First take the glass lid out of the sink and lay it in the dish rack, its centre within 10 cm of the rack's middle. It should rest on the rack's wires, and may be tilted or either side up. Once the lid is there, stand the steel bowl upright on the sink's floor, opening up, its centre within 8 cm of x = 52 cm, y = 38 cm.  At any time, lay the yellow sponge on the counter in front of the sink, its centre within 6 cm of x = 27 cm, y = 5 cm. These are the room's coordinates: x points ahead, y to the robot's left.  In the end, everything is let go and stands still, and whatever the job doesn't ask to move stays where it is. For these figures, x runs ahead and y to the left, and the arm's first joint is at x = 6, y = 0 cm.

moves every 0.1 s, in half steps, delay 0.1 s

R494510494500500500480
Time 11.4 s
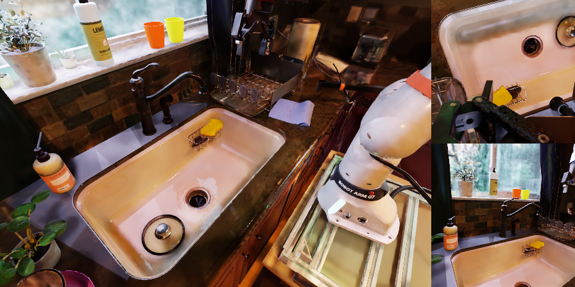C541 R528557416490598481420481442090e617483341

R486518485500502500480
R471538472503502499483
R455554458503504499492
R447564449504506501500
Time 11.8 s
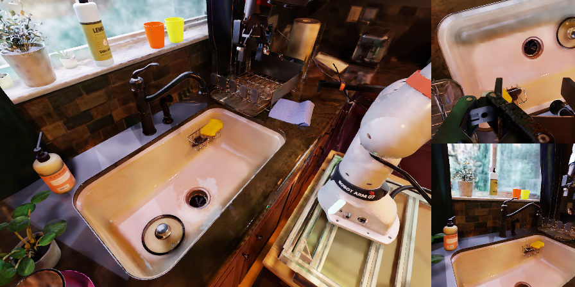C541 R527560414491598481420482442070e617483340

R444568446502506501500
R446568447502508501500
R447566449502508501500
R447566449502508501500
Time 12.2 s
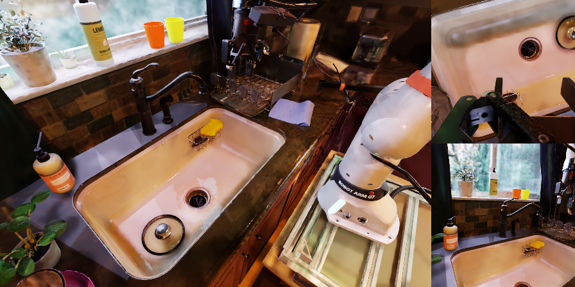C541 R519570406493598483419484443070e615483341

R447566449501508503500
R447566449501508503500
R447566449501508503500
R447568449502508501500
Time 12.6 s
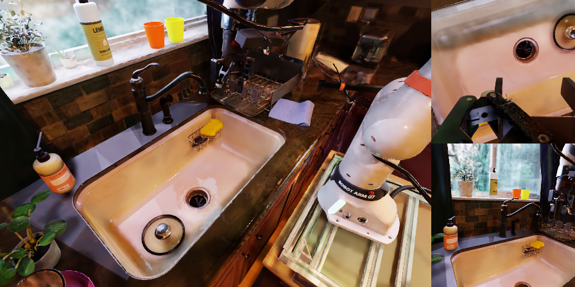C541 R512580399493599485418485444070e612482342

R447568449502508501500
R446568451502508501500
R444570451502508501500
R446568451502508501500
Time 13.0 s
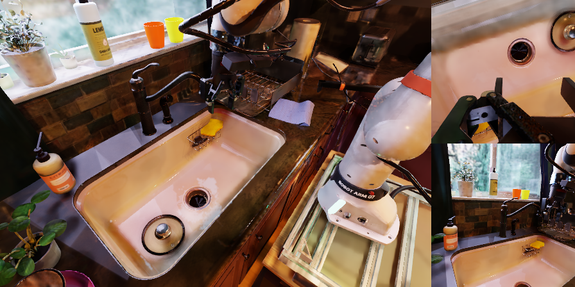C541 R505591391493599487417487446070e607482344

R444570451502508501500
R444570451502508501500
R446570451500508500500
R446572451500506500500
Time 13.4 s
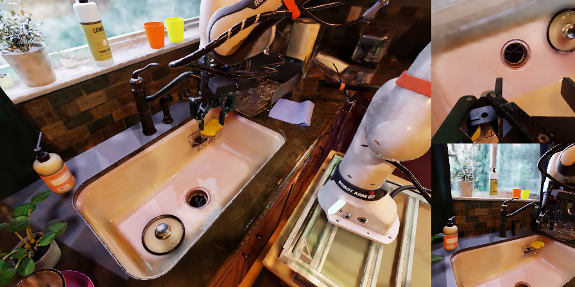C541 R498601384494599489416489447070e599481347

R446572453500506500500
R445572455502508501500
R442572456502508501500
R442572458503506499500
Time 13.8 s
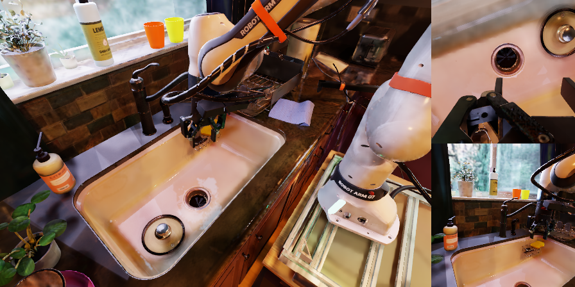C541 R491612377494599489415489449070e590482351

R441570460503506499500
R437570461503506499500
R435572460503506499500
R435572460503506499500
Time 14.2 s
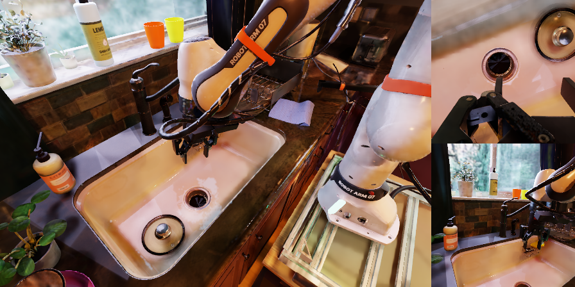C541 R485622370494599491413490451070e580485356

R434574458
R434576458503506499500
R435576460503506499500
R435578460504506499500
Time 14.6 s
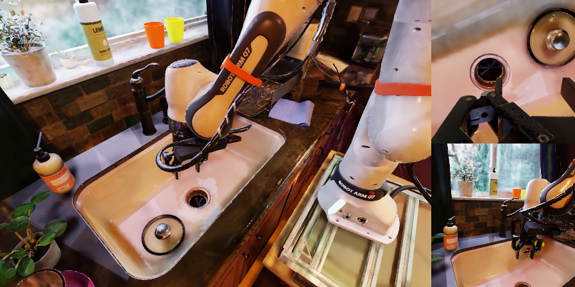C541 R478633363495600492412492453070e568490360

R434578464504506499500
R434578464504506499500
R434578464504506499500
R433580466504506499500
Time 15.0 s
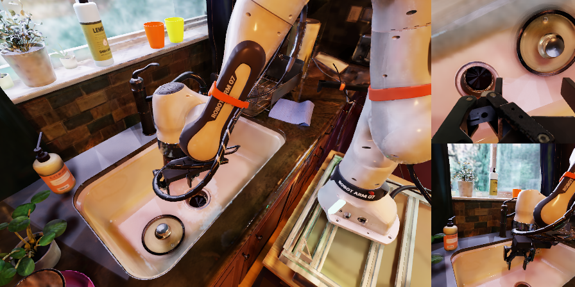C541 R472644356496600494411493454070e557497361

R433580466504506499500
R433582466504504499500
R434582469504504501500
R438576472504504501500
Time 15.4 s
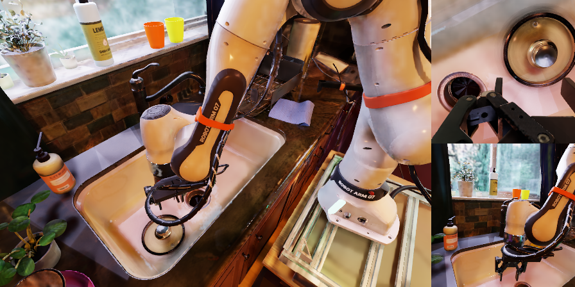C541 R465655350497600494410495456070e546505360

R447560481
R456552488
R462546494506504502500
R465540497506504502500
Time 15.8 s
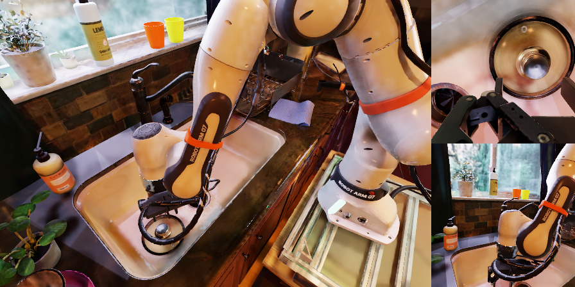C541 R460664345498600495410496457070e539513358

R470536497
R471532497
R475526498
R477524501
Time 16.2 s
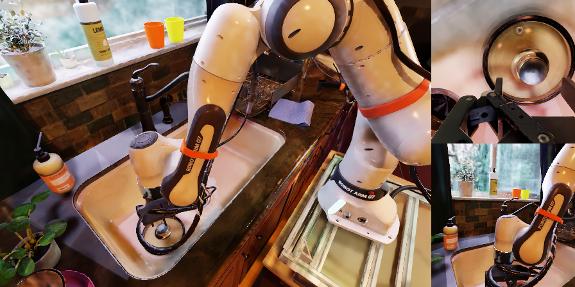C541 R458669344498600495409496458070e535518356

R477522501
R479518502
R480516502
R482514503
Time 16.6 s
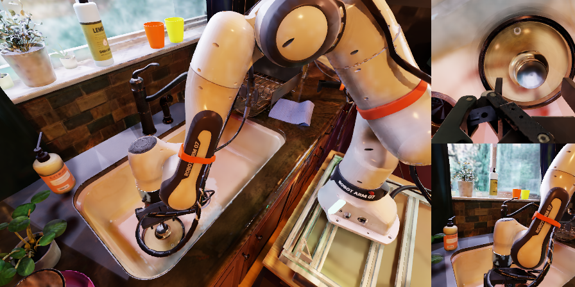C541 R457672344498600495409496458070e534520356

R484510503
R484506503
R486504506
R486502506
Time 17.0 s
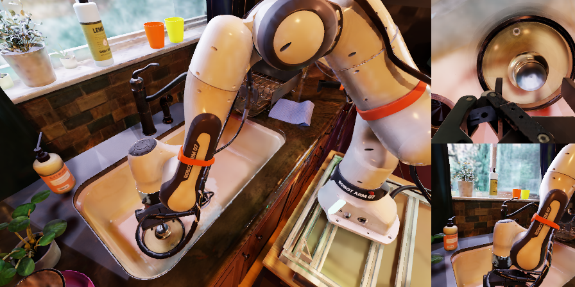C541 R456673343498600495409496458070e533521356

R486502506
R486502504
R489502503
R493502502
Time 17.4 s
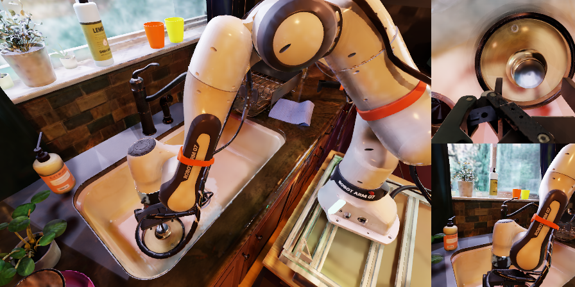C541 R455673344497600496409496458070e533521356

R496502501
hold
hold
hold
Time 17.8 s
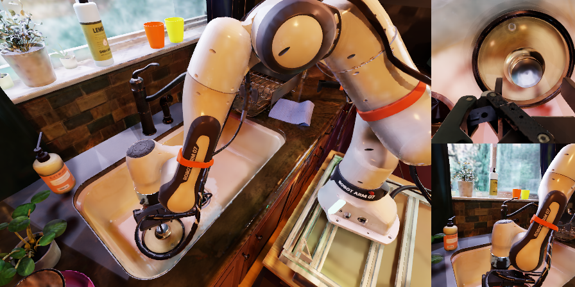C541 R455674344497600497409496458070e532522355

R503512497499500497500
R504526493497500495500
R505540491
R505546491
R503542490
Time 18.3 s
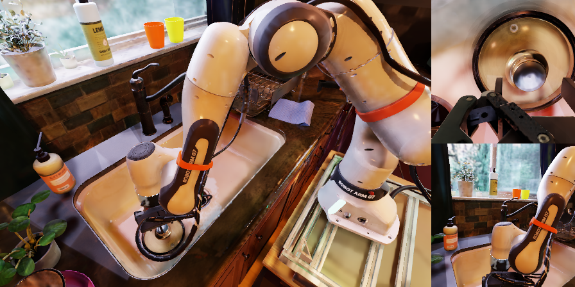C541 R455677344498600497409497458070e531524355

R498532493
R495518496
R494508498
R496500499
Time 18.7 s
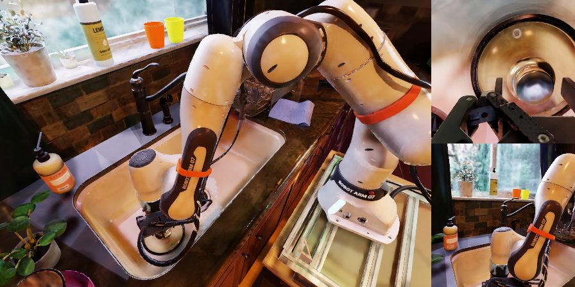C541 R456682343499600496409498458070e529528355

hold
hold
hold
R503500499500500500460
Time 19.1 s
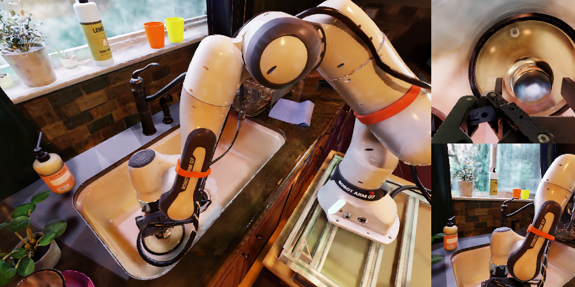C541 R455682343499600496409497458070e529528355

R503502499500500500460
R502502501500500500460
R502502501500500500460
R504482501500500500460
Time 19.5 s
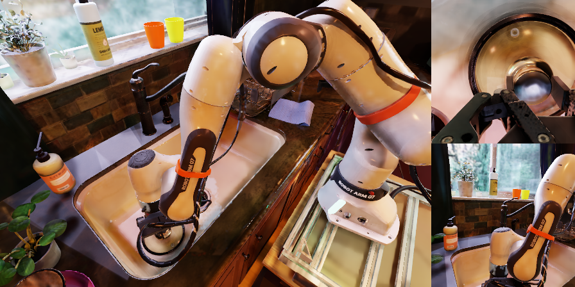C541 R455682343499600497409497458045e529528355

R506464502500500500460
R515444505500500500460
R525422508500500500460
R527428507
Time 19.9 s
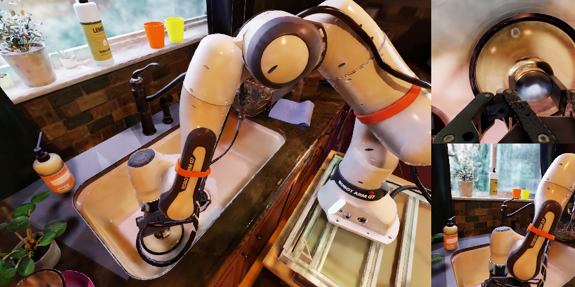C541 R454681343498600497409497458043e530527355

R532440506
R532458506
R530470505
R526476504
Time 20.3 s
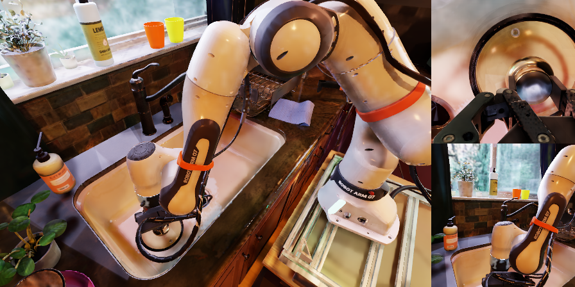C541 R455675343497600497409496458043e532523355

R523476505
R520476504
R514480502
R507488498
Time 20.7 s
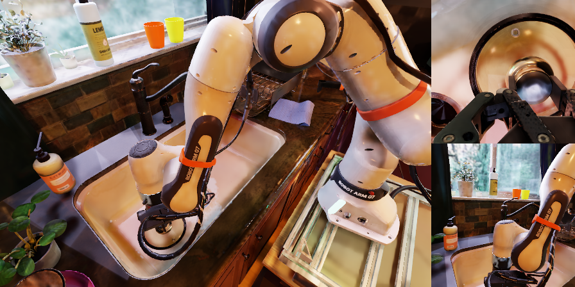C541 R457673344498600497409497458043e533521355

R504496495
R500502494
R497506495
R496506499
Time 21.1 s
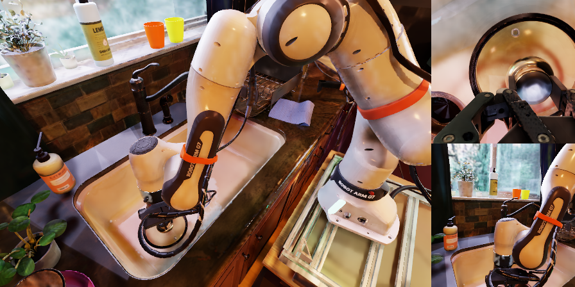C541 R459672344499600497409498458043e534519355

R494506500
R494506500
R502496507498504499490
R510488514
R534462538498512499490
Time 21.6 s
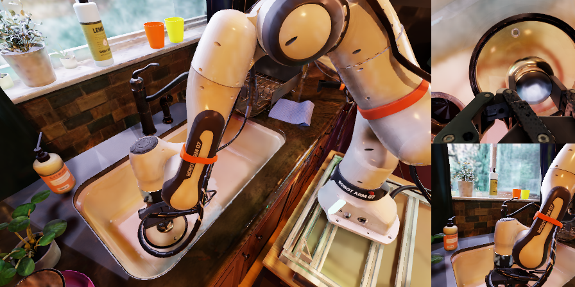C541 R459672344499600496409497459043e535518356

R559436559498518499490
R578410573496522501490
R590394579496522501490
R594388580497524503490
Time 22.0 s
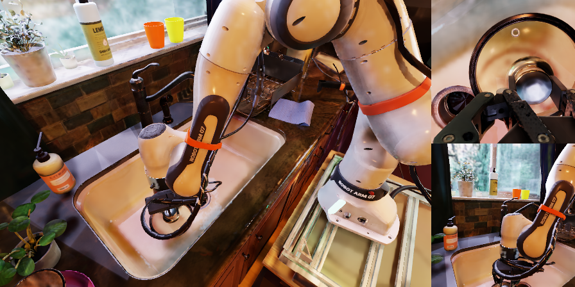C541 R465666352500600494406498467043e540512360

R599388578497524501490
R600390574497524501490
R599392571497522501490
R596392573497522501490
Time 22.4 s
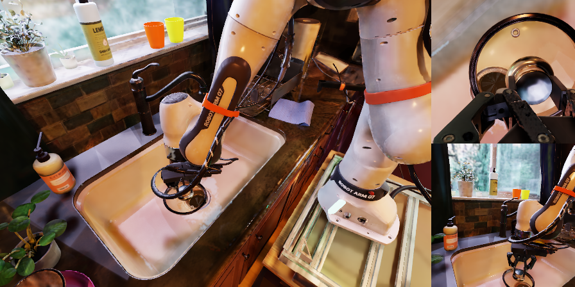C541 R477652365498600491402497480043e554499364

R594392574497522501490
R589390577497522501490
R586390578497522501490
R582390579497522501490
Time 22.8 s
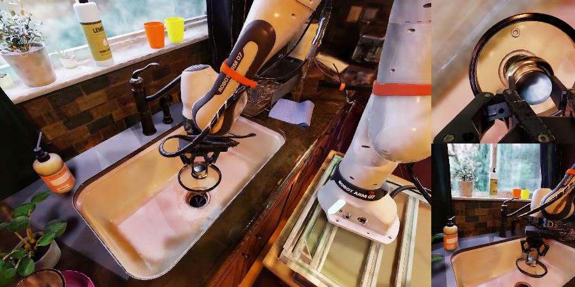C541 R490638377498599489400497491043e570489362

R579390580499524502490
R576390583499524502490
R574392584499526502490
R569392585497526501490
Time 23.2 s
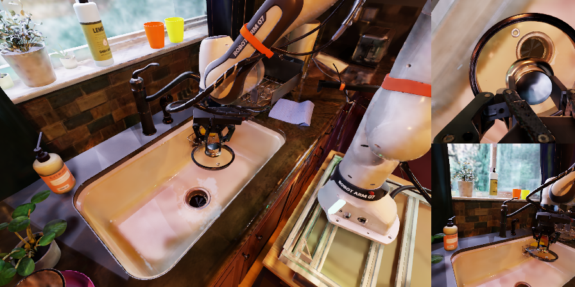C541 R501623389497599487400498503043e585484357

R567392586497526503490
R562392589497526503490
R557392592497526503490
R549390595497528503490
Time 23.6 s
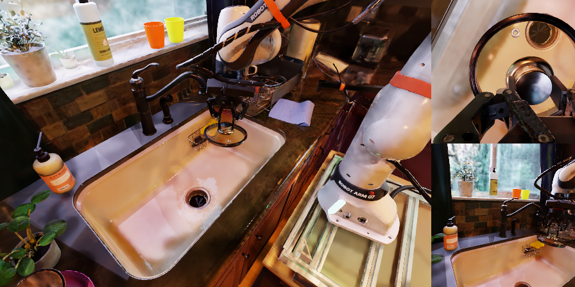C541 R512609402495599485401498516043e597482352

R546390601497528501490
R542390606498528499490
R541392610499528497490
R539406609499526497490
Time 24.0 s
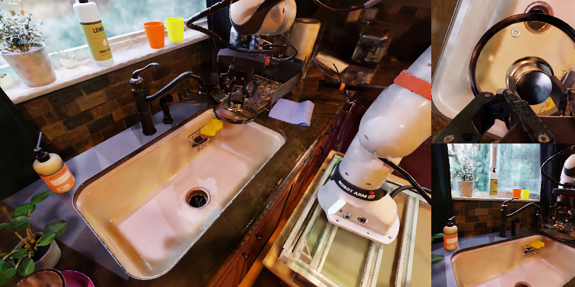C541 R520595414491598482404497529043e604481349

R536422606499524496490
R533436601500524494490
R534450603501524492490
R532462609501524492490
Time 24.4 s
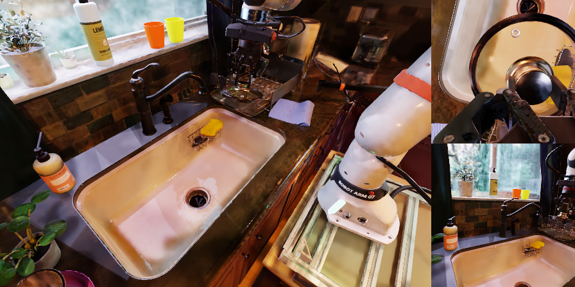C541 R526583427488597481408496539043e605481349

R534472612499524491490
R534484616499524491490
R537492621499524491490
R535498620499522491490
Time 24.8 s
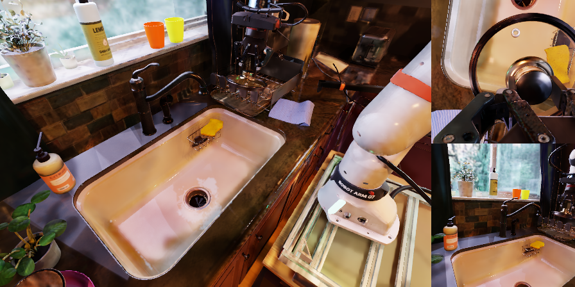C541 R531579438486597481412496548043e603481353

R535504620497522491490
R535510620497520491490
R534514618497520491490
R534520618498518493490
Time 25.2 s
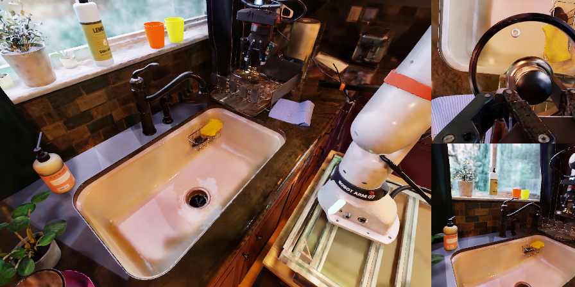C541 R537580452485597481418499557043e599482361

R532524617497518495490
R531526615497518495490
R531528615495518494490
R530528617495520494490
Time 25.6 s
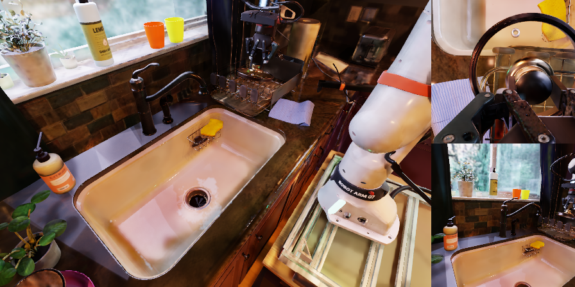C541 R543583465485597481422500563043e594484370

R530528617495520496490
R530532617497518497490
R533534615497518497490
R533534613497518495490
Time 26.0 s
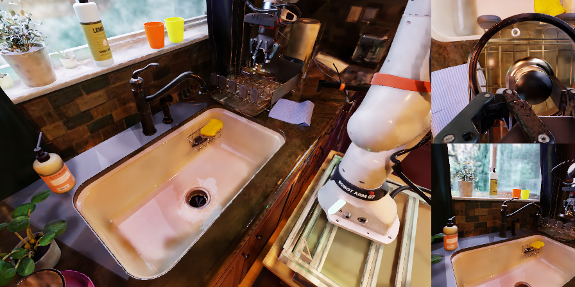C541 R548588478483597480428502570043e590488380

R533538613497516495490
R531540613497514495490
R532544611497510495490
R532548611498508493490
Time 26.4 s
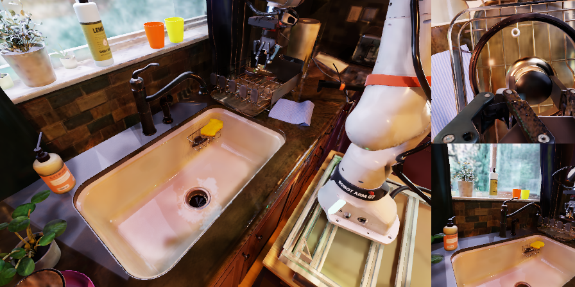C541 R553593490481596480433503575043e587494390

R529548606500504494490
R526546596500504494490
R521540584
R517534571
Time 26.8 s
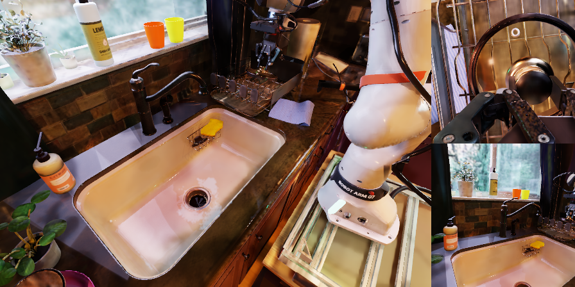C541 R557600501481596480435503576043e585501400

R514530561
R513526552
R511524545
R509518538
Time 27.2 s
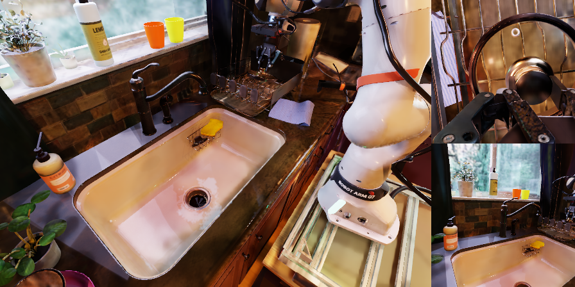C541 R559604507482596480435504576043e584506405

R507518532
R505520529
R506522527
R507520525
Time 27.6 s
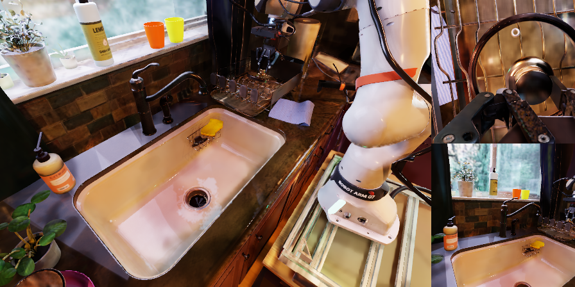C541 R559606508482596479435504576043e584508407

R507516525
R507510525
R506508527
R505508525
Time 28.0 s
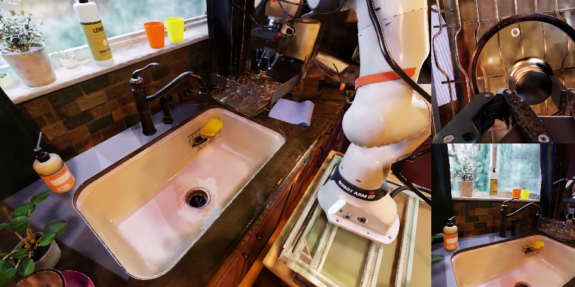C541 R560607508482596479435504576043e584509408

R505508523
R503506516
R503502509
hold
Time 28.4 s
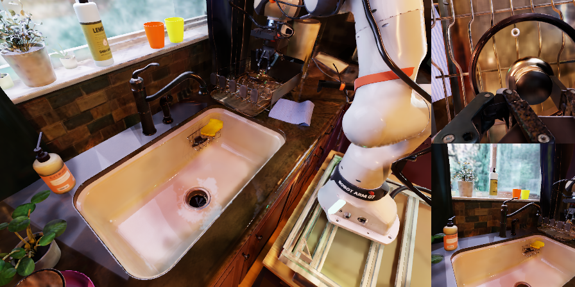C541 R560608511483596480435504576043e583510410

R503500499499502497523
R501502496498500499523
R502502494498500499523
R502502494500500500517
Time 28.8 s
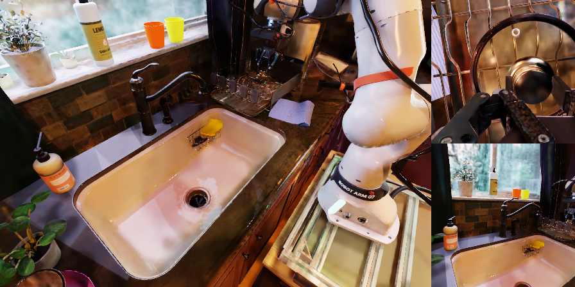C541 R560608512483597480436504576054e583511410

R500504494500500500508
R500504494
R500504494
R500504494
R500504494
R500504494
R500504494
R500504494
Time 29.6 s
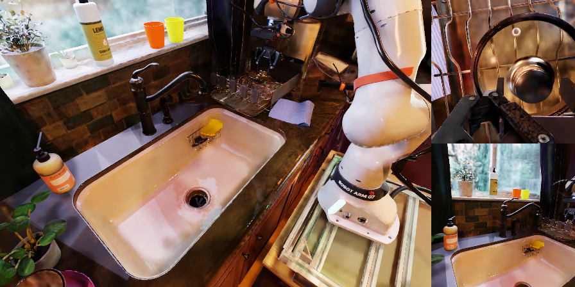C541 R560608512483597480436504576066e583511410

R499502496
hold
hold
R498496499
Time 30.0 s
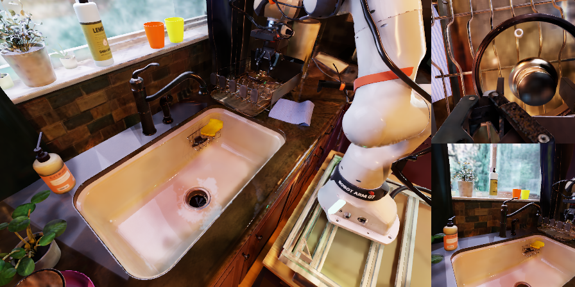C541 R560609511483596480436505576066e583511410

R500496500
R501496498
R501496498
R501496498
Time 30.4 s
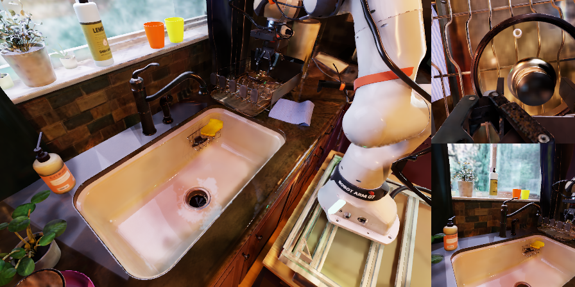C541 R560609512483597480436504577066e583511410

hold
hold
hold
hold
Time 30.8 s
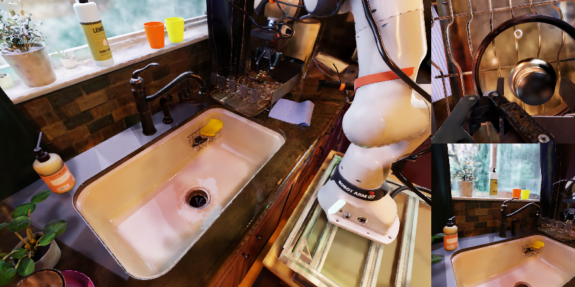C541 R560609511483597480436504577066e583510409

hold
R501488503
R501474503
R482450477503496497524
R461432450508494494524
R447436429509494492521
R443446415509496490512
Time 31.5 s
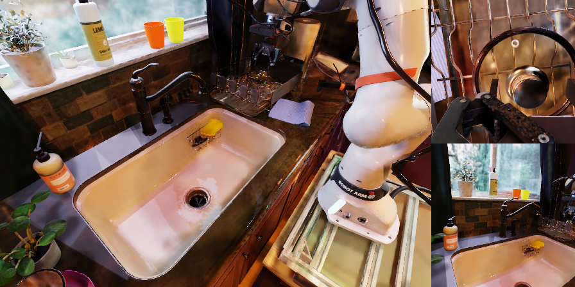C541 R556603509483597483434502575083e583507406

R450462413509498490500
R456474413509498490500
R462480416511498491500
R460482420511498491500
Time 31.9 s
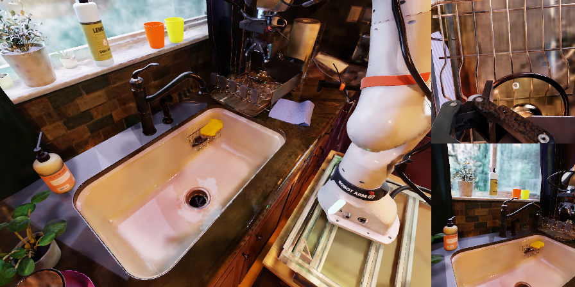C541 R545596498486598487432500573090e582497394

R455482423511498491500
R453482424511500491500
R450482427511500491500
R447484431513500492500
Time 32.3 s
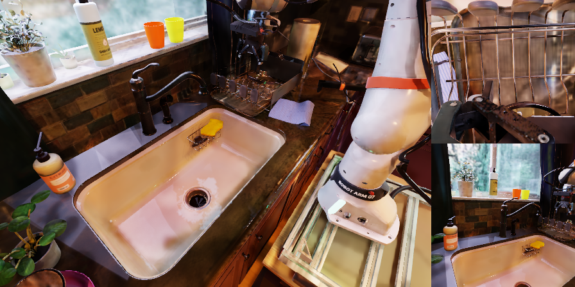C541 R537594486490599492430499571090e583491384

R446486432513498492500
R445488436513498492500
R444490438513498492500
R444490440513500492500
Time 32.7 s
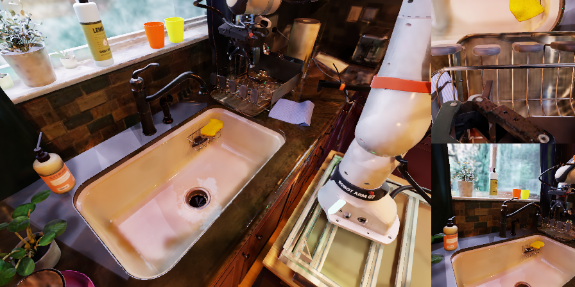C541 R526593475493600497428497569090e584488377

R445490443513500494500
R446504445513498492500
R445516449515496492500
R448526454515496492500
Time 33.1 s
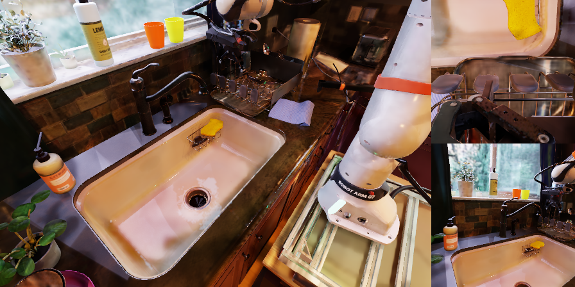C541 R516593465496600503426495567090e585486372

R458548468516490495500
R470566482515486499500
R481578494515482500500
R492588506513482500500
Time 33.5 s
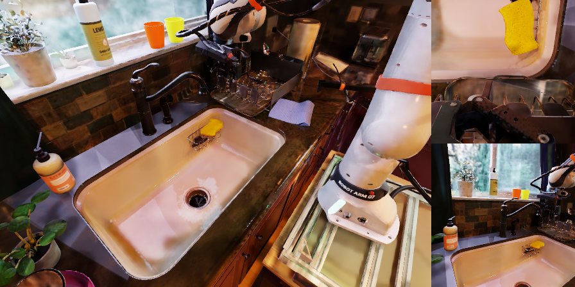C541 R508600458496599510421491561090e583486370

R497594516513480500500
R497598522511480499500
R491600520511480499500
R488600519511480499500
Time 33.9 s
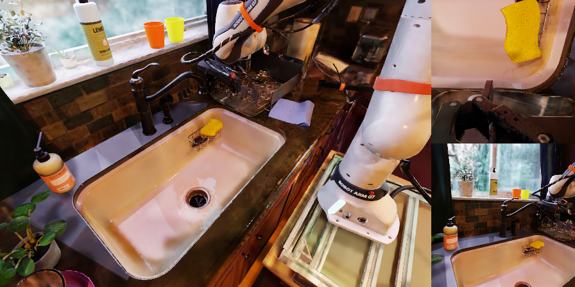C541 R508614457493599515416486553090e580488372

R482600515511480499500
R474596509510484501500
R469588505508486502500
R468578502506490502500
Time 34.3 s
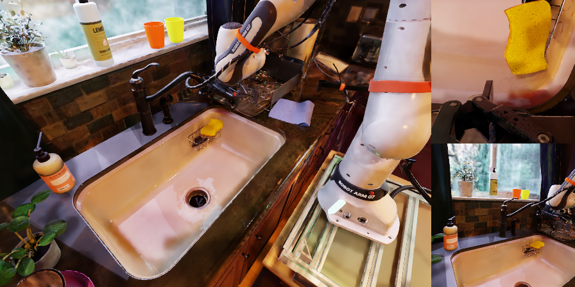C541 R506628456490598519413482545090e573492377

R470566503506492502500
R477546507504494499500
R479538508504496499500
R480532510
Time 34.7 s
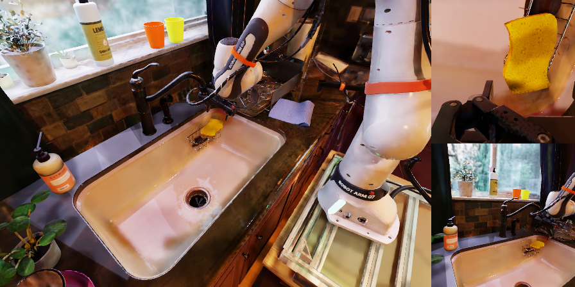C541 R503636454488597520411480541090e568495380

R482530511504498499500
R484528512
R484528512
R486528512503500499500
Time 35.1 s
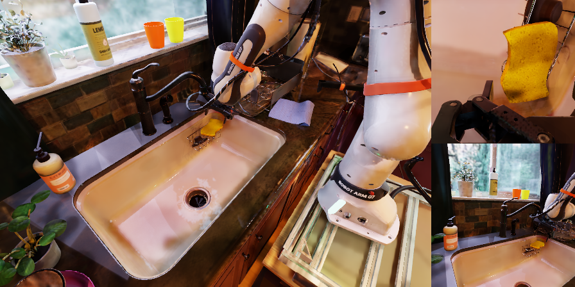C541 R501639452486597521411479539090e566497381

R485526514
R487526515504500499500
R488522517
R490518518
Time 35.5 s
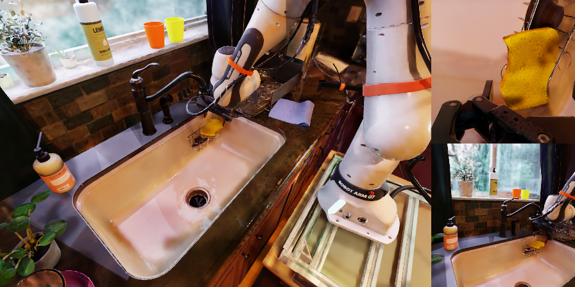C541 R500641451486597521410479538090e564498381

R492514518
R494510519
R494510519
R492508518
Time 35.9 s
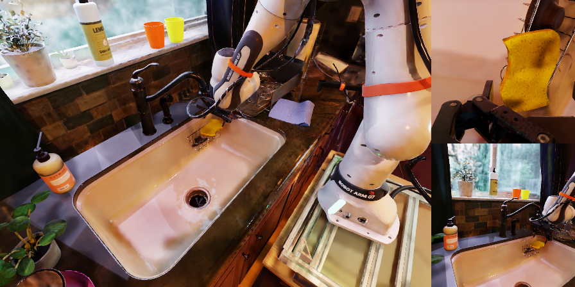C541 R500643451486597522410478538090e563499381

R491508516
R493506510
R494504506
R497500501
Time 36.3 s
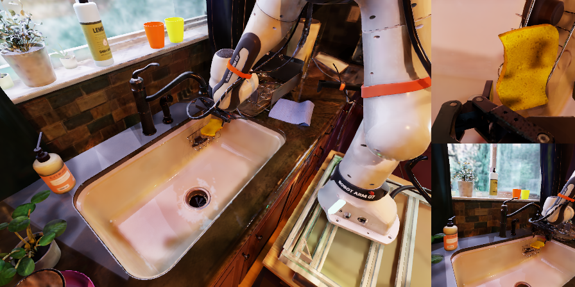C541 R499644453486596523410478539090e562500382

hold
R503496497
R503498497
R505498497
R505498497
R503498497
R503498497
R503498497
R503498497
R503498497
R503496497
R503496497
R501496496
R501496498
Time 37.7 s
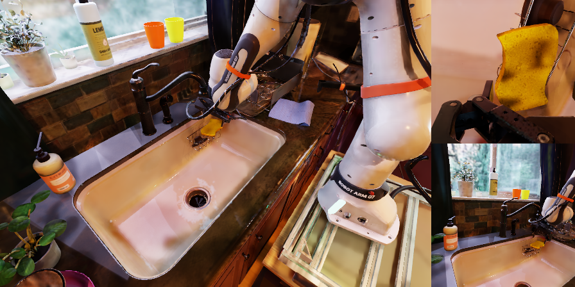C541 R498644454487596523410478539090e561500383

R501496498
R508504494497502501500
R515514492
R511526493
R503534499
R490538505
R482544509
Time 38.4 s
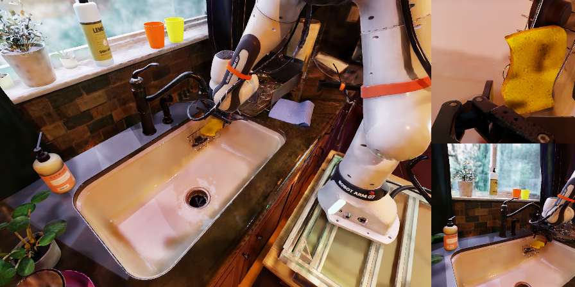C541 R500646452488597522410480539090e561501383

R477548514
R471550518
R473548519501504504500
R475544519501504504500
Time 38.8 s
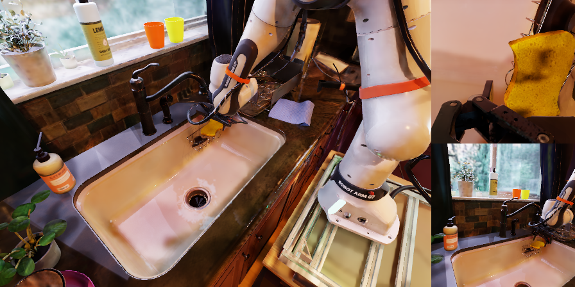C541 R500650452489597521410481539090e559503384

R478536516502504507500
R479528514502502507500
R479522512502502507500
R481518513500502506500
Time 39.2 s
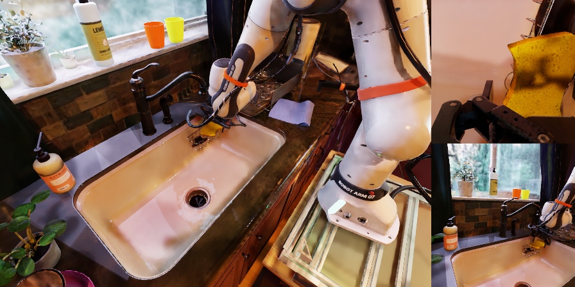C541 R499652453489597521410481539090e557505385

R481516513500502506500
R481516513501504504500
R486518510501502504460
R491516508501500503460
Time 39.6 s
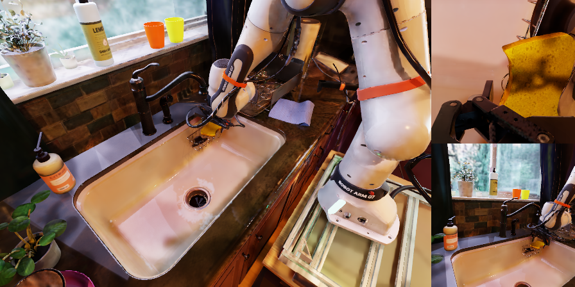C541 R498653453488597522411480540089e557506386

R494512505499500502460
R499504502500500500460
R502486501500498500460
R505470497500498500460
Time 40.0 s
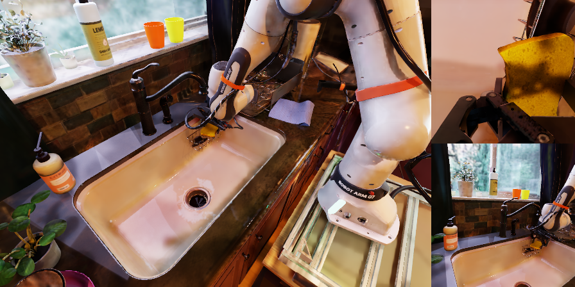C541 R497655454487597522411478541070e556507387

R513454492500498500460
R519438485
R522442484
R525452481
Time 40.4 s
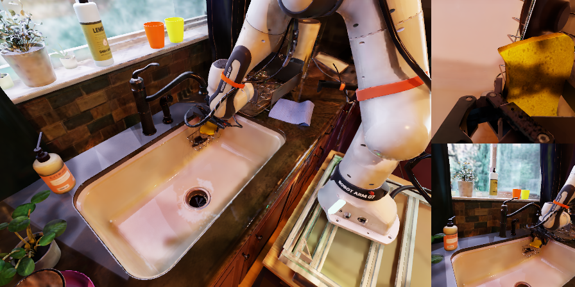C541 R496652455485596523412477541070e557506387

R525464481
R526474483497498495490
R526480483497498495490
R526480483497498495490
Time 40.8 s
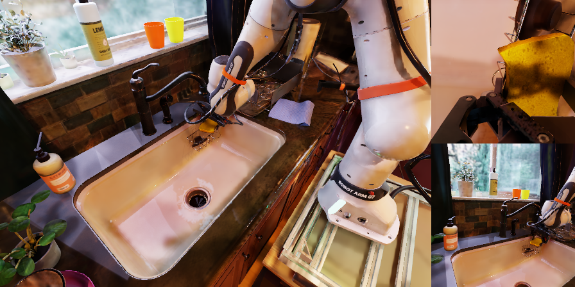C541 R496649455485596523412476541070e558504385

R521482486
R514484488
R507490492
R501496496
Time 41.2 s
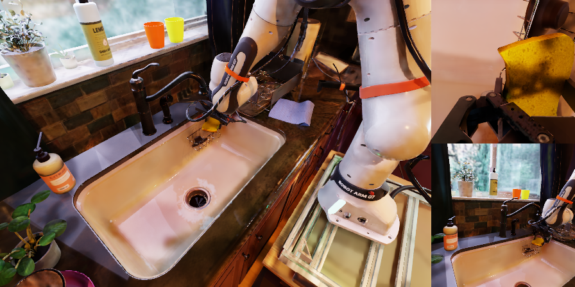C541 R499647453486597522411478540070e560502384

hold
R496506501
R497506503
R497506503
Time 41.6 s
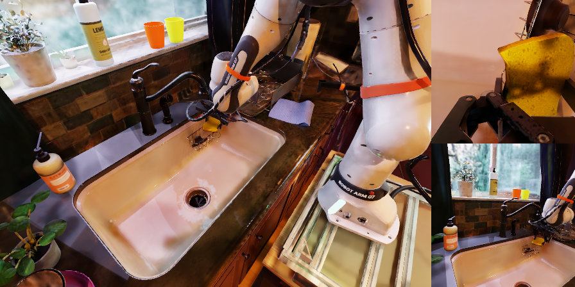C541 R499646452486597522411479540070e561501383

R496506505
R496506505
R497506503
R497506503
R497506503
R494504505
R494502505
R494500506
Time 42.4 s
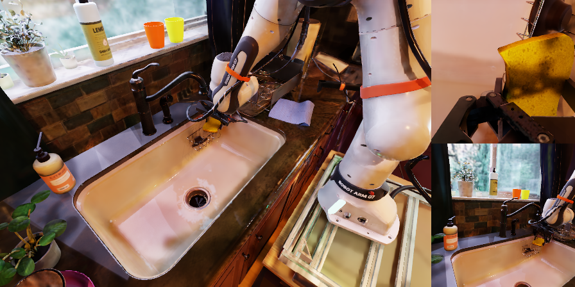C541 R500647452487597522411479540070e561501383

R494500505
R495500503
hold
hold
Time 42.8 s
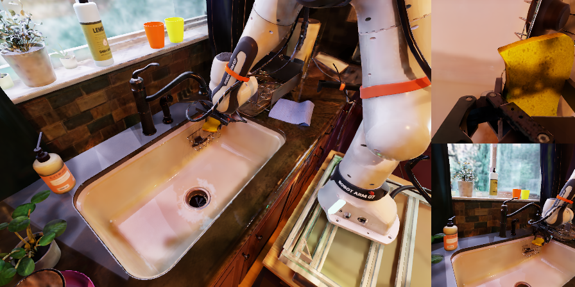C541 R499647452487597522411479540070e560502383

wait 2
R507500492500492500490
R514502481500484500490
R529504461500468500490
R545506439500456500490
R559500426500448500490
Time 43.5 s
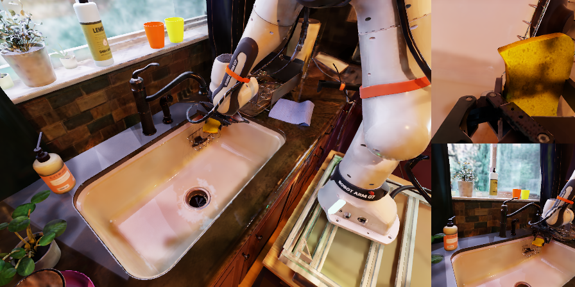C541 R499648450485597521408479532070e561501384

R565490420500444500490
R566476418502442501490
R566468418501440503490
R563462421502440501490
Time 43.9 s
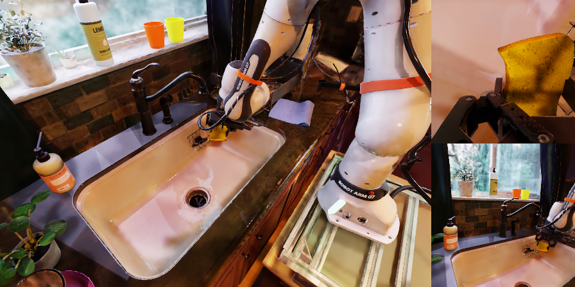C541 R506651441480597516403479507070e567500387

R562460425502438501490
R559460433504438501490
R556460436504438499490
R557460440504440499490
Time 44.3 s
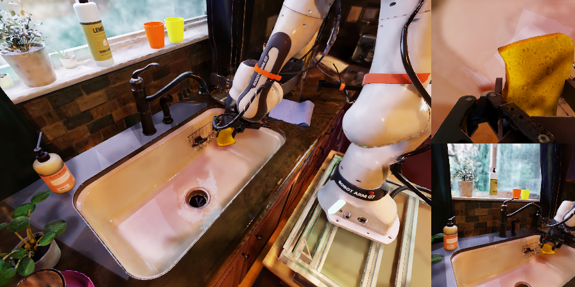C541 R511648431475596508405477479070e579496390

R557462440505440497490
R561462442506438495490
R562464442506438494490
R564466443506438494490
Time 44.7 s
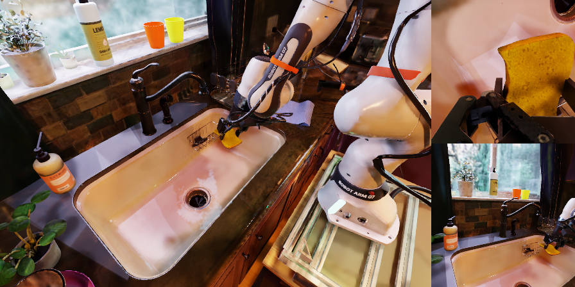C541 R515643423471596500415474453070e592493391

R566470443509438492490
R564474443509438492490
R562480442506438494490
R559482439504440493490
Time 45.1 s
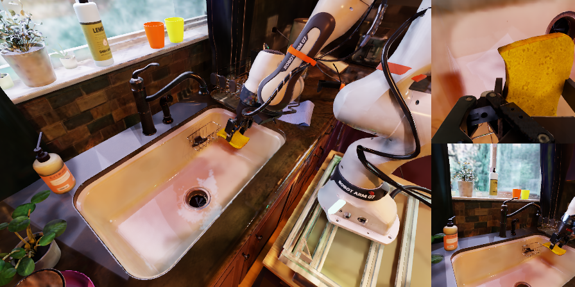C541 R520638417471596495430475433070e604490388

R553484439503440497490
R549482438503438499490
R547484437501438498490e604520497
R545484437500438500490e604528502
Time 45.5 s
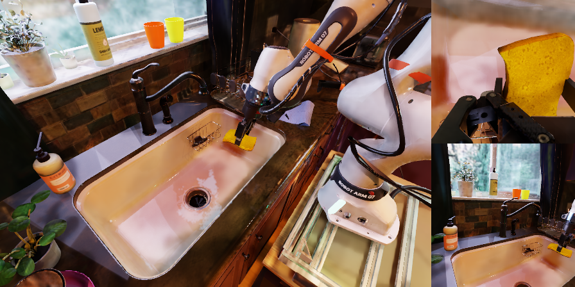C541 R526635409476596489452478415070e615490385

R542484436498440499490
R541486437497440501490
R541486437500440500490
R543488438500440500490
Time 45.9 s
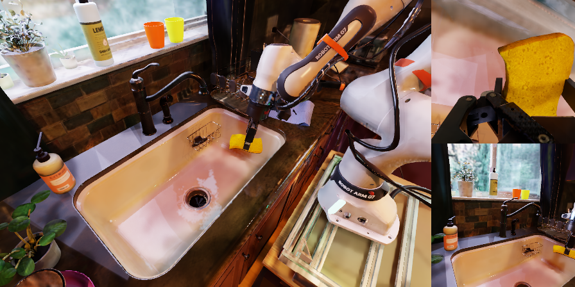C541 R531632400481596480481476405070e629494386

R543490438500438500490e575536501
R544492441503438499490e568538503
R544494442502440501490
R544494442502440501490
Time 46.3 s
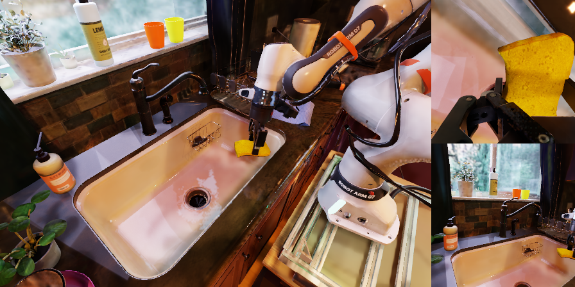C541 R535631391488596473510475404070e638499387

R545496443502440501490
R547498446503440499490
R546498448504440499490
R545502451504440499490e531530508
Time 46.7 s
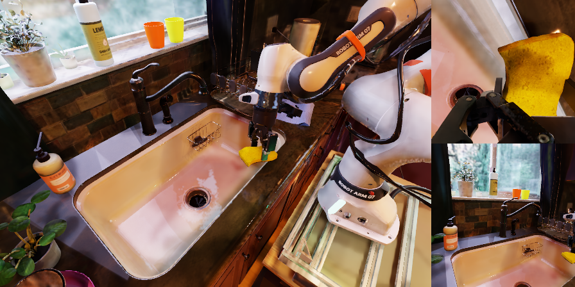C541 R539629382495595469537473411070e644504389

R544506455504440499490e525528514
R537516462504446499490
R531520468504454499490
R525522481507466498490
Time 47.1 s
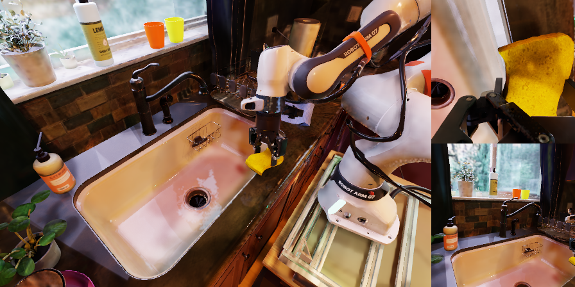C541 R544629375503595468559473424070e647507391

R524528491507476498490
R522530497508482496490e489504515
R520528502508488496490e492502512
R518520504505490497490
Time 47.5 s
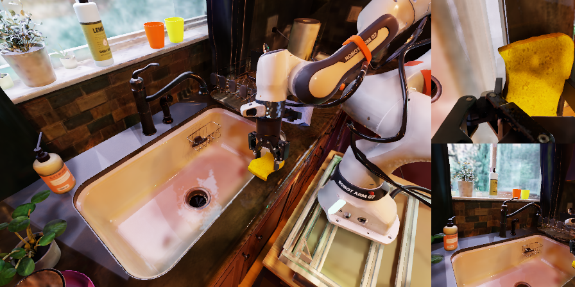C541 R545631372506595468567473431070e646508394

R515514505505494497490
R513510506507494498490
R514510509507494498490
R514510509507494498490
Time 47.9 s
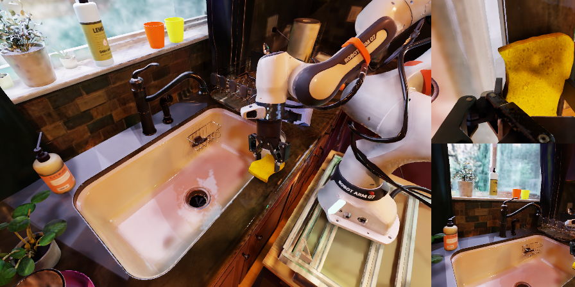C541 R545632372506595468568473432070e645509395

R513510504505496497490
R510506501
R506504500
R504502501
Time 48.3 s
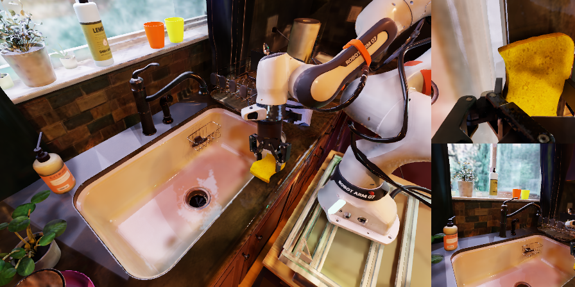C541 R547633372507595470569474433070e645509395

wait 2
R501506498
R499512496501502496490
R498514493
R494516492502500494490
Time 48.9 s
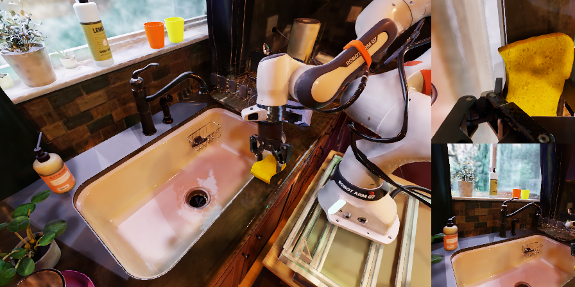C541 R547634372508595470569473433070e645509395

R492518491e462494526
R489516494e465496525
R487512500
R486506504
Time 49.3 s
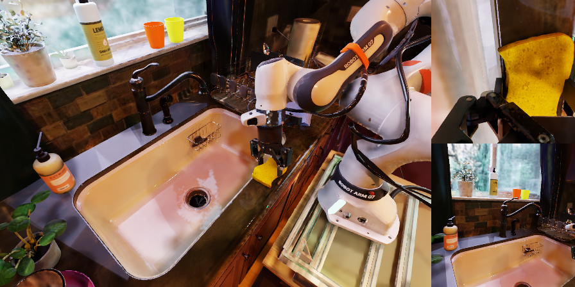C541 R548636370511595471569471433070e643509397

R486504506
R487502506
R487502506
R489502507
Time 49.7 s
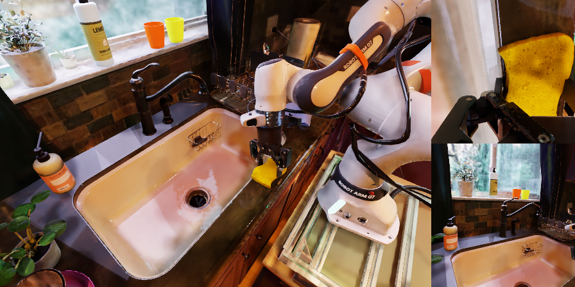C541 R547636370511595471569472433070e642509398

R492502506
R496502505
R499502504501500498520
R501502503499500497520
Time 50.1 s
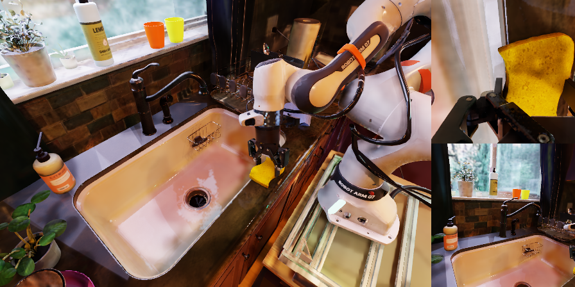C541 R546636370510595471569472433070e640509399

R502502501499502497520
R501500498498502499513
R501500496
R499498496
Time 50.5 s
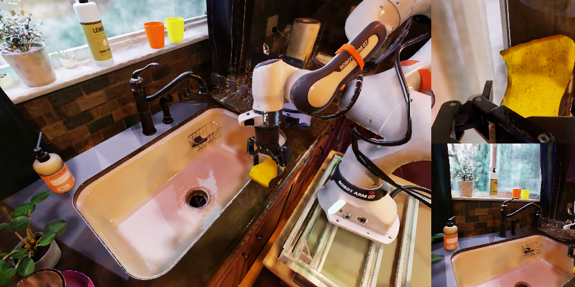C541 R546637371511595472568472432090e639508399

R501498496
R499498496
R499498496
R499498496
R501498496
R501498496
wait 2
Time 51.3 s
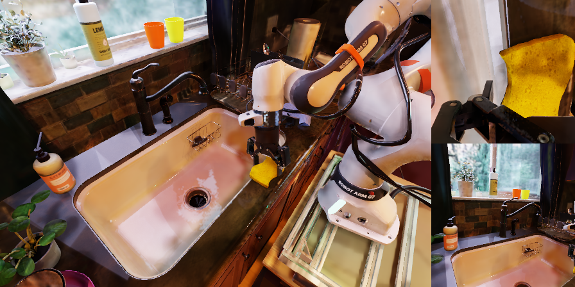C541 R546637371511595471568472432090e639508399

R499486502
R498474506
R480438504500502500500
R463406503501504498500
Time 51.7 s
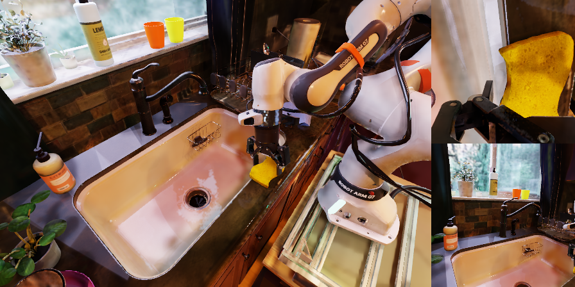C541 R545635371510595471567471432090e640508399

R445410487503508499500
R434428471503512499500e481518532
R436450458503512497500e458510541
R432460449502512494500
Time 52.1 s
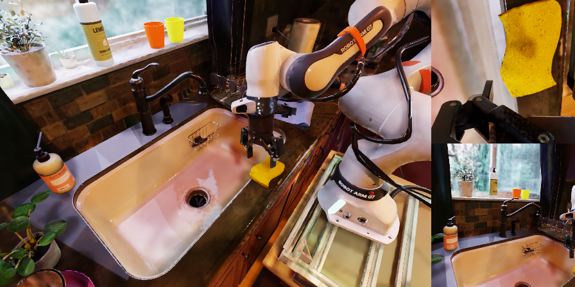C541 R537624368508595470564472428090e640509399

R428464448504512493500
R425466451504514495500
R422468454506516495500
R422472456508516494500
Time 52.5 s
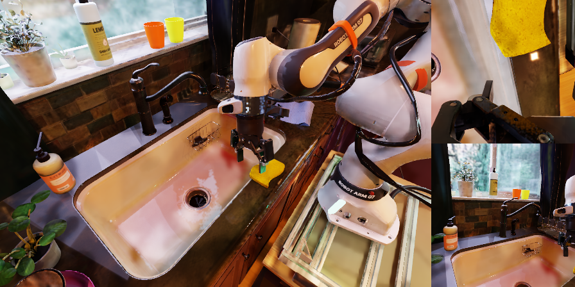C541 R527619358507595469558470424090e630509404

R422474461508516494500
R422476461511514493500e397460488
R420476460511514493500
R420476460510514495500
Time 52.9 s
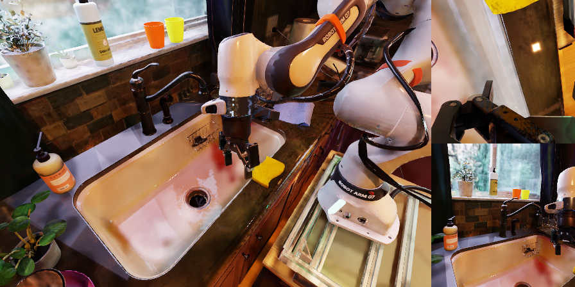C541 R517615349506595468551469420090e618505406

R418478459510516495460
R418478459510516495460
R420480462510516495460
R418480461510516495463
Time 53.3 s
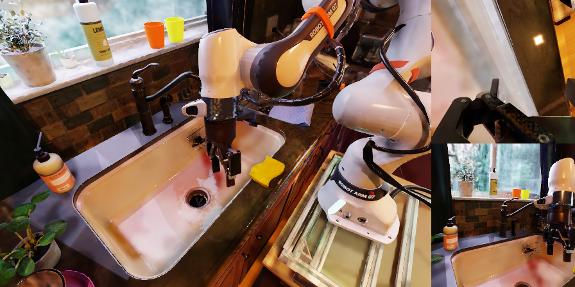C541 R506610340505595469544470416073e605501403

R416480461510516495472
R418480461510516495482
R416478461510518495492
R417478459512518495500
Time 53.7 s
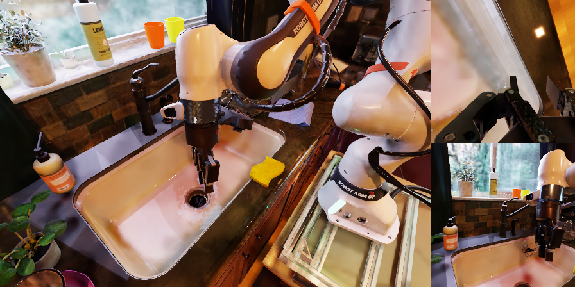C541 R495607332504595469537470412040e593497398

R418478461512516495500
R417478459512516495500
R417476459512518495500
R418476461510518495500
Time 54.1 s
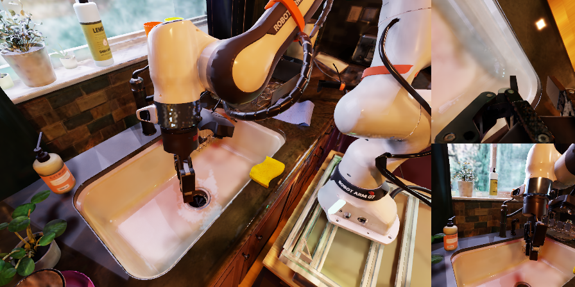C541 R486604324504595470530470410040e584495391

R418474461510518495500
R418472459510518495500
R422472461511516493500
R427474460511516493500
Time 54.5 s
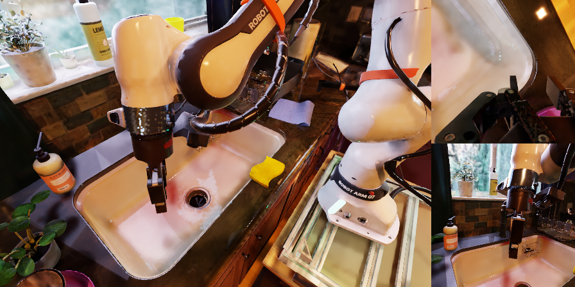C541 R472600315501596470521471407040e573494382

R429474459511516491500
R433478460509516490500
R433480460509518490500
R434486458509518490500e430530457
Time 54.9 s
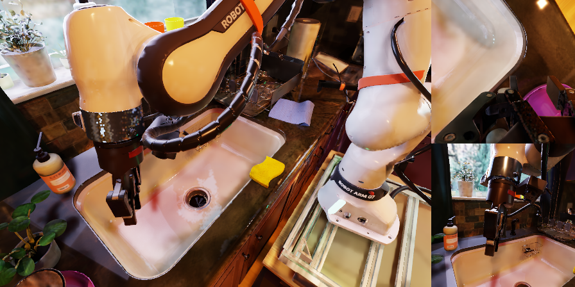C541 R460595306499596472513473405040e564496375

R436492458508516488500e426538462
R434500456506512487500
R430506455506506489500
R430514457506504489500
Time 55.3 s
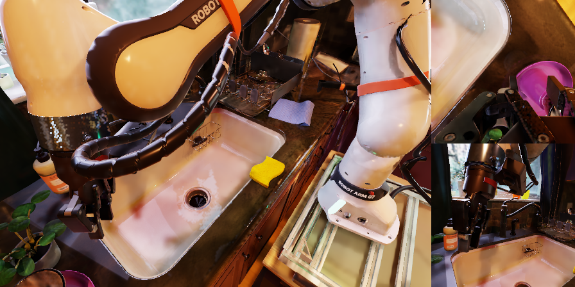C541 R450591297497597474506474404040e556499368

R430520455504502489500
R434526458504502489500
R440530464504502489500
R448532473506502489500
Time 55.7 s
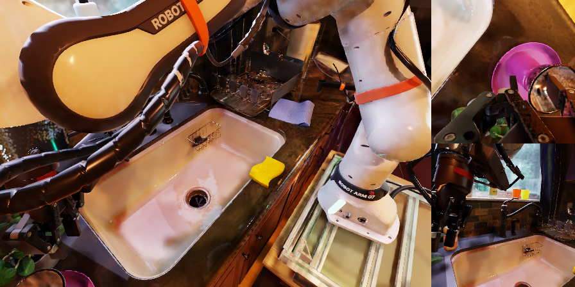C541 R440588288497596474505474404040e546505363

R464534488506502489500
R470534495507502490500
R477534501507502490500
R479534502507502490500
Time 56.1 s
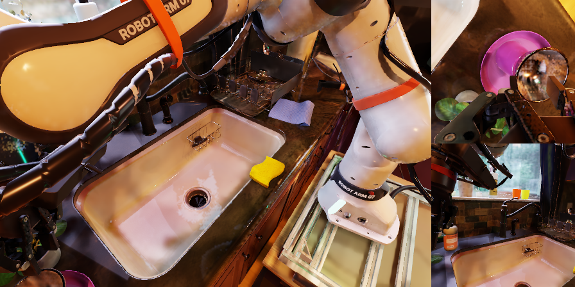C541 R434588282497596473505473404040e540511359

R482534503509500490500
R484536503509500490500
R486536504509500490500
R486536504509502490500
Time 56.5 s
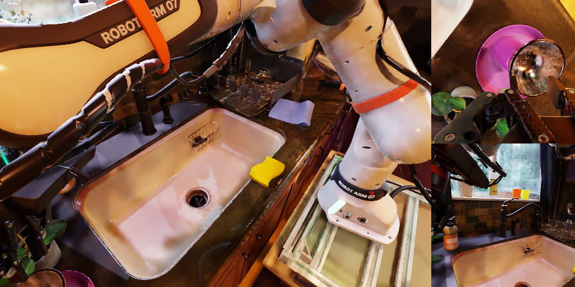C541 R431588280498596472505472404040e538514357

R487538506509502490500
R492538512509502490500
R495538515509502490500
R498538518509502490500
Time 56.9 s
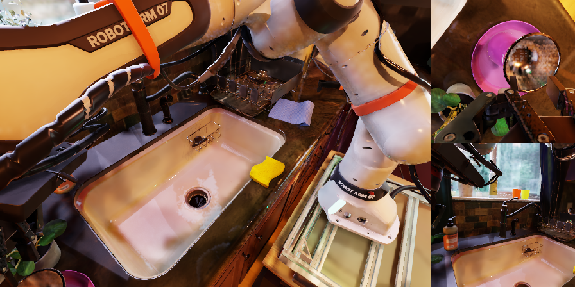C541 R429588278498596472505472404040e536517355

R502538520509502490500
R504540520509502492500
R504540520511502493500
R503534516509500492500
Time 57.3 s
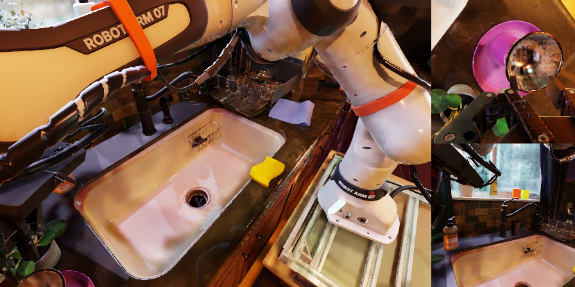C541 R429589279499596473504473404040e535518355

R501522509506500495500
R499508502
hold
R501496503
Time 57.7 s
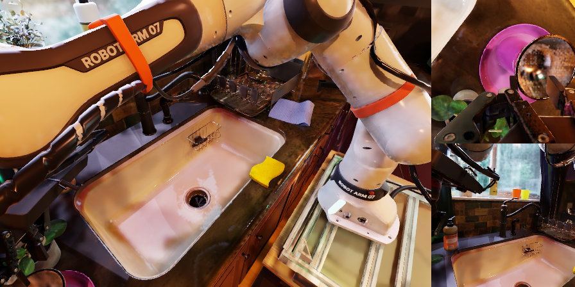C541 R429593280502597476503476403040e534520354

R501494503
R501496503
R504498501
R504498501
R504498501
R504498501
R504498501
R504498501
R504498501
R504498501
hold
R504500501
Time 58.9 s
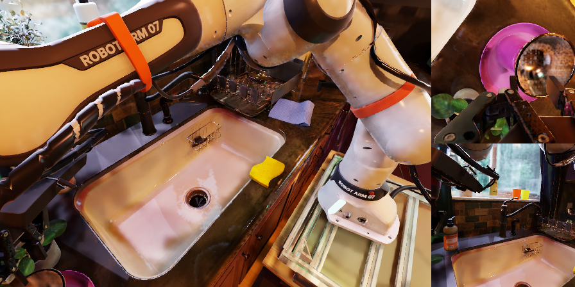C541 R429593280501597476503476403040e534520354

R504502501
R504502501
R504502501
hold
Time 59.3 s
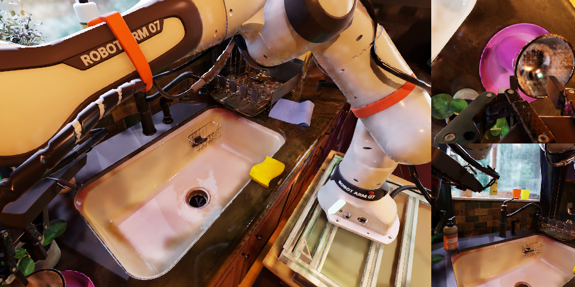C541 R429593280501597476504476403040e534520354

hold
hold
hold
hold
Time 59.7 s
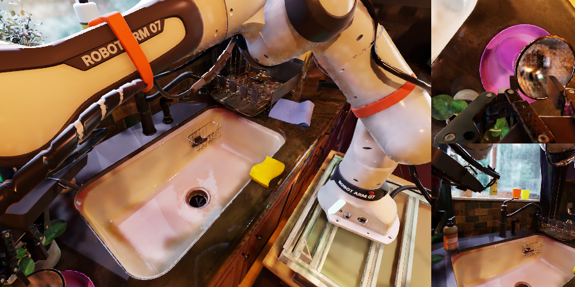C541 R429593280502597477504477403040e534519354

hold
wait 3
R504518501
R508536507
R510552509
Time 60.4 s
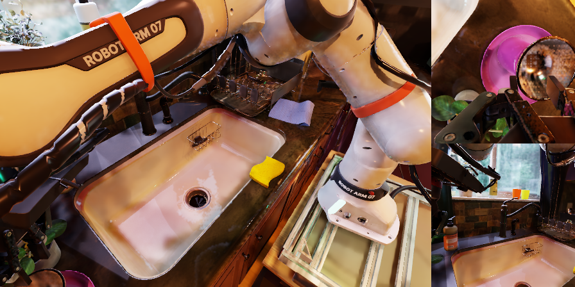C541 R430594281502597477504477403040e534519354

R510560509
R505544506
R499534502
R494528500
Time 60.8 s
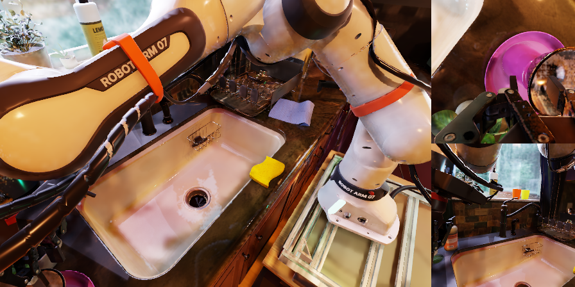C541 R432601282503597476503476403040e534519357

R490520499
R488516498
R488510498
R488508498
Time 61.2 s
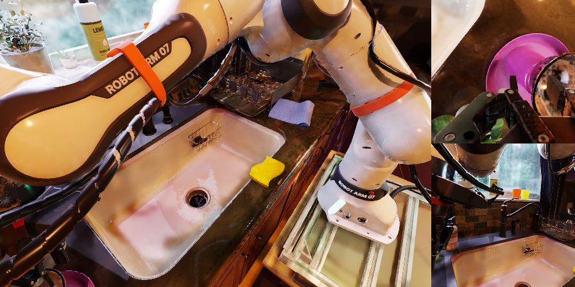C541 R432603282503597476504476403040e534519357

R488508498
R488508498
R490510497499500502460
R493510496497500501460
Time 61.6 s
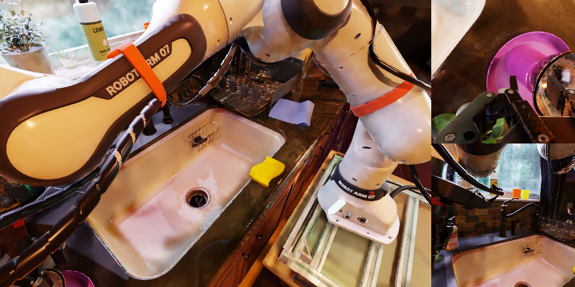C541 R432603283502597477504476403039e534519357

R494508494498500499463
R495506494498500499473
R497502497500500500483
R497498497500500500492
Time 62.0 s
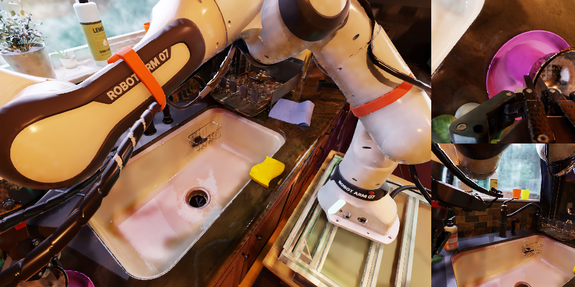C541 R431604282502597476504476403007e534520357

R496486499500500500494
R497474501500500500494
R498460508500500500494
R500448513
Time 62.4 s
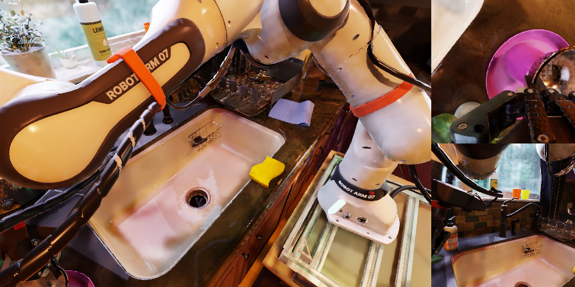C541 R431604282501597476504476403006e534520357

R505454512
R511462512
R513472511
R513478511
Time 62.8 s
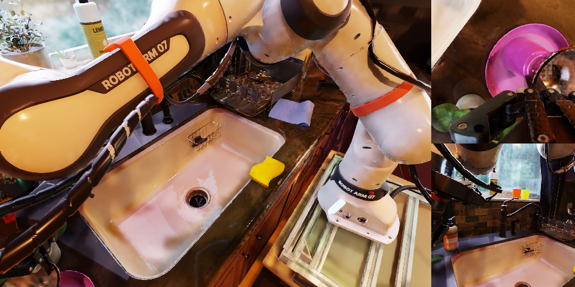C541 R429600283500597476504476403006e534520357

R514480509
R513480511
R512480508
R509484505
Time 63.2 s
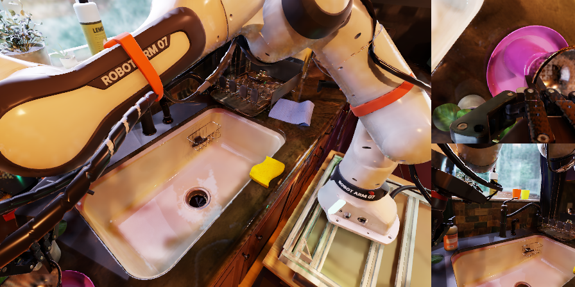C541 R430599283501597476503476403006e534519357

R508492501
R505498497
R505504497
R503504499
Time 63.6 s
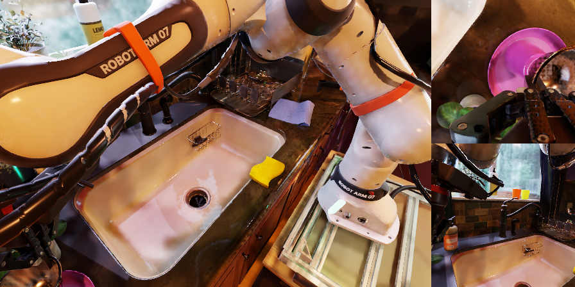C541 R431597284501597476504476403006e535518358

R502504501
R502506501
R502506501
R500504500
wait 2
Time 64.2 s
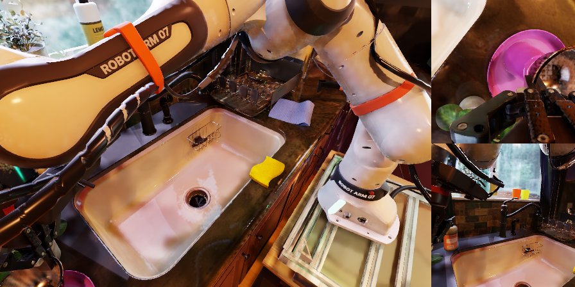C541 R431597284502597476504476403006e535518358

hold
R505502512
R512500523
R527502546
R540500565499498504495
R548498578
R551508583
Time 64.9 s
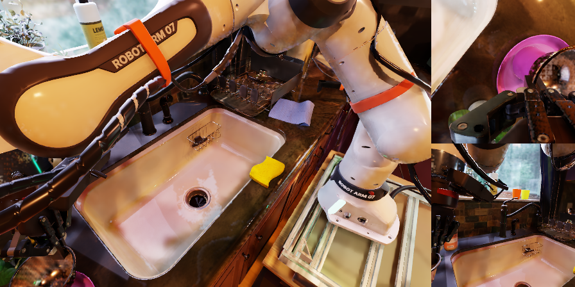C541 R434599290503597475504475403006e538515362

R551520583
R549528577501498504495
R543540568
R537548562500496506495
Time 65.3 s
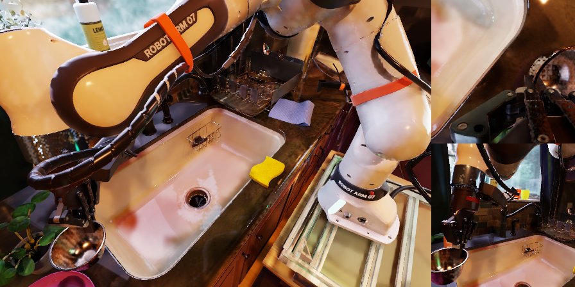C541 R440603304503597475504475403006e544510371

R530550558500496506495e531478522
R522556551498496506495e521488519
R515558551500498506495
R510560549500498506495
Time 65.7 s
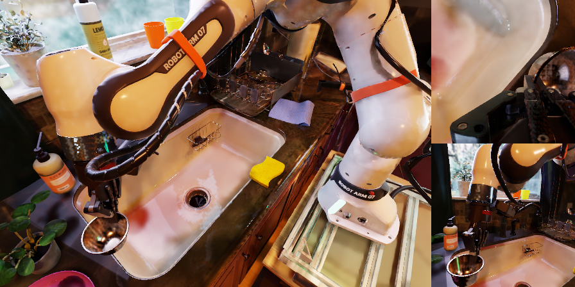C541 R445613314503596474506474404006e547509376

R508562549500498506495
R504564545500496506495
R501566542500496506495
R499570542500496506495
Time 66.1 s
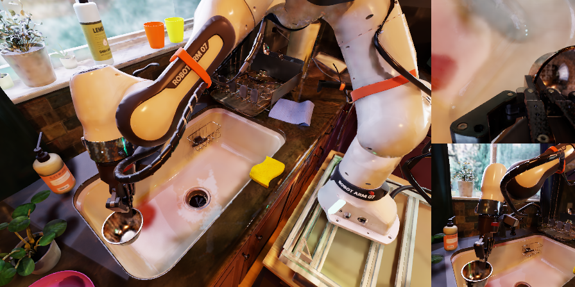C541 R448623323503597474506474404006e548510379

R497574541499496508495
R495574541498494508495
R494576540498494508495
R494578540498494508495
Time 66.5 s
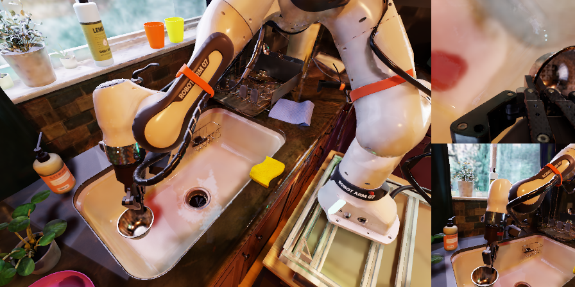C541 R450634332503597474506474404006e547513383

R492576537498494508495
R492578537498494508495e480544523
R492578537498494508495e480544523
R490576537499494508495
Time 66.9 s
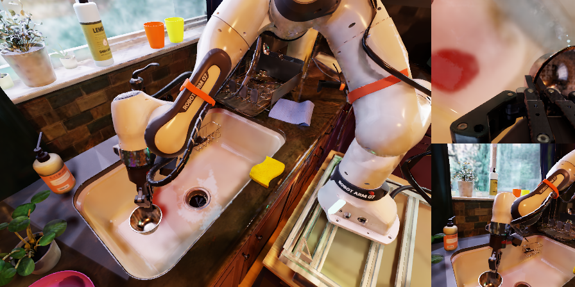C541 R452646341502596473507473404006e546518388

R491578535500494506495
R492580533500494506495
R490580532500494506495
R485582533498494508495
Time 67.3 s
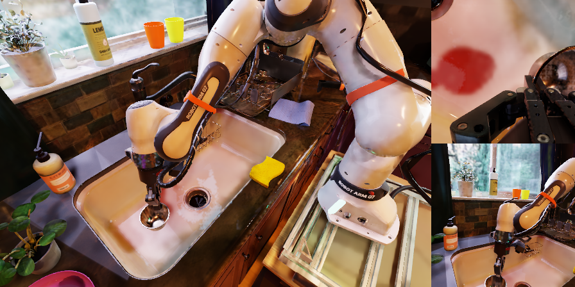C541 R454658349502596473508473404006e544523391

R481584534498494508495
R478582531498494508495
R474564517498494508495
R472558508498496506495
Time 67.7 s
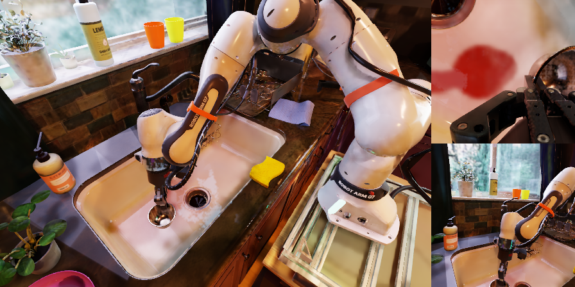C541 R456669357502596472509472404006e543529394

R470550501500496506495
R471548499500496506495
R471544499502496507495
R472540495502496507495
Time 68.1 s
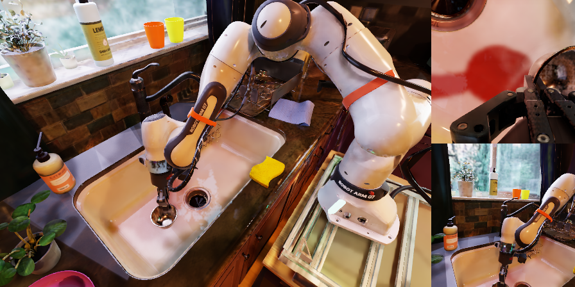C541 R456675359501596471509471405006e542535397

R473536493503494505495
R472528489503494505495
R472526489503494505495
R473528487503496505495
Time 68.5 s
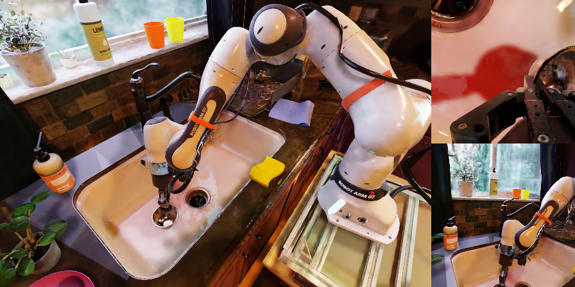C541 R456679361501596471509471405006e541537397

R475530488503496505495
R475530488503496505495
R475524486503496505495
R473520485503494505495
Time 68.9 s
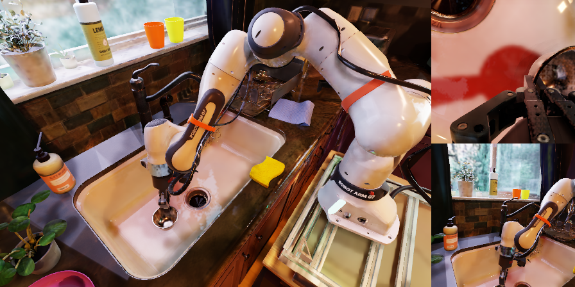C541 R456681361501596471509471405006e541539397

R473516485503494505495
R475514488503494505495
R475514486503496505495
R477514486503496505495
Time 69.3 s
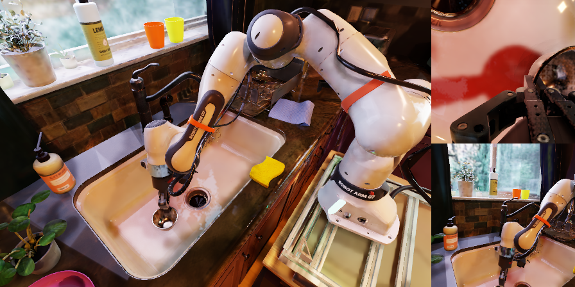C541 R456681361501596471509471405006e540540397

R479512487
R486510491
R491506495501502503533
R497504501500502500533
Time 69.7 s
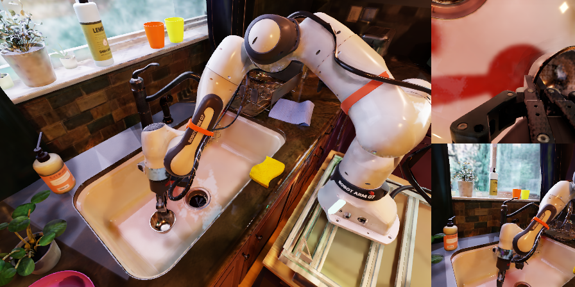C541 R453683359500596472512472405006e539542396

R501504503500502500531
R503502503500502500521
R503500503500502500512
R504498501
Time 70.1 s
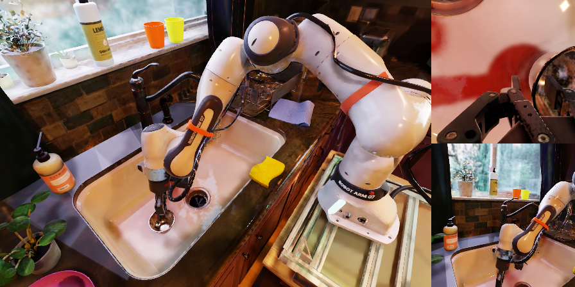C541 R452684359499596472512472405037e539543396

R504498501
R504498501
R504498501
R504498501
R504498499
R504496499
R504496499
R504496499
R504496499
R504496499
R504496499
R504496501
R504496501
R503496503
R502496501
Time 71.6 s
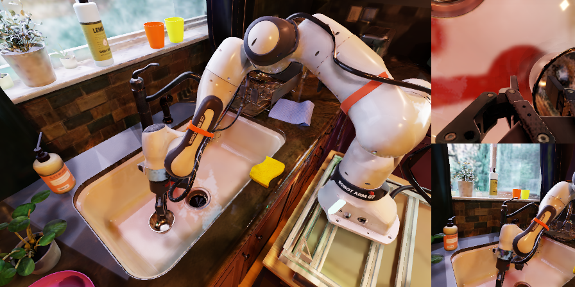C541 R453684359499596472511472405038e539543396

R502496501
hold
R499486502
R500474506
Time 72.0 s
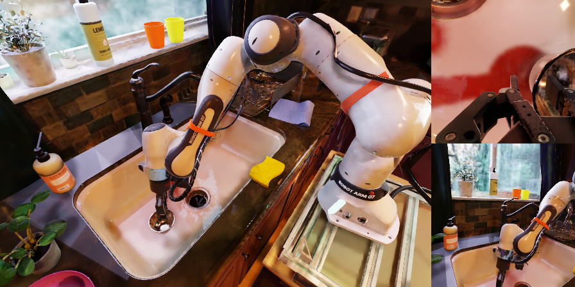C541 R453683359499596472511472405038e539542397

R499434510
R502400513
R508372502
R513358492
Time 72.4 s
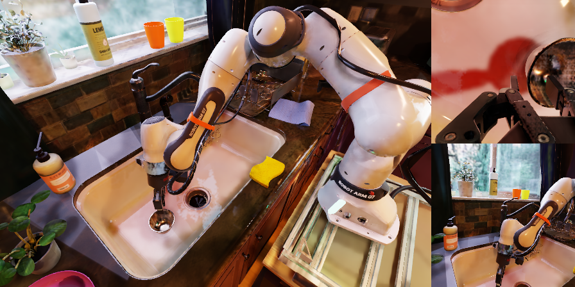C541 R451675360497596472512473405038e542537397

R523354482500500494540
R528354479501500492540
R528386484500500494540
R526416491500500494540
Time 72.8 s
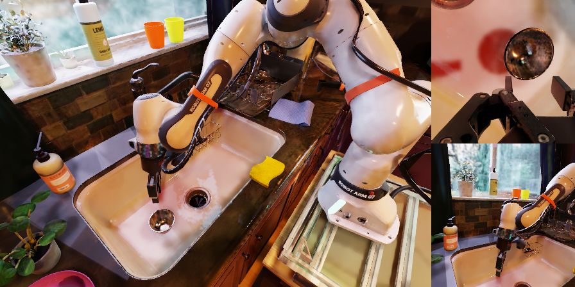C541 R451654359497596473512473404055e548524397

R522454497497500495531
R516478497495500494522
R508492494495502494513e501490492
R504494495495502496500e498496493
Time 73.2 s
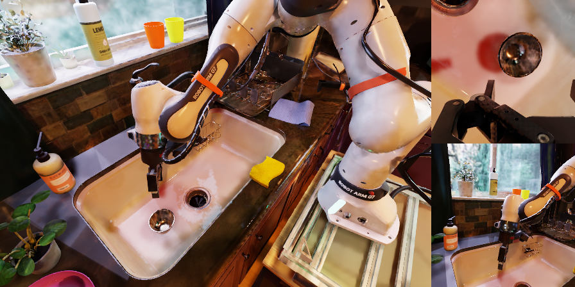C541 R454647359498597474512475404089e552517395

R500492494495500496500
R497492497
R496492499
R496494501
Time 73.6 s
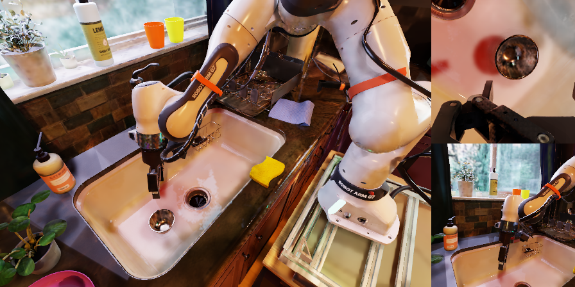C541 R455646358499596472511473404090e552517395

R493496502
R494498500
R494502500
R494504500
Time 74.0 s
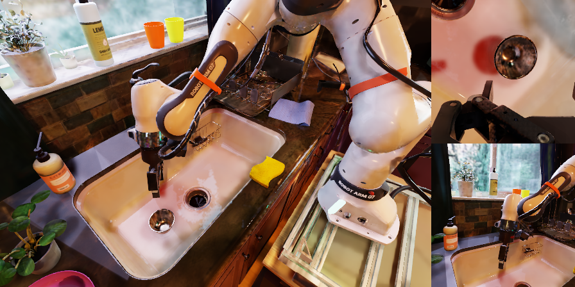C541 R455645358500596472512472405090e552516394

R496504501
R497504501
hold
hold
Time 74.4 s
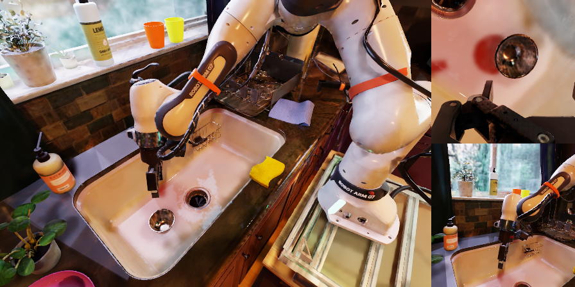C541 R454646358500596473512473404090e552516394

hold
hold
hold
hold
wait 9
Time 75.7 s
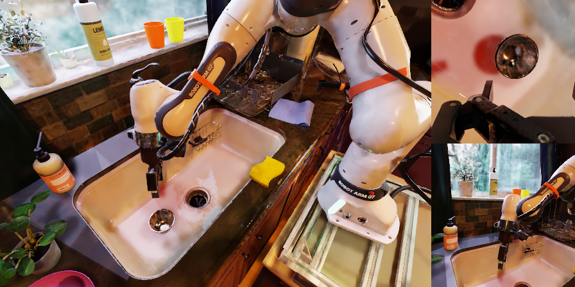C541 R454646358500596472512472405090e552517394

done
